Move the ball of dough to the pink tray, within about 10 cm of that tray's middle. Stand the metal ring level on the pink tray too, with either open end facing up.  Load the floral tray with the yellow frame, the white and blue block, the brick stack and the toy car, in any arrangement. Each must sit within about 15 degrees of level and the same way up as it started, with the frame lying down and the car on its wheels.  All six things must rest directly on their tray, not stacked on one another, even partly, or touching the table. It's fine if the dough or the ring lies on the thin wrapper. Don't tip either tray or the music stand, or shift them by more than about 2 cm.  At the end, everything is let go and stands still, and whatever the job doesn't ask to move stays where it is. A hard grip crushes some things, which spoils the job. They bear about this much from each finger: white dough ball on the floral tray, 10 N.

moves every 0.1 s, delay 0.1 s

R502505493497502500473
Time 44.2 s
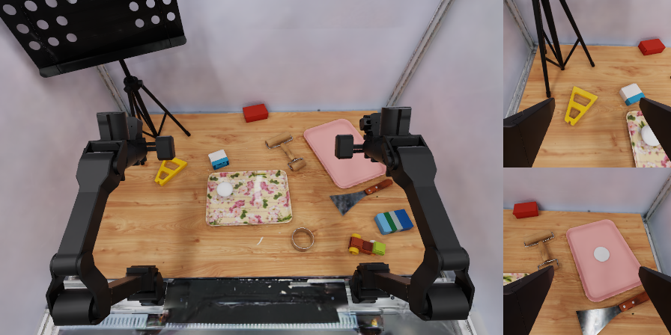C556 R576651375501565576600497501087 L425652372499568574600500501086

R504510487495503499473
R509522471488506498488
R512530460484509498509
R516539447479512499500
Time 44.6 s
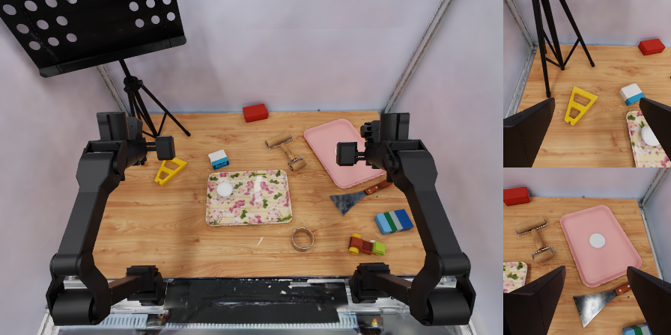C556 R580659365508575565600494494061 L425652372499568574600500501086

R517544441476513499500
R519545438475513501500
R518544438475513503500
R517545437476512505500
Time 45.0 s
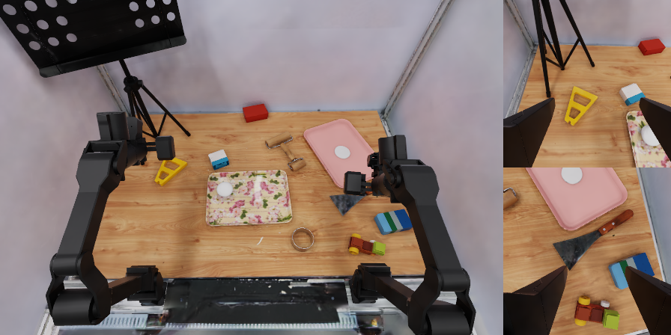C556 R588676341518592534597489478059 L425652372499568574600500501086

R517545438476512507500
R515542445479511507500
R512538453483509507500
R507528470489505505500
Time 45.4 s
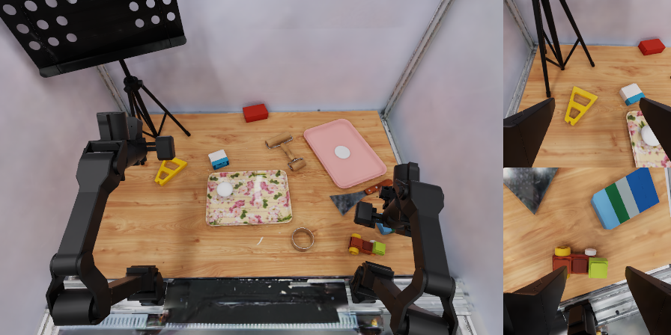C556 R595693319513599503593489466059 L425652372499568574600500501086

R504520483494503504500
R502509494
R501504498
hold
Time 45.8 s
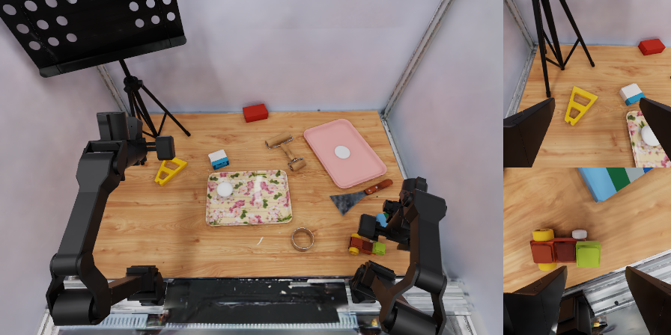C556 R597698315509600497593490464059 L425652372499568574600500501086

hold
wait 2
R498507501500500500492
R496514501499500500492
R497522501
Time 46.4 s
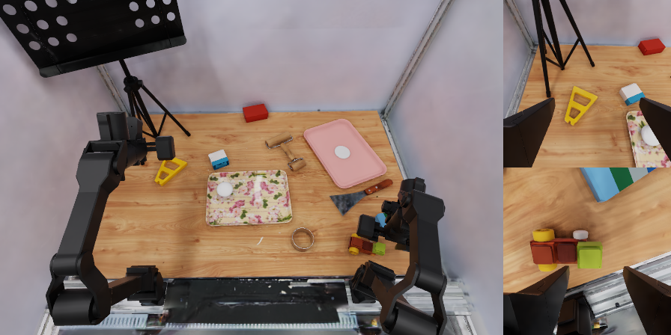C556 R596701315509600497593490464047 L425652372499568574600500501086

R499527501
R500522500
R499514500
R500505501
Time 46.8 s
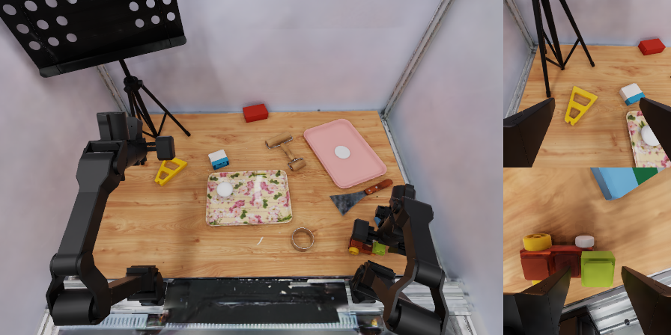C556 R595710315509600496593490464051 L425652372499568574600500501086

hold
hold
hold
hold
R500500500500500500471
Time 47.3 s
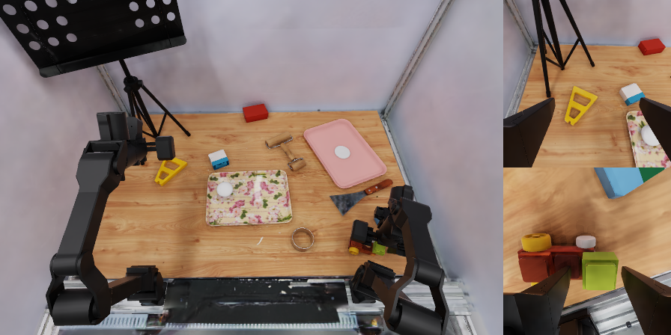C556 R595710315509600497593490465051 L425652372499568574600500501086

R500500500500500500471
R500500500500500500485
R500500500500500500495
R500500500500500500495
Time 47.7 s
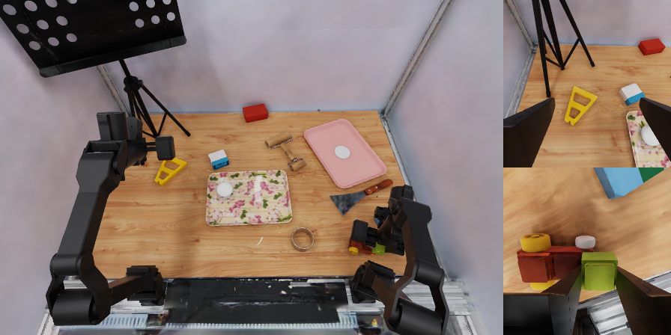C556 R595710315509600497593490465029 L425652372499568574600500501086

R500500500500500500495
R500491500500500500505
R500483500
R489470506501498500500
R477462513501496500500
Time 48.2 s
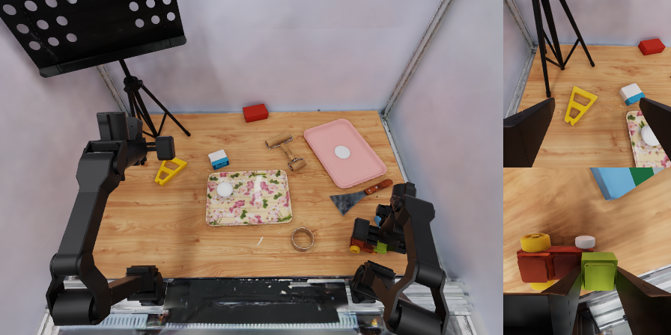C556 R594704316509600497593490466029 L425652372499568574600500501086

R457470524500493501500
R442482532500491501500
R434493536500491500500
R434497537500491500500
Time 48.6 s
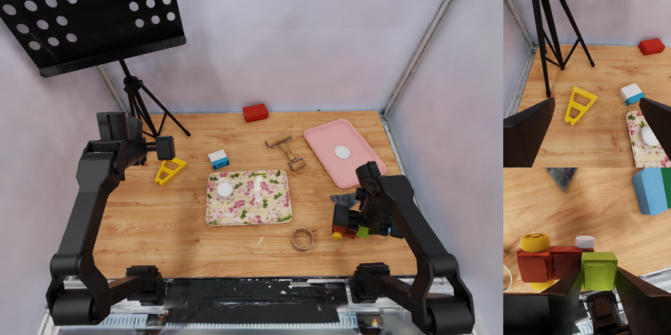C556 R573695327509600498597491476029 L425652372499568574600500501086

R434500537500490500500
R434500538501490500500
R433500537501490500500
R434500537500490500500
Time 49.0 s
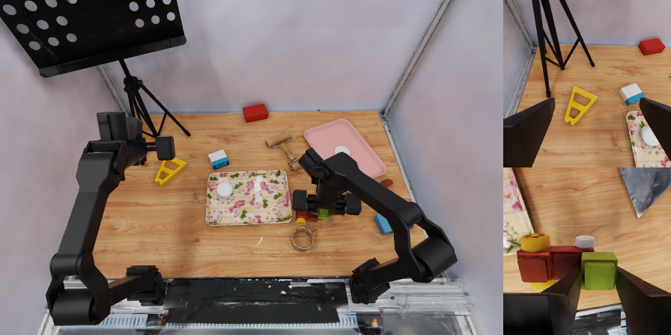C556 R546695341510599500599490490029 L425652372499568574600500501086

R437506536500490500500
R440512534500491500500
R458522523500494500500
R475528513500496500500
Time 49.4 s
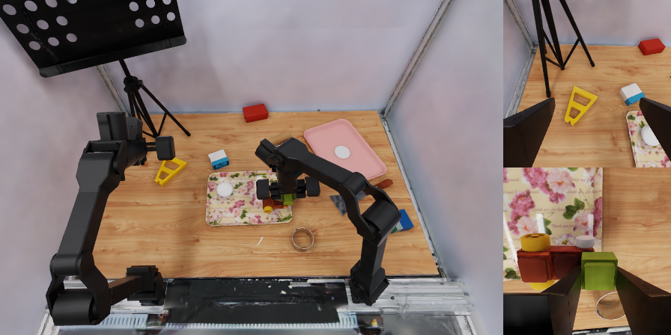C556 R522700353510599501599490502029 L425652372499568574600500501086

R491526506
R498520502
R500513500
R500509500
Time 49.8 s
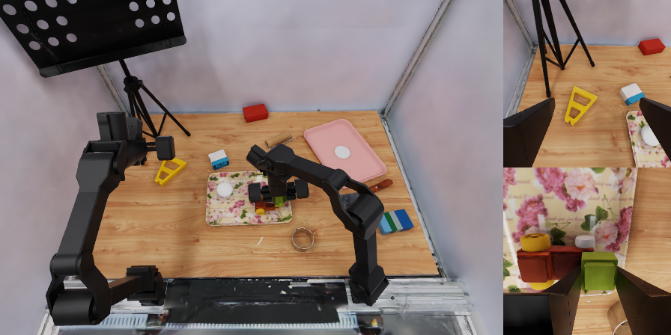C556 R520709354510599501599490503029 L425652372499568574600500501086

R500504500
hold
hold
hold
R500501499500500500522
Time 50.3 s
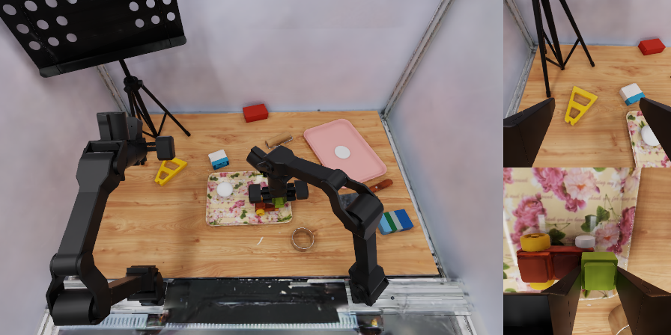C556 R520709354510600501599490503029 L425652372499568574600500501086

R500501499500500500522
R500501500500500500513
hold
hold
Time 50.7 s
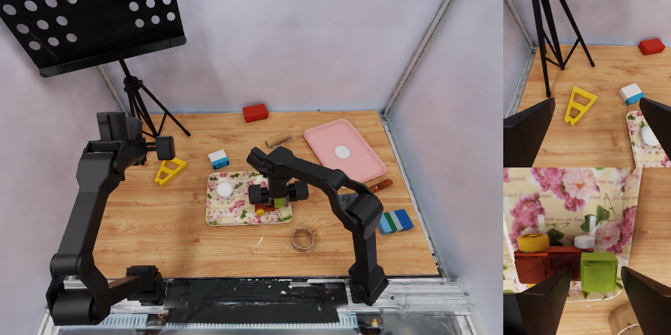C556 R520710354510599501599490504050 L425652372499568574600500501086

hold
hold
R500491500500500500518
R500484500500500500518
R488473505503495502509
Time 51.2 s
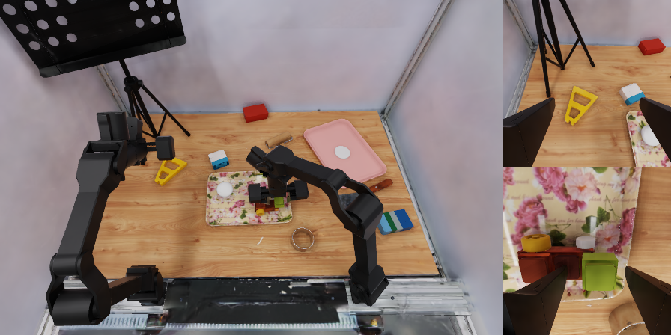C556 R520707354510599501599490504071 L425652372499568574600500501086

R476468510505491504500
R452476519510483507500
R437490525514478508500
R429498529516475509500
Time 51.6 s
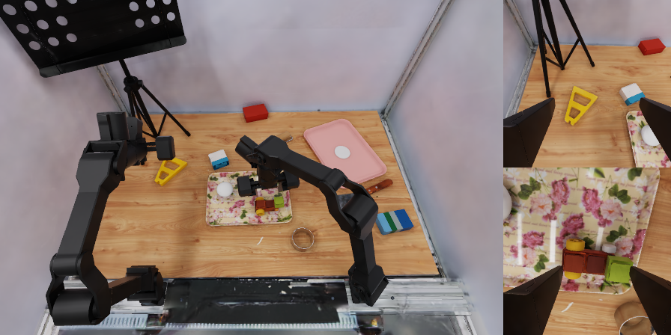C556 R503698360500599514597497523068 L425652372499568574600500501086

R429500530517475509500
R438503527515478508500
R444505522514481506500
R463507515509487504500
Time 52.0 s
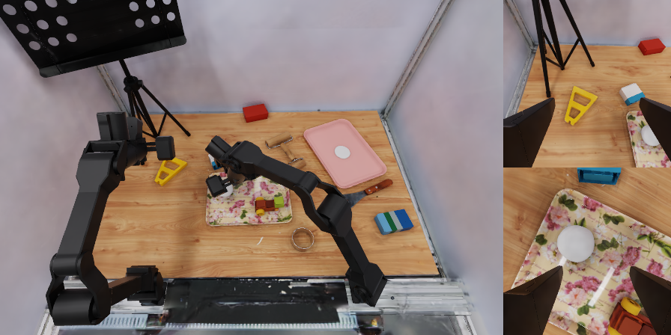C556 R477699369481593531585500553068 L425652372499568574600500501086

R478508510506492502500
R492506504502497501500
R498502501
hold
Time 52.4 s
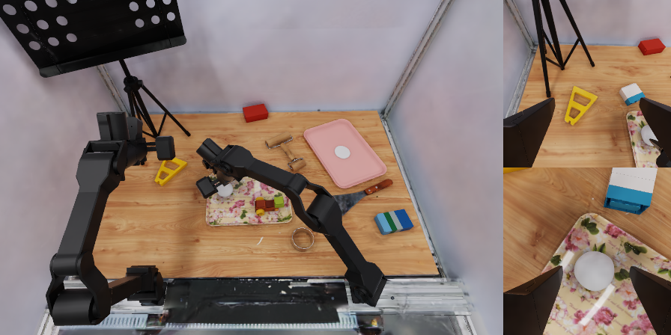C556 R471702371477591534581499558068 L425652372499568574600500501086

hold
hold
R500506500500502500508
R500512499500503500508
R500522499500504500505
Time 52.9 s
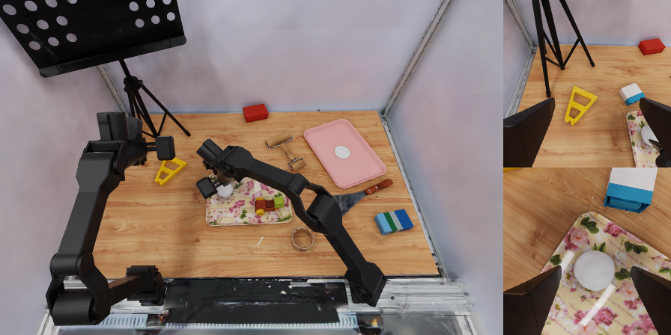C556 R471703370477591534583500556077 L425652372499568574600500501086

R500531499500504500500
R500529500
R500525501
R500515501
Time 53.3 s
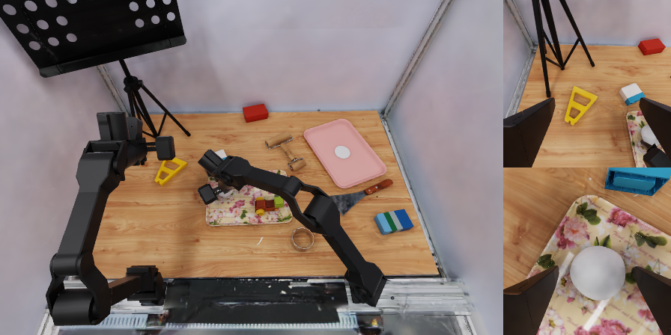C556 R471714370478591535585500553077 L425652372499568574600500501086

R500511500
R500504500
hold
hold
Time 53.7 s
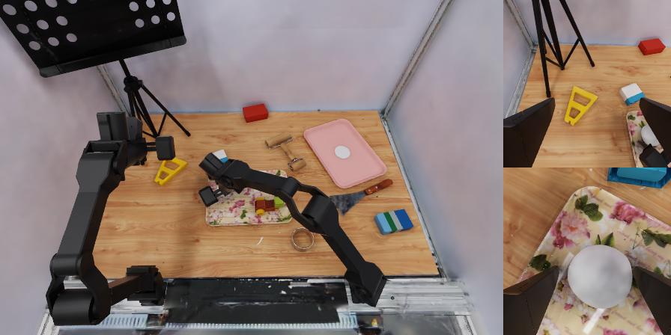C556 R471716370478591535585500553077 L425652372499568574600500501086

hold
R500500500500500500495
R500501499499500499495
R500500500500500500495
R500499500500500500495
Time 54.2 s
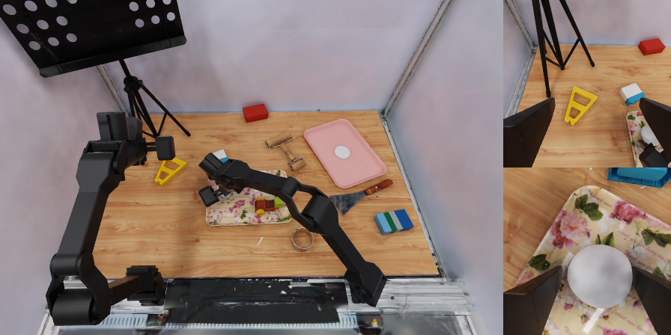C556 R471717370479591535585499553071 L425652372499568574600500501086

R500500500500500500495
R499499500500500500495
R500500500500500500495
R500499501500500500495
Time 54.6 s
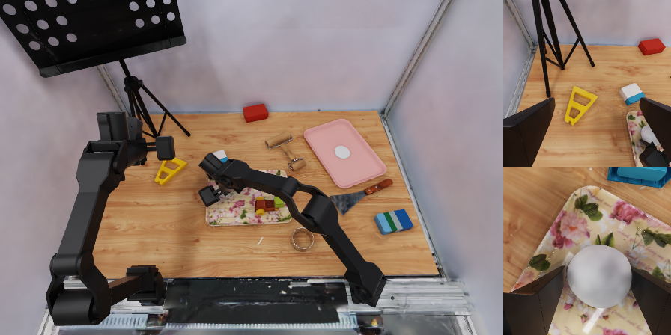C556 R471716370479591535585499553056 L425652372499568574600500501086

R500500500500500500495
R500500500500500500495
R501501499500500500495
R500500500500500500495
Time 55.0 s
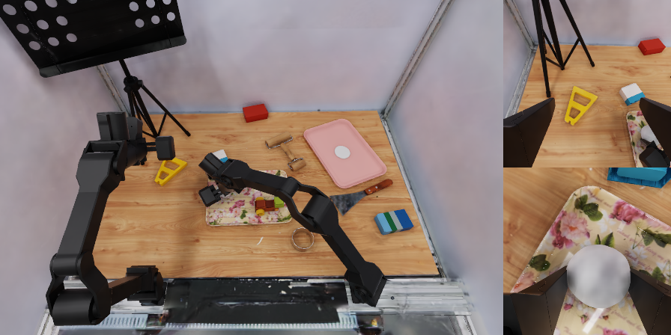C556 R471717370479591535585499553054 L425652372499568574600500501086

hold
hold
hold
hold
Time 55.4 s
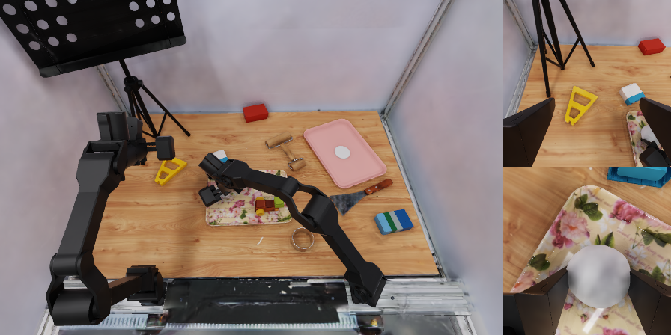C556 R471717370479591535585499553051 L425652372499568574600500501086

R500492500500500500495
R500484500500500500508
R511468505500503500500
R522457510500506500500
R544465520500510500500
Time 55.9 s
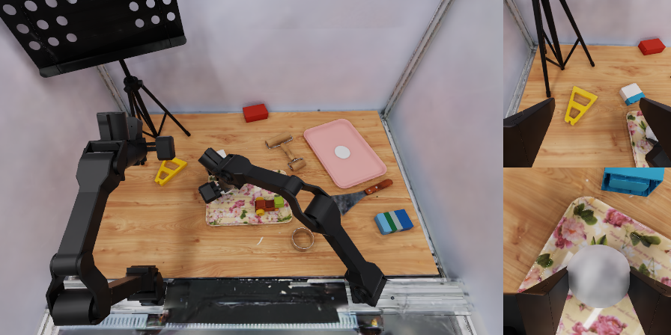C556 R475706372480592535586499551051 L425652372499568574600500501086

R560478528501513500500
R569493532500515500500
R569497532500515500500
R569499532500515500500
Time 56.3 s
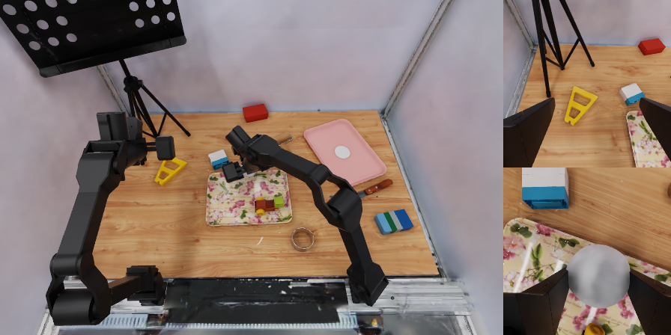C556 R500700385488591539595499532051 L425652372499568574600500501086

R570499532500515500500
R570499533500515501500
R569499533501515500500
R568499532501515500500
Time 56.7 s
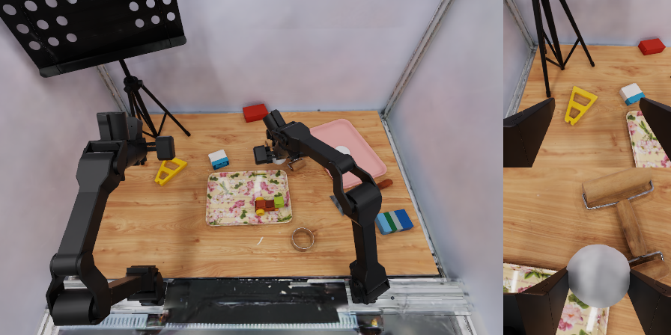C556 R528700399496591540599499512051 L425652372499568574600500501086

R569499532500515500500
R569499533500515500500
R570500532500515500500
R566509530500515500500
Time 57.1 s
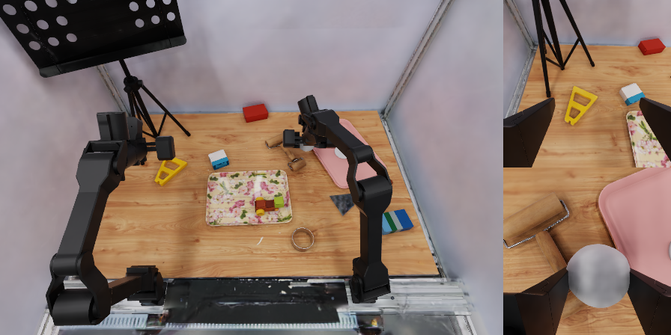C556 R555700414505591541600499491051 L425652372499568574600500501086

R562517529500514500500
R541527519500509500500
R521532511501505500500
R505528504
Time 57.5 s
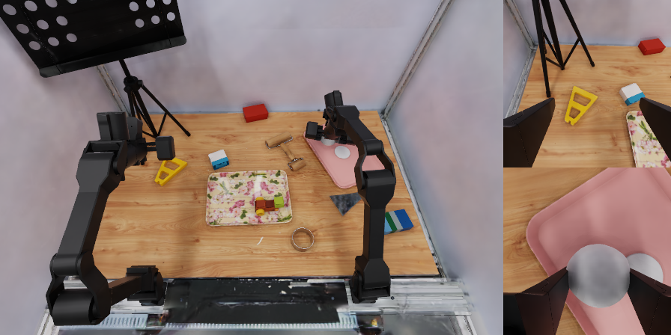C556 R572710422510591540597499477051 L425652372499568574600500501086

R502521501
R501512500
R501508500
R501504501
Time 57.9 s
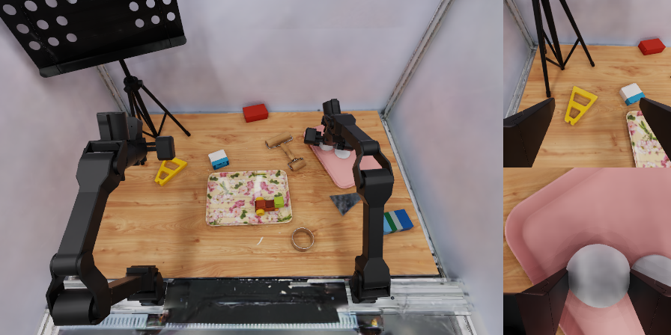C556 R573716423510591540597499477051 L425652372499568574600500501086

hold
hold
hold
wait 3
R500499500500500500529
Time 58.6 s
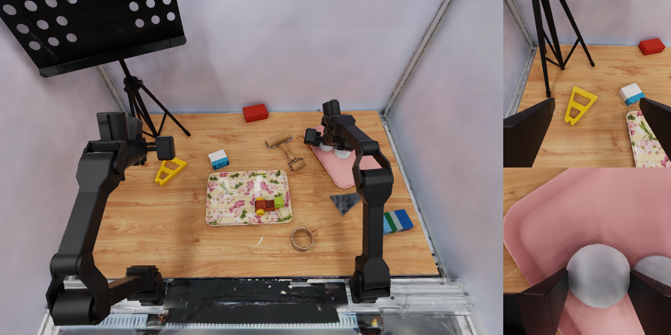C556 R573717423510591540597499477051 L425652372499568574600500501086

R500499500500500500529
R500500499500500500517
hold
hold
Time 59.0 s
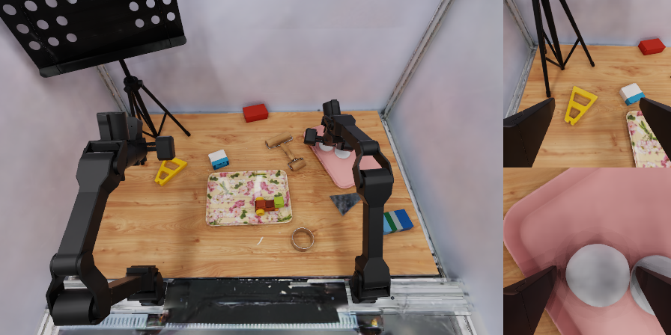C556 R573717423510591540597499477081 L425652372499568574600500501086

hold
hold
R500492500
R500483500
R503466494499503501500
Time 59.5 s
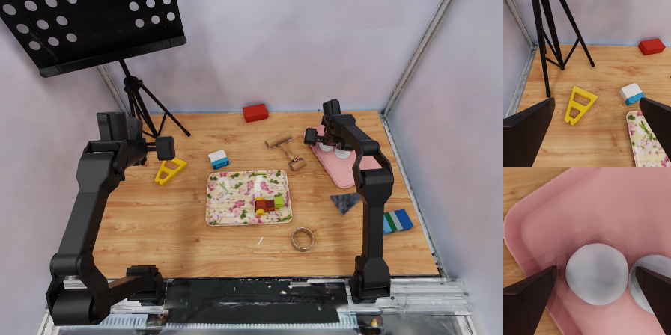C556 R573714423510591540597499477080 L425652372499568574600500501086

R505453488498506502500
R517458466496514504500
R527471446494521506500
R533490433492525507500
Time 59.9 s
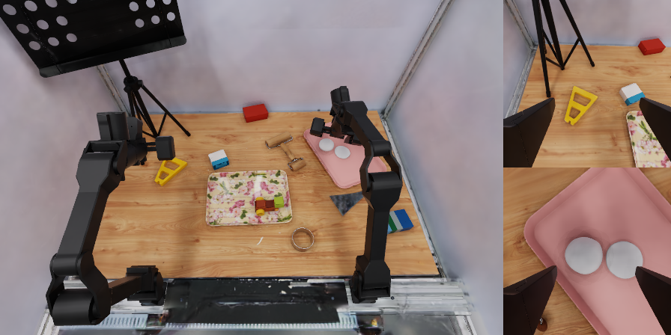C556 R579698411512594533592502460080 L425652372499568574600500501086

R533499431492526507500
R532503430493526508500
R532503431493526508500
R532503431493526508500
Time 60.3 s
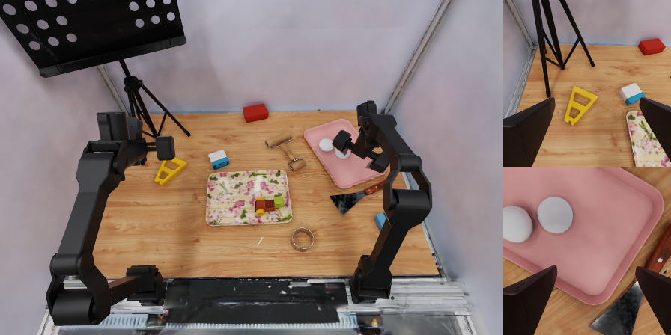C556 R594698384513598518571504430080 L425652372499568574600500501086

R532502431493526507500
R532503430493527508500
R532503431494527508500
R528504439495524507500
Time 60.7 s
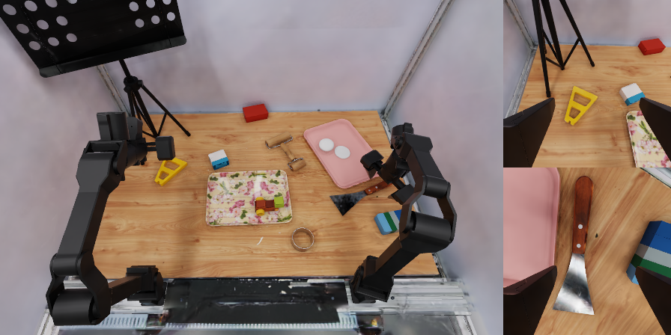C556 R609698357507600505540501408080 L425652372499568574600500501086

R525505446495521506500
R516507464497513504500
R509509478498508503500
R503506491499503501500
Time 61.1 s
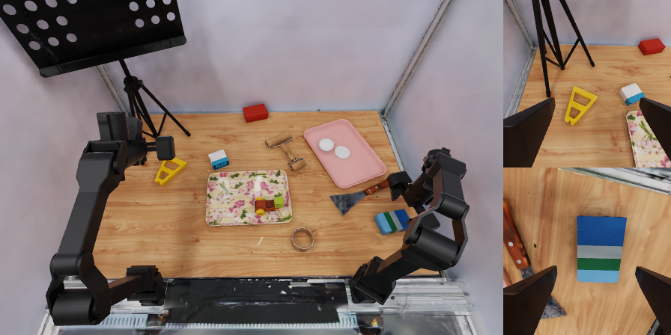C556 R617701341501600498520498402080 L425652372499568574600500501086

R501502497
hold
hold
hold
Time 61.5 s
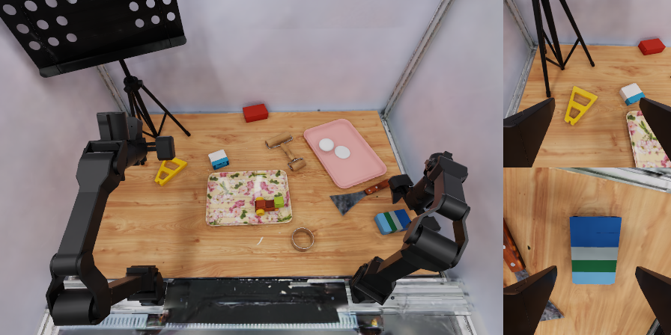C556 R618702340501600498519498402080 L425652372499568574600500501086

R500506500
R500511501
R500522501
R500531500
R500529500
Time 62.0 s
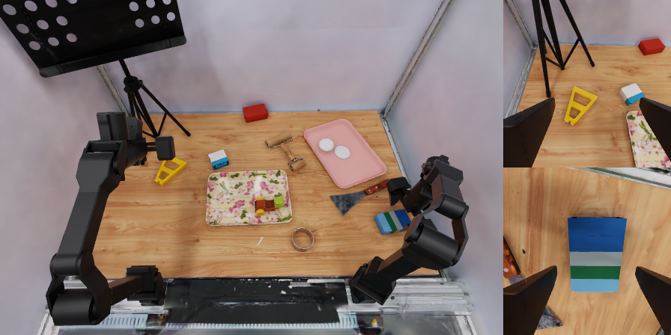C556 R618709340501600498519498402080 L425652372499568574600500501086

R500523500
R500515501
R500510500
R500504500
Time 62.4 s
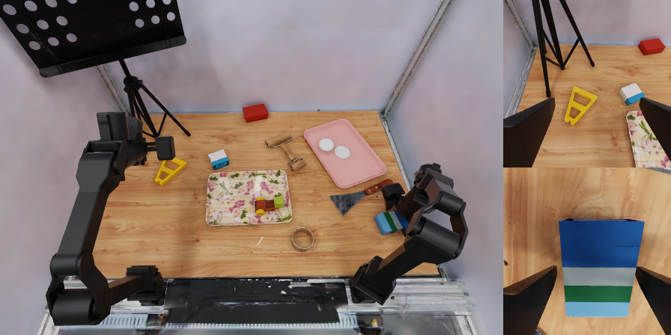C556 R618716340501600498519498402080 L425652372499568574600500501086

hold
hold
hold
R500500500501500501475
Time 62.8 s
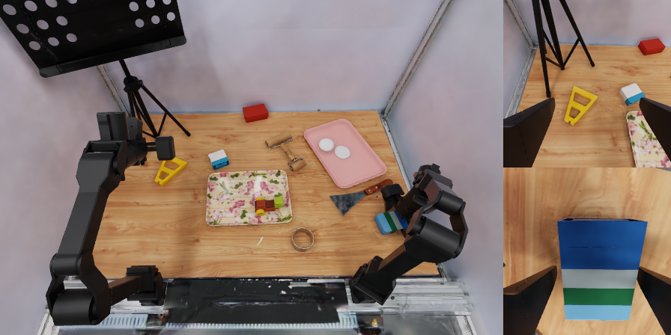C556 R618716341501600498519498402080 L425652372499568574600500501086

R500500500501500501475
R500501499500501500489
R500500500500500500495
R500500500500500500495
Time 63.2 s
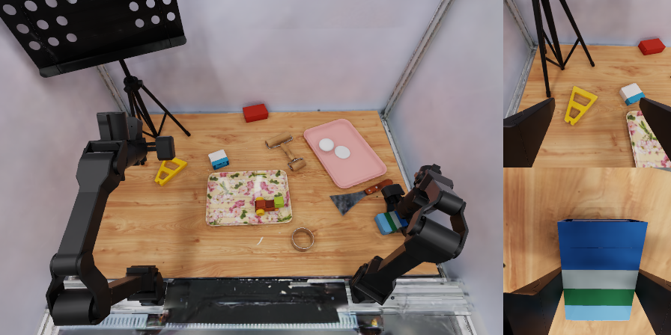C556 R618716340501600499518499402061 L425652372499568574600500501086

R500500500500500500495
R500500500500500500504
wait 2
R500491500
R500483500
R489471505500489500500
R477463509500479500500
R461470515500467500500
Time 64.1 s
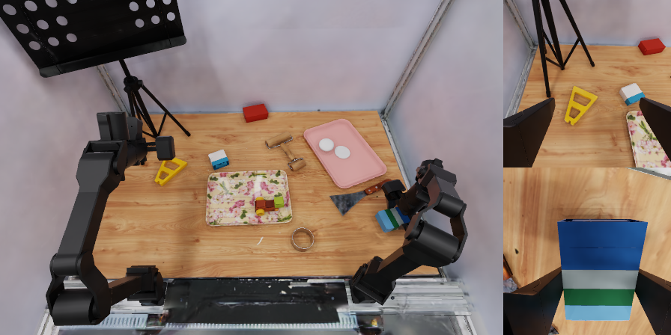C556 R613706342501600499532498405061 L425652372499568574600500501086

R451482518500460500500
R447492520500457500500
R448496520501457500500
R448499520501457500500
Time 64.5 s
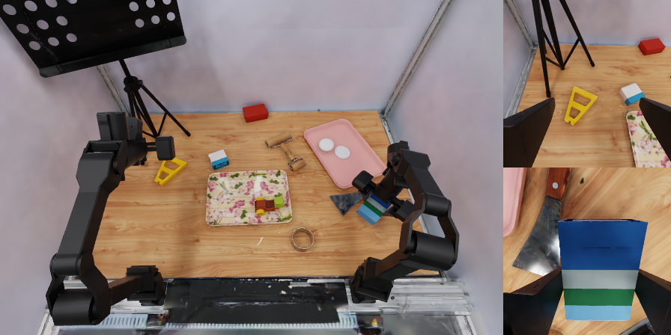C556 R592702349501600499578498437061 L425652372499568574600500501086

R447499521501457500500
R447499521501457500500
R447499521501457500500
R447499520500457500500
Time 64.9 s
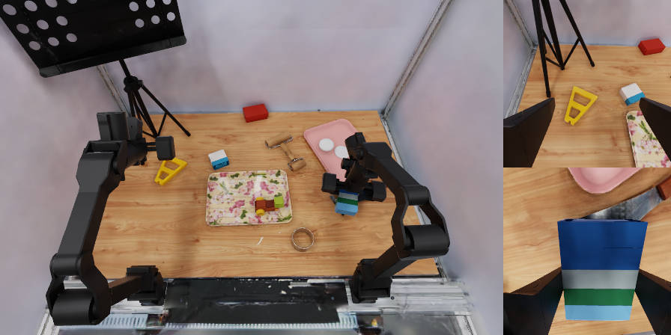C556 R570702356501600500600499493061 L425652372499568574600500501086

R447498521500457500500
R447499521501457500500
R447499521501457500500
R448498521501458500500
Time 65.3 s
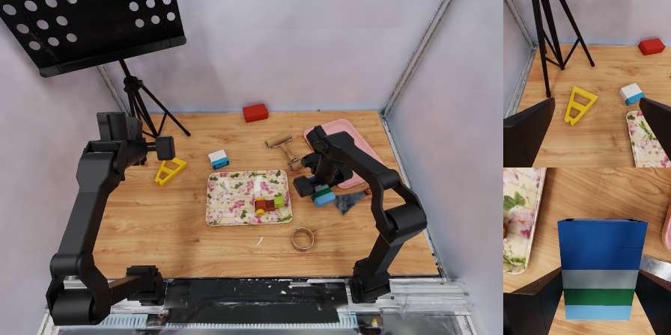C556 R548702362500600501586499551061 L425652372499568574600500501086

R448498521501458500500
R447499520501457500500
R446500521501457500500
R448505520501458500500
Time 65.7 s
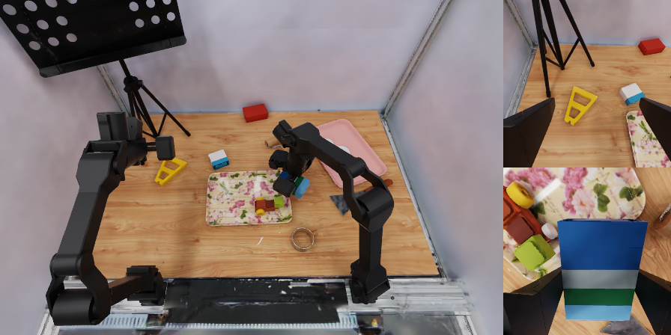C556 R527702369499600501542500591061 L425652372499568574600500501086

R450510520501459500500
R464520515500469500500
R476527510500479500500
R491525504500491500500
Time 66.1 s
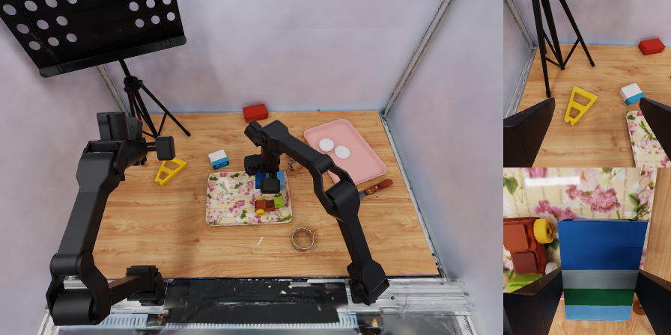C556 R512709374499600500499500600061 L425652372499568574600500501086

R496520501500497500500
R499512500
R500508501
R500504500
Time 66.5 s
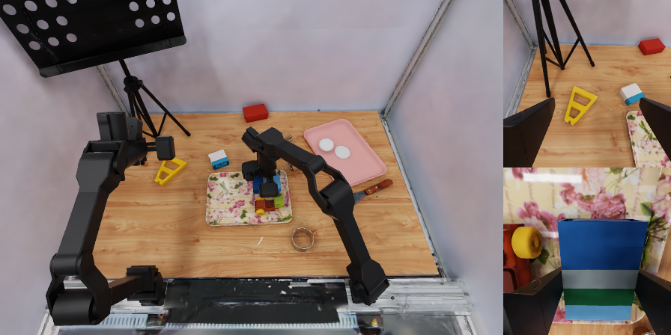C556 R511715374499600500496500600061 L425652372499568574600500501086

hold
hold
hold
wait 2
R500500500500500500519
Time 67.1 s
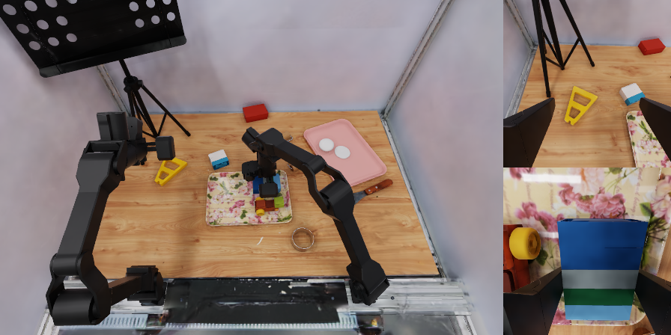C556 R511715374499600500496500600061 L425652372499568574600500501086

R500500500500500500519
R500500500500500500512
hold
hold
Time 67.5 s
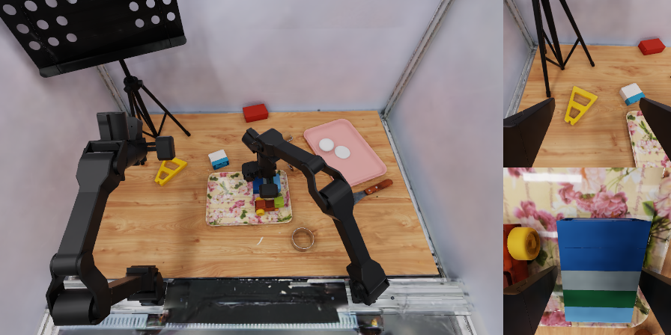C556 R512716374499600500496500600079 L425652372499568574600500501086

hold
R500491500
R500485500
R502468495501499500500
R505457490
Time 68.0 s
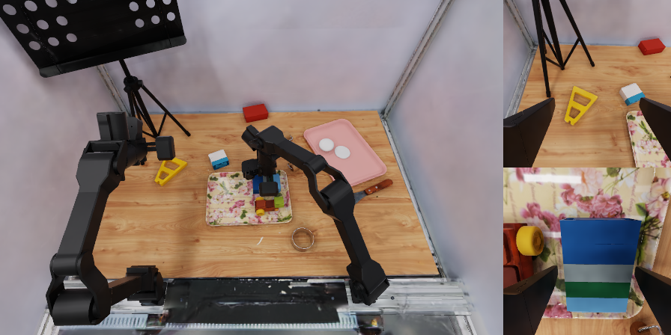C556 R512710373499600500496500600079 L425652372499568574600500501086

R516462468500496500500
R526474447500493500500
R531492435499491499500
R531499435500492500500
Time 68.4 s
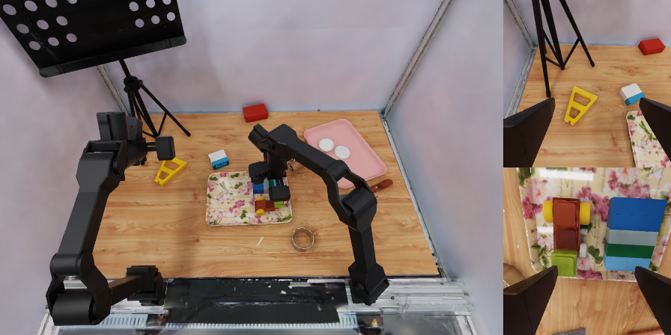C556 R521698356499600500488500599079 L425652372499568574600500501086

R532503434500492500500
R532505434500492500500
R528506442500493500500
R525508449500494500500
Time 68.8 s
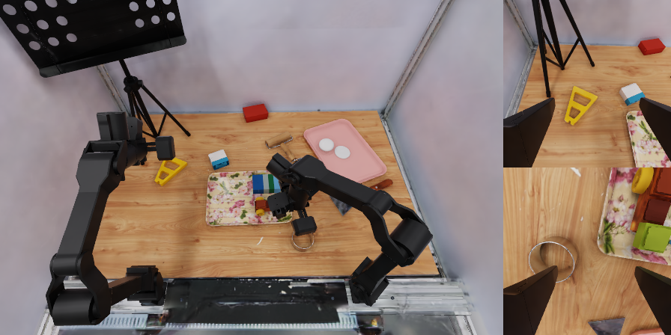C556 R535699331499600500477500597079 L425652372499568574600500501086

R516508466500496499500
R510509480500498499500
R504505493
R501502497
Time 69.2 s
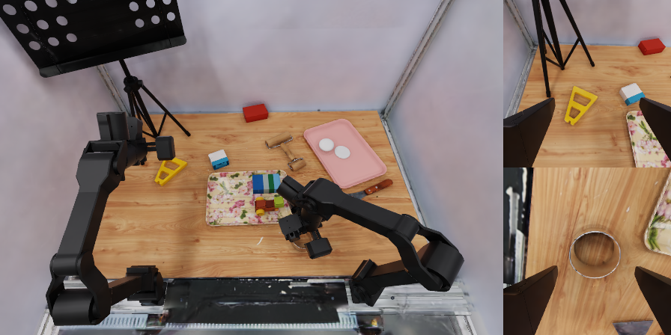C556 R540702321500600500473500596079 L425652372499568574600500501086

hold
hold
R500506501500500500507
R500511501500500500507
R500522500
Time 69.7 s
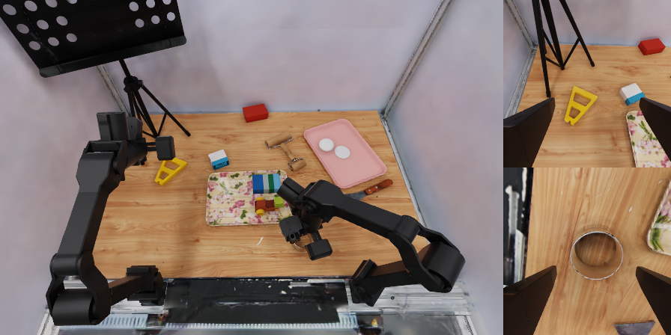C556 R540704321499600500474500596086 L425652372499568574600500501086

R500529500
R500528500
R500523500
R500515500
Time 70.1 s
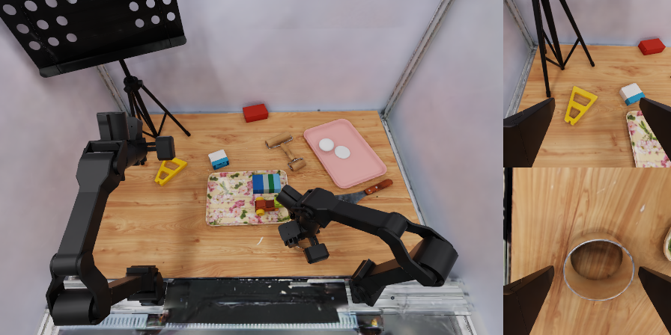C556 R540714321499600500474500596086 L425652372499568574600500501086

R500509500
R500504500
R500502499
hold
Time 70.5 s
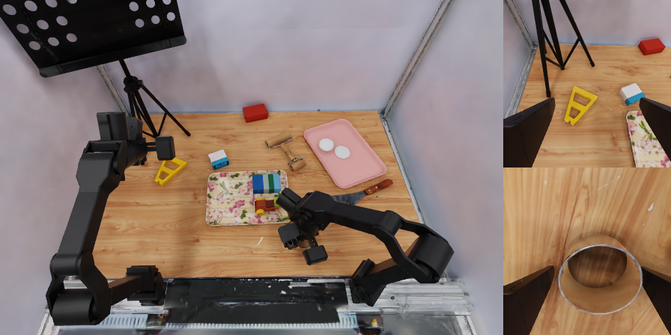C556 R540716321499600500474500596086 L425652372499568574600500501086

hold
R500501499500499500474
R500500499500499500474
R501500500500500500488
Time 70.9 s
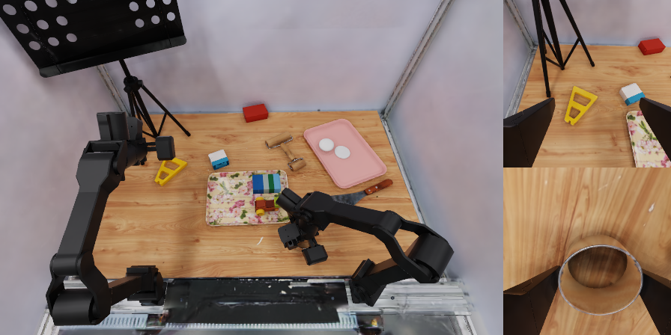C556 R540716321499600500473500596066 L425652372499568574600500501086

R500500500500500500495
R500500500500500500495
R500500500500500500495
R500500500500500500505
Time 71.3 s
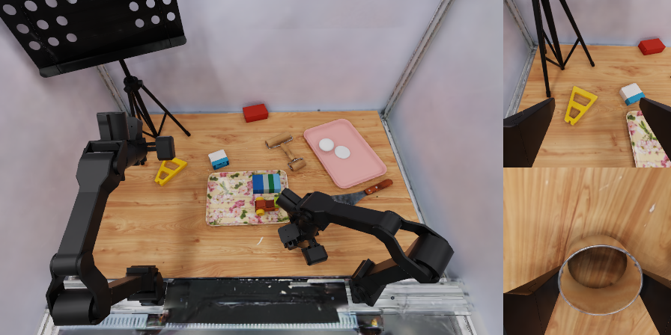C556 R540716321499600500473500596066 L425652372499568574600500501086

hold
R500493500
R500485500
R505471506500503500500
R509460512500506500500
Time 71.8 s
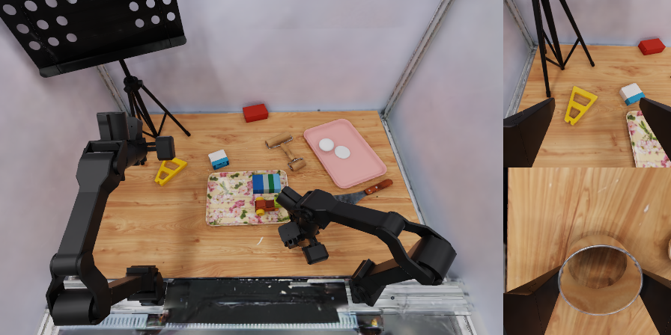C556 R540711322499600500474500597066 L425652372499568574600500501086

R522463531501512501500
R534472545501517501500
R541485555501520500500
R542494555500520500500
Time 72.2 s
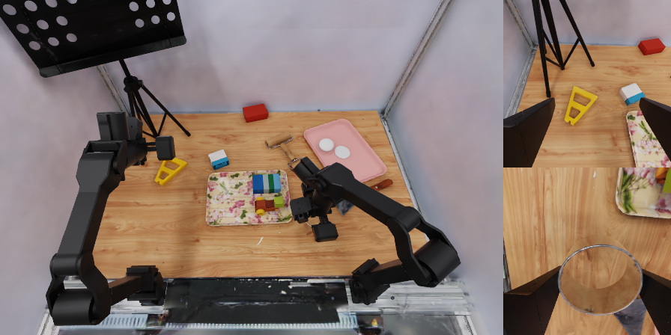C556 R551699338499600500496500600066 L425652372500568574600500501086

R543499556500520500500
R543499557500520500500
R543499557500520500500
R543499556500521500500
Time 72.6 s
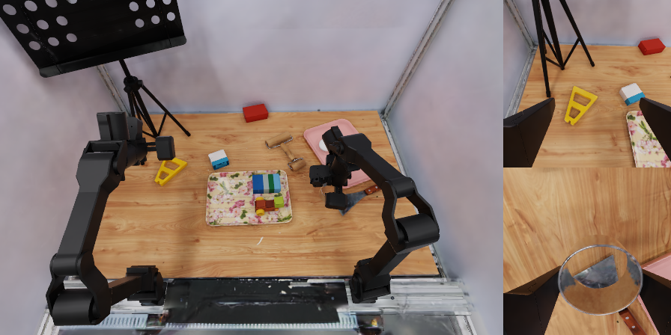C556 R567699361499600500524500597066 L425652372500568574600500501086

R543500556501521500500
R543501556501521500500
R538513550500518500500
R534522545500516500500
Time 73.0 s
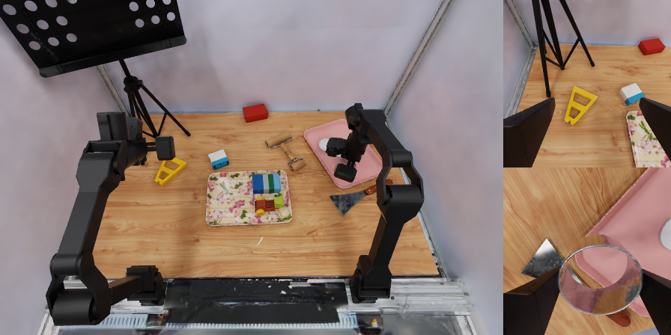C556 R583701384499600501550499587066 L425652372500568574600500501086

R520529527500510500500
R509529514500506500500
R501524503
R500518502
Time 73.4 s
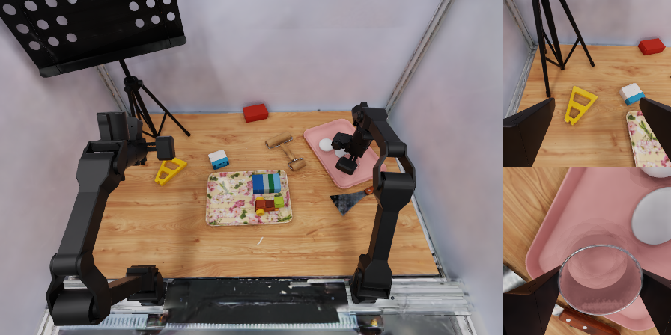C556 R588712392500600500559500581066 L425652372500568574600500501086

R500511500
R500508500
R500504500
hold
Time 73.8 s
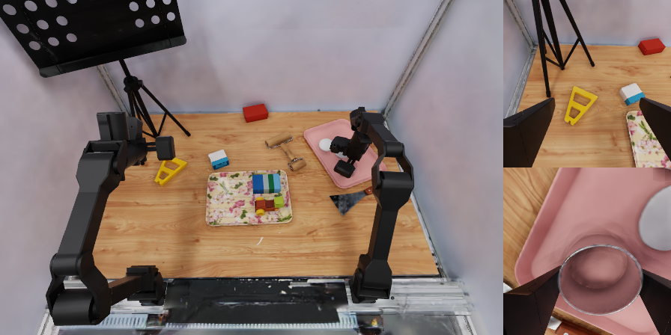C556 R588715392500600500559500581066 L425652372500568574600500501086

hold
hold
R500499501501500500520
R500500500500500500520
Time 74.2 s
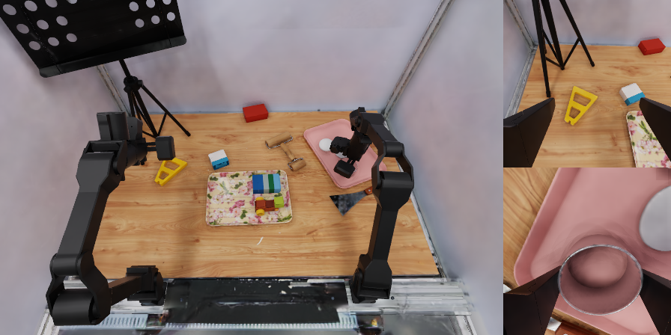C556 R588716392500600500559500581073 L425652372500568574600500501086

R500500500500500500513
hold
hold
hold
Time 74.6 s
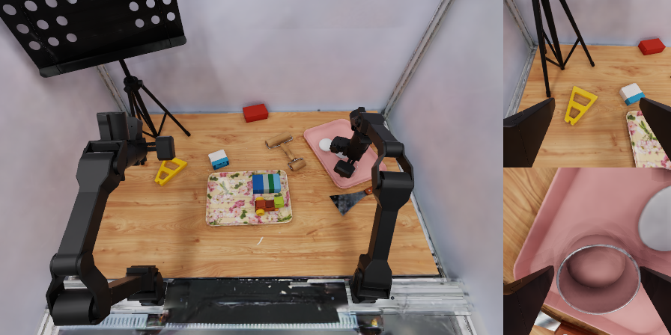C556 R588715392500600501559500581087 L425652372500568574600500501086

hold
R500494500 L504505503498499499500
R500488499 L509510507496499498500
R500472499 L519522515491497495500
R500460499501500500500 L527531521487496493500
R499451486504500499500 L536542527483494492500
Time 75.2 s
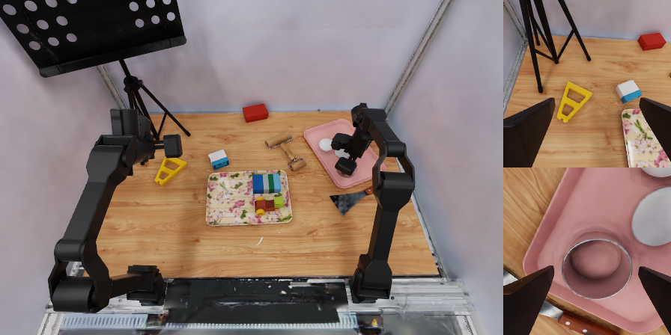C556 R588706392500600501559500581087 L432660377502576565600494504086

R496449473507499499500 L540546531481492493500
R495466464508500499500 L542550533480490495500
R495481461508500499500 L542549533481490496500
R496493470506500499500 L542549533481489498500
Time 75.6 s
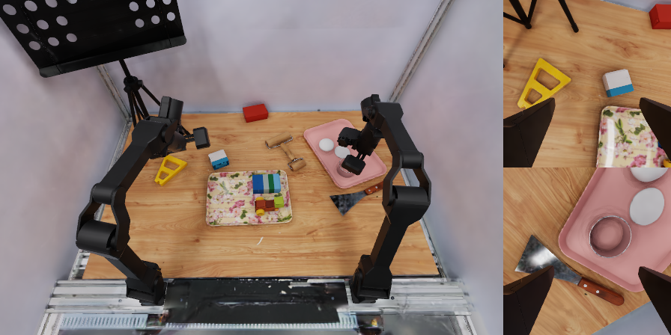C556 R587691379501599511559491580087 L449679390501590543598490519086

R497495480504500500500 L542548532482489500500
R499497491 L536544528485490501500
R500499497 L530539524488491502500
L518528516492494502500
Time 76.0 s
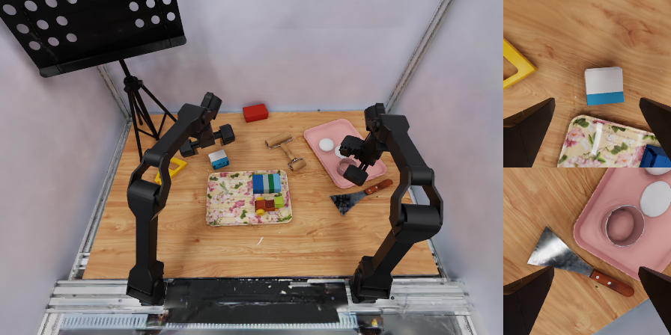C556 R586690373501599514559488580087 L463697401495598521594497534086

L511519509496496501500
L504509504
L501503501
hold
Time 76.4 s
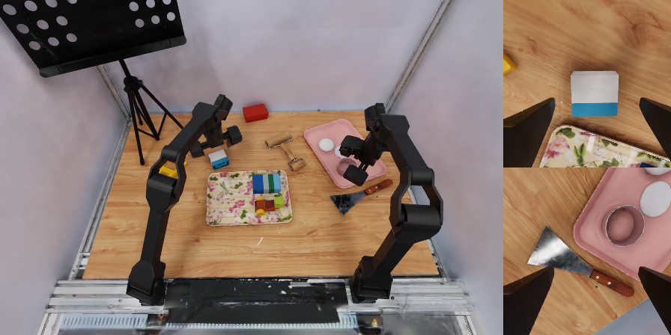C556 R586690374501599514559488580087 L465702403493598517593500538086

hold
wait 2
L500505500499500501500
L501510500
L500521501498500501500
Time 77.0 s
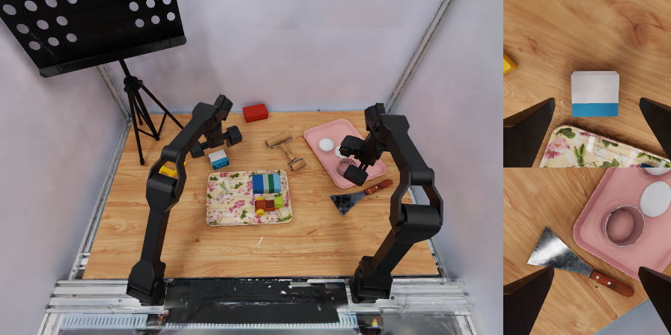C556 R586690374501599514559488580086 L465704403492598516593501538086

L501529501497500501500
L500528500
L500522500
L501513500
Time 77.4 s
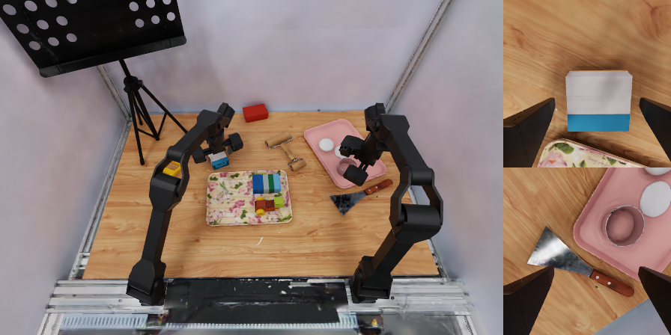C556 R586690374501599514559488580086 L465714403491599514593503538086

L500509500
L500505500
hold
hold
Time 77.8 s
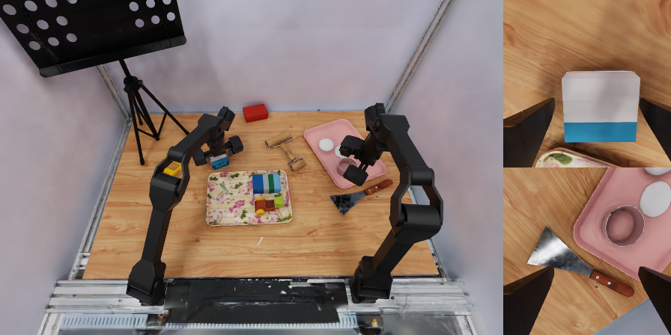C556 R586690374501599514559488580086 L465716403491599514593503538086

hold
hold
L500499500500500500469
L500499500501500500469
L500500500500500500484
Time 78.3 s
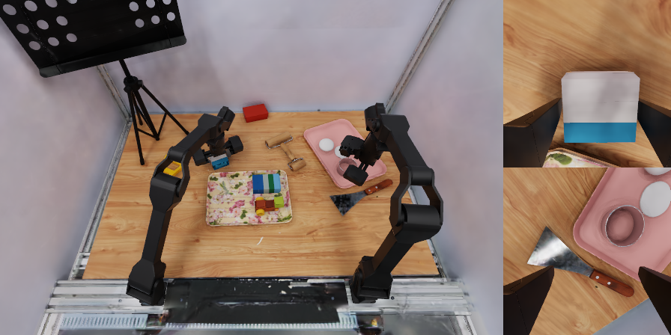C556 R586690374501599514559488580086 L465716403491599514593503538060

hold
hold
L500499500501500500495
L500500500500500500505
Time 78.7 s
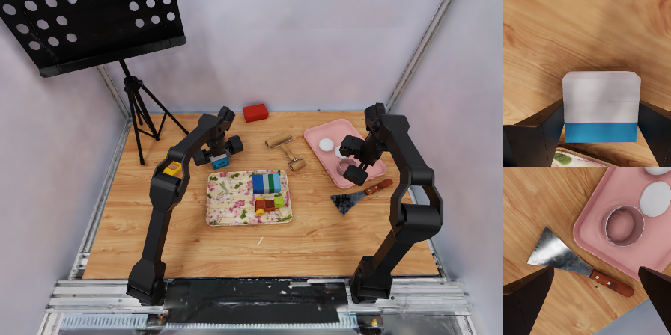C556 R586690374501599514559488580086 L466716403491599514593503538061

hold
hold
hold
hold
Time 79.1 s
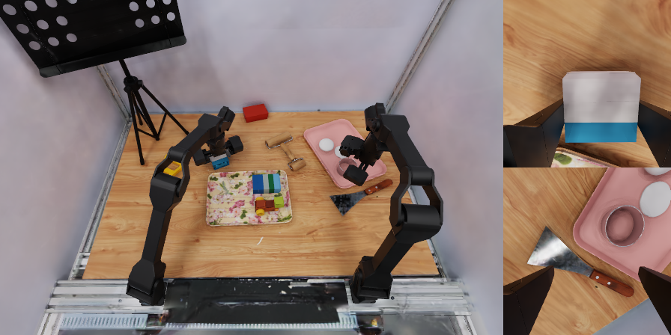C556 R586690374501599514559488580086 L466716403491599514593503538061

L500491500
L500483499
L502470486500503500500
L503463472500506500500
L507472449500510500500
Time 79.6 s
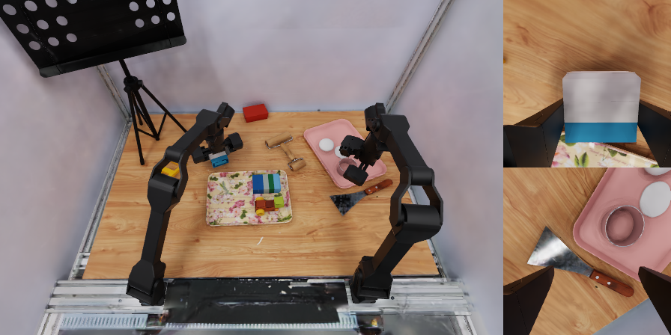C556 R586690374501599514559488580086 L466706398492599514594503534061

L509486432500512500500
L511497424500514500500
L511501424500514500500
L510508427500514500500
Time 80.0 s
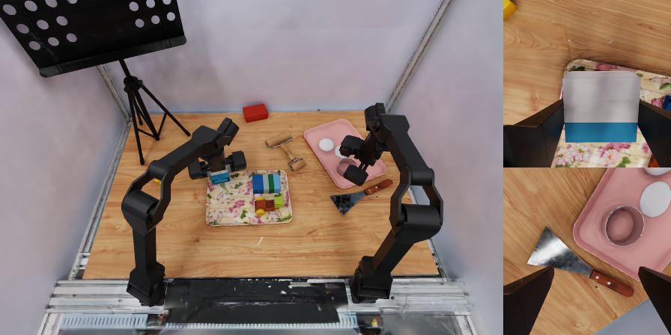C556 R586690374501599514559488580086 L470702370495599516599502517061

L510514429500513500500
L507524451500509500500
L505530472500505500500
L501526490
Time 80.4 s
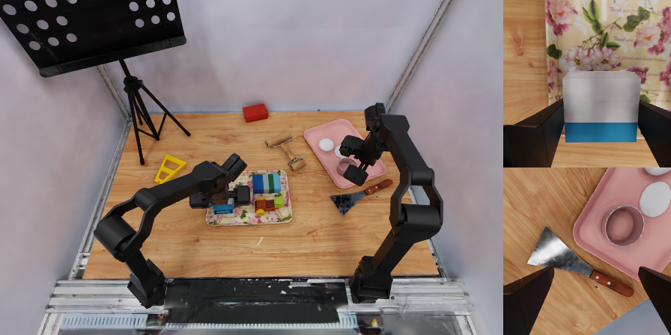C556 R586690374501599514559488580086 L474710349497599516600502503061

L501519497
L500512501
L500509500
L500504500
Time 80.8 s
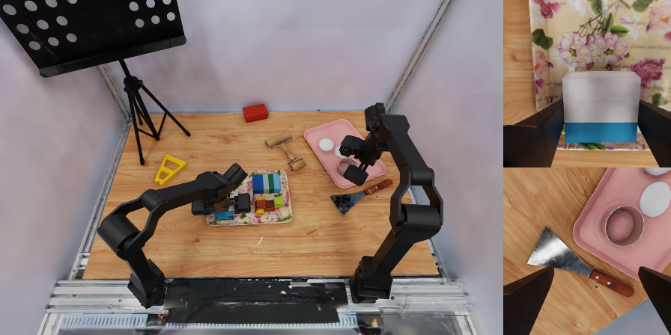C556 R586690374501599514559488580086 L474715348498599517600502502061

L499502500
L499502500
L499502499
L499502499
L499502499
hold
hold
L499502500
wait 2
L499502499
L499502499
hold
L499502499499500501519
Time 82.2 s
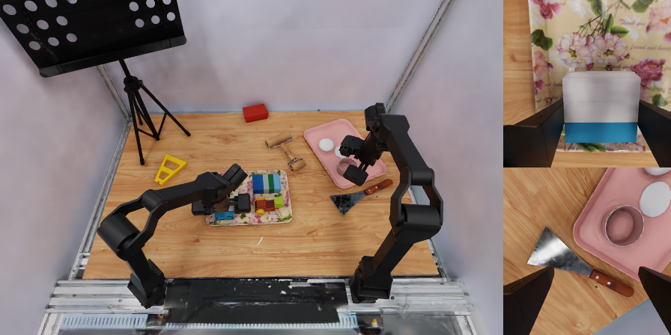C556 R586690374501599514559488580086 L474715349498599517600502502061

L499501500499501501519
L499502500499500500512
hold
hold
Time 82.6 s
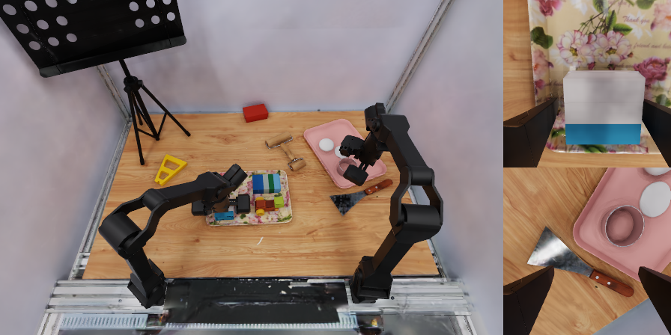C556 R586690374501599514559488580086 L474716348497599516600502503078

hold
hold
L500492500
L500485499
L496469503500497500500
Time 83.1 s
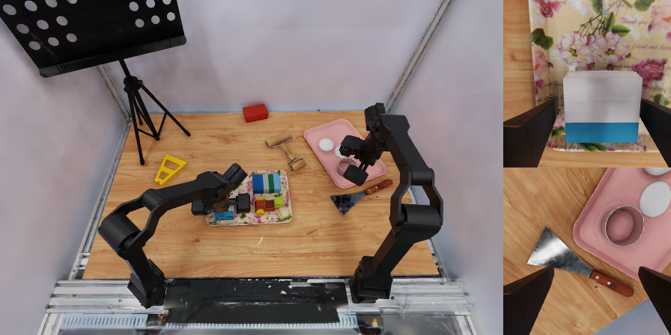C556 R586690374501599514559488580086 L473713348497599515600503503078

L492457506500495500500
L473460521498485498500
L455470534496476497500
L444485543495470497500
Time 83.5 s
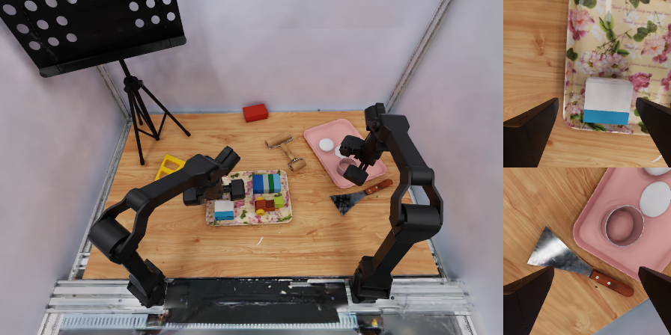C556 R586690374501599514559488580086 L464699356496599512598501522078

L444495542495470497500
L443500543495470497500
L442500544495470496500
L443500543495469496500
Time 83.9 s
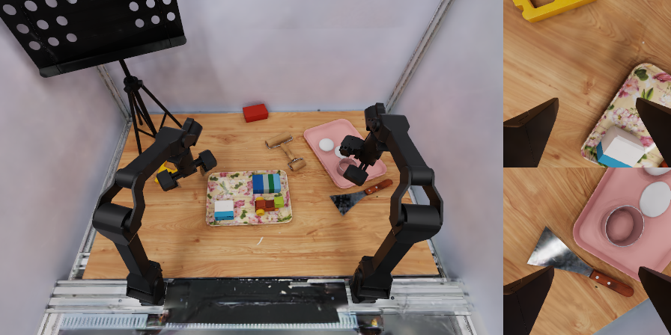C556 R586690374501599514559488580086 L441698373497600503580501560078

L443500543496469496500
L451502538496473497500
L457504533497477497500
L472507521498485498500
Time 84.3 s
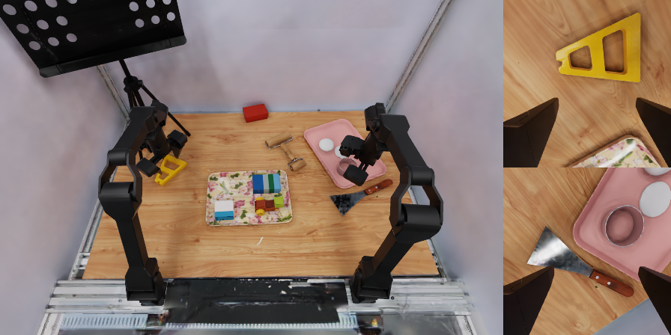C556 R586690374501599514559488580086 L421699388501600497552502586078

L483508513499491498500
L494505506499496499500
L498501502
hold
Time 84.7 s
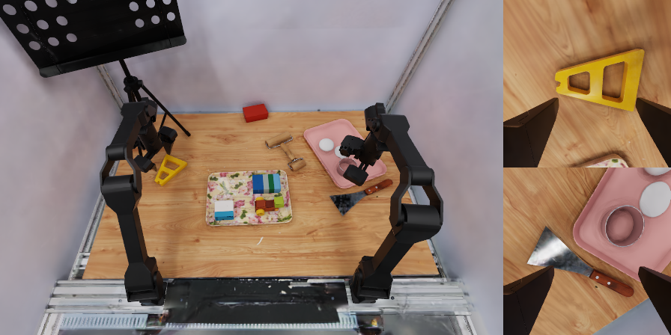C556 R586690374501599514559488580086 L417701391503600496544503590078

hold
hold
hold
L501506501501500500460
L502512501501501500460
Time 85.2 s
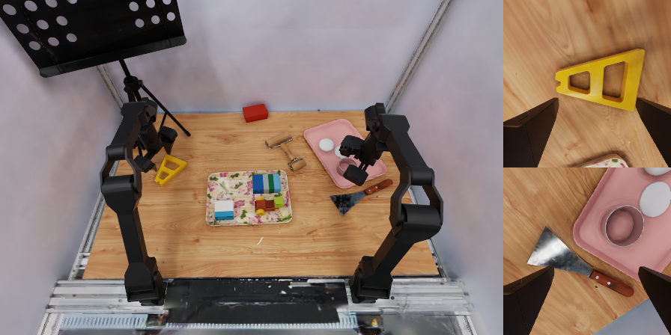C556 R586690374501599514559488580086 L417701391503600496544502590064

L501525501500501500474
L500534501500500500495
L500533500500500500510
L500527500
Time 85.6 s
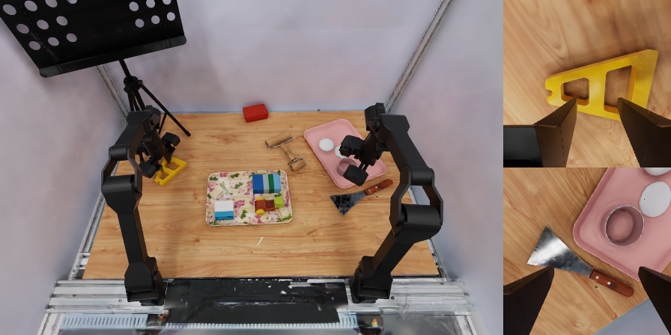C556 R586690374501599514559488580086 L418713391503600497545502590036

L500517501
L500512500
L500506500
L500502499
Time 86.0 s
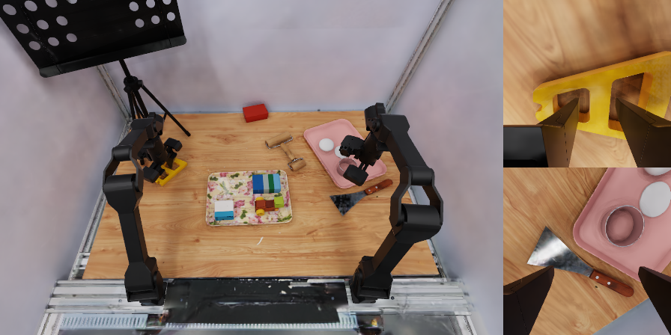C556 R586690374501599514559488580086 L418718391503600497545502590036

hold
hold
hold
L500500500500500500474
L500500500500500500474
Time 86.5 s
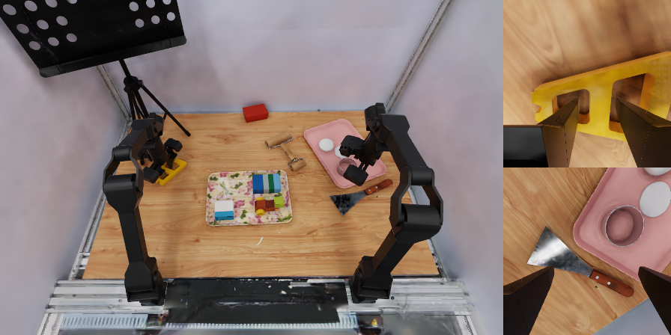C556 R586690374501599514559488580086 L418718391503600497545502590024

L500500500500500500486
L500501500499500500495
L500500500500500500495
L500500500500500500495
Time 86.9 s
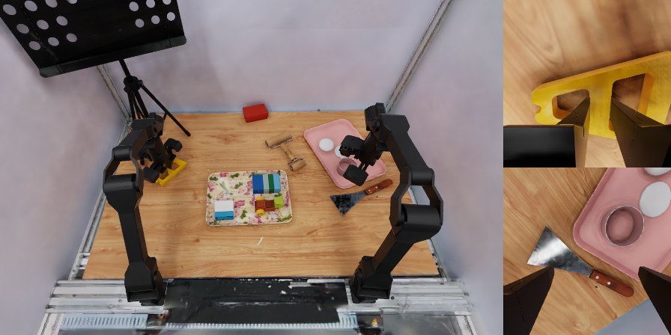C556 R586690374501599514559488580086 L418718391503600496545502590015

L500500500500500500505
hold
hold
L500492500
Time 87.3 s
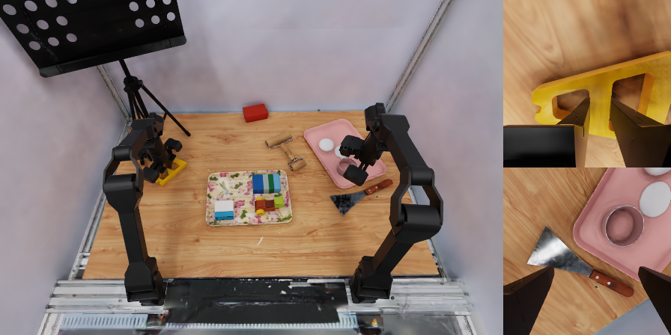C556 R586690374501599514559488580086 L418718391503600497545502590015

L500485499
L512471495500506500500
L523462491500513500500
L546470484500523501500
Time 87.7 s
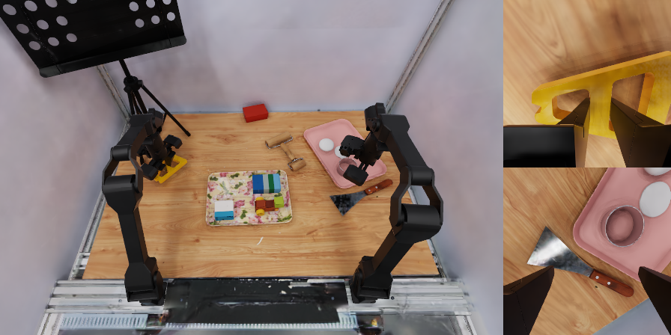C556 R586690374501599514559488580086 L422708390502600497552502586015

L561482478500530501500
L570494475499534500500
L571498475500534500500
L570500475500534500500
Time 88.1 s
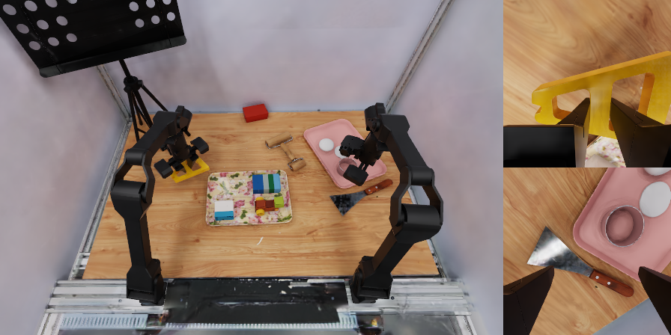C556 R586690374501599514559488580086 L447703381500600495583503555015

L571501474500534500500
L567507476500532500500
L563514477500531500500
L542523486500521500500
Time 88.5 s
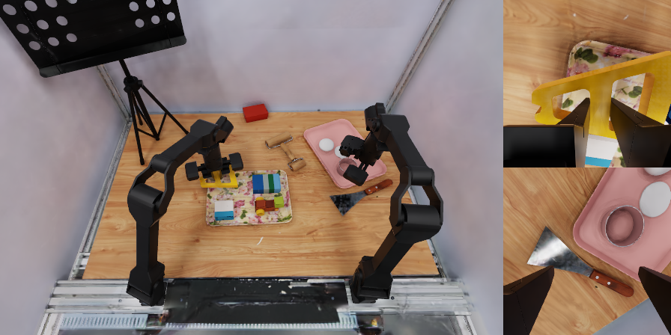C556 R586690374501599514559488580086 L474706372498600495599502513015

L523528493500513500500
L506525498500504501500
L502519499
L501512500
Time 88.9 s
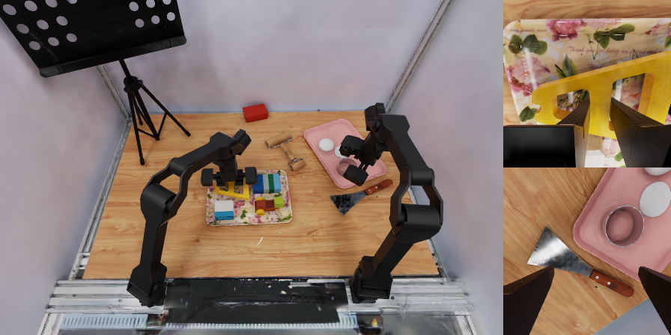C556 R586690374501599514559488580086 L479715370498600495600502501015

L500509500
L500504500
hold
hold
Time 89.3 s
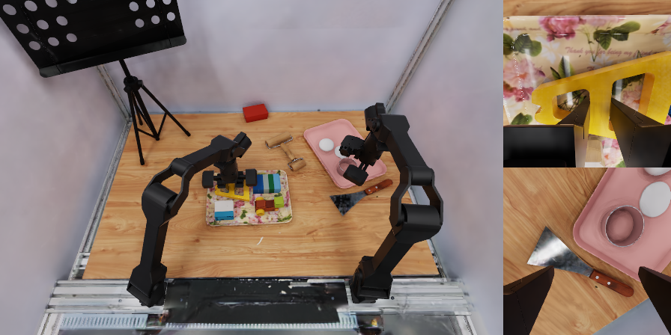C556 R586690374501599514559488580086 L479717370498600496600502502015

hold
L500501499500500500521
L500500499500500500521
L499500500500500500513
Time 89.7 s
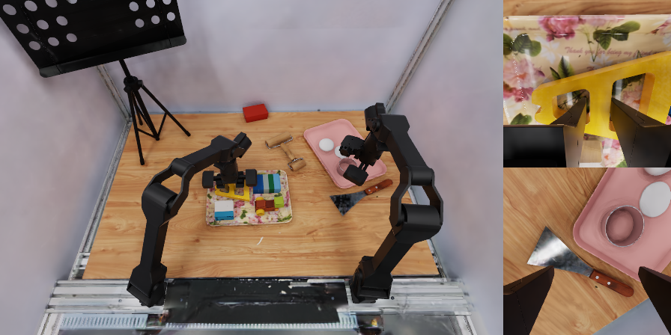C556 R586690374501599514559488580086 L479718370498600495600502502039

hold
hold
hold
hold
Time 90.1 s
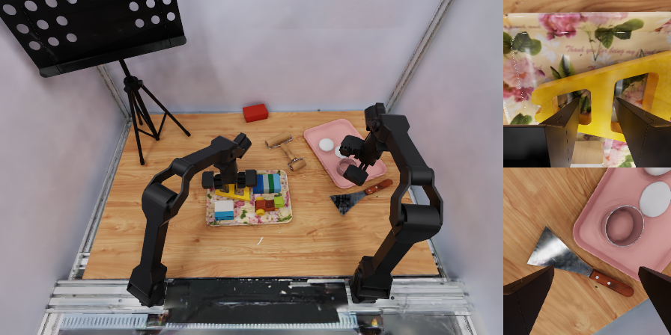C556 R586690374501599514559488580086 L479718370498600496600502502035

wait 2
L500492500
L500485500
L499468500
L498455499501500499500
L481446499504500498500
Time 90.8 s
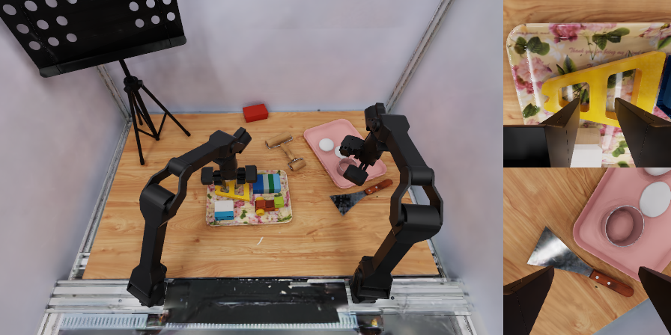C556 R586690374501599514559488580086 L479706370498600496600502502035

L465446498505500497500
L455464499507500497500
L452481499507500498500
L463493499505500499500
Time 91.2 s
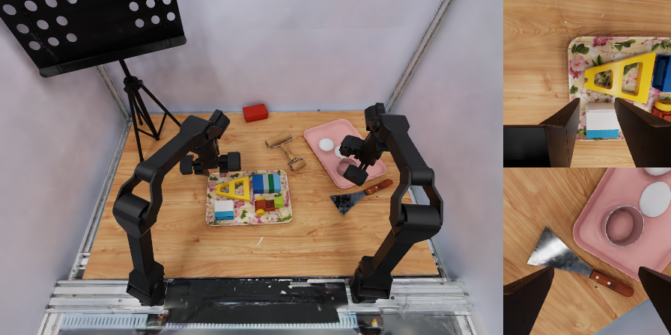C556 R586690374501599514559488580086 L463691369502600505600498502035

L476495499504500500500
L491498499
L497501500
hold
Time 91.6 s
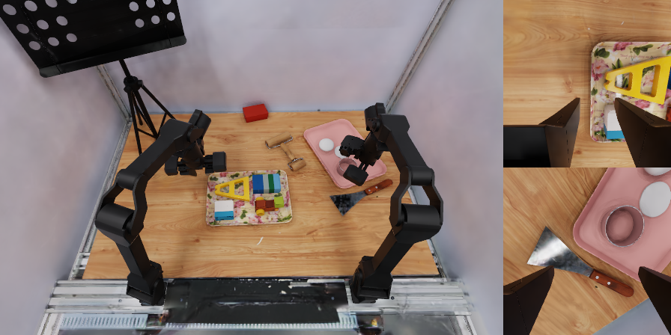C556 R586690374501599514559488580086 L457689369503600509600497502035

hold
hold
hold
hold
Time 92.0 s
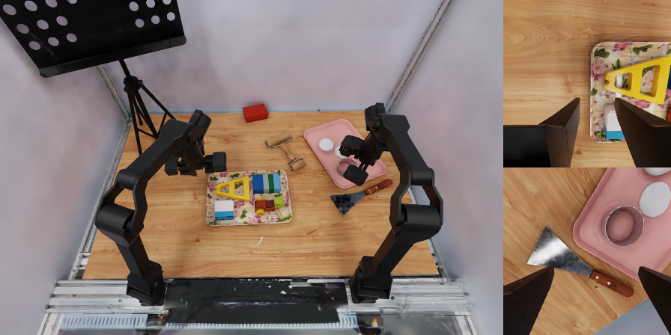C556 R586690374501599514559488580086 L457689369503600509600497502035

hold
hold
hold
hold
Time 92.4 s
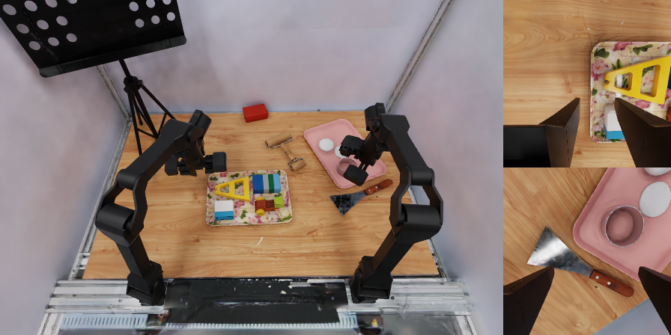C556 R586690374501599514559488580086 L457689369503600509600497502035

hold
hold
hold
hold
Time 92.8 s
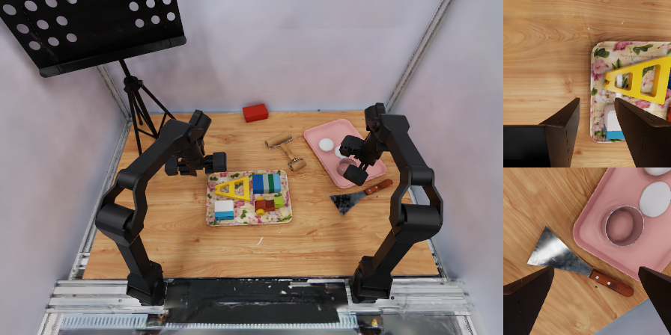C556 R586690374501599514559488580086 L457689369503600509600497502035

done
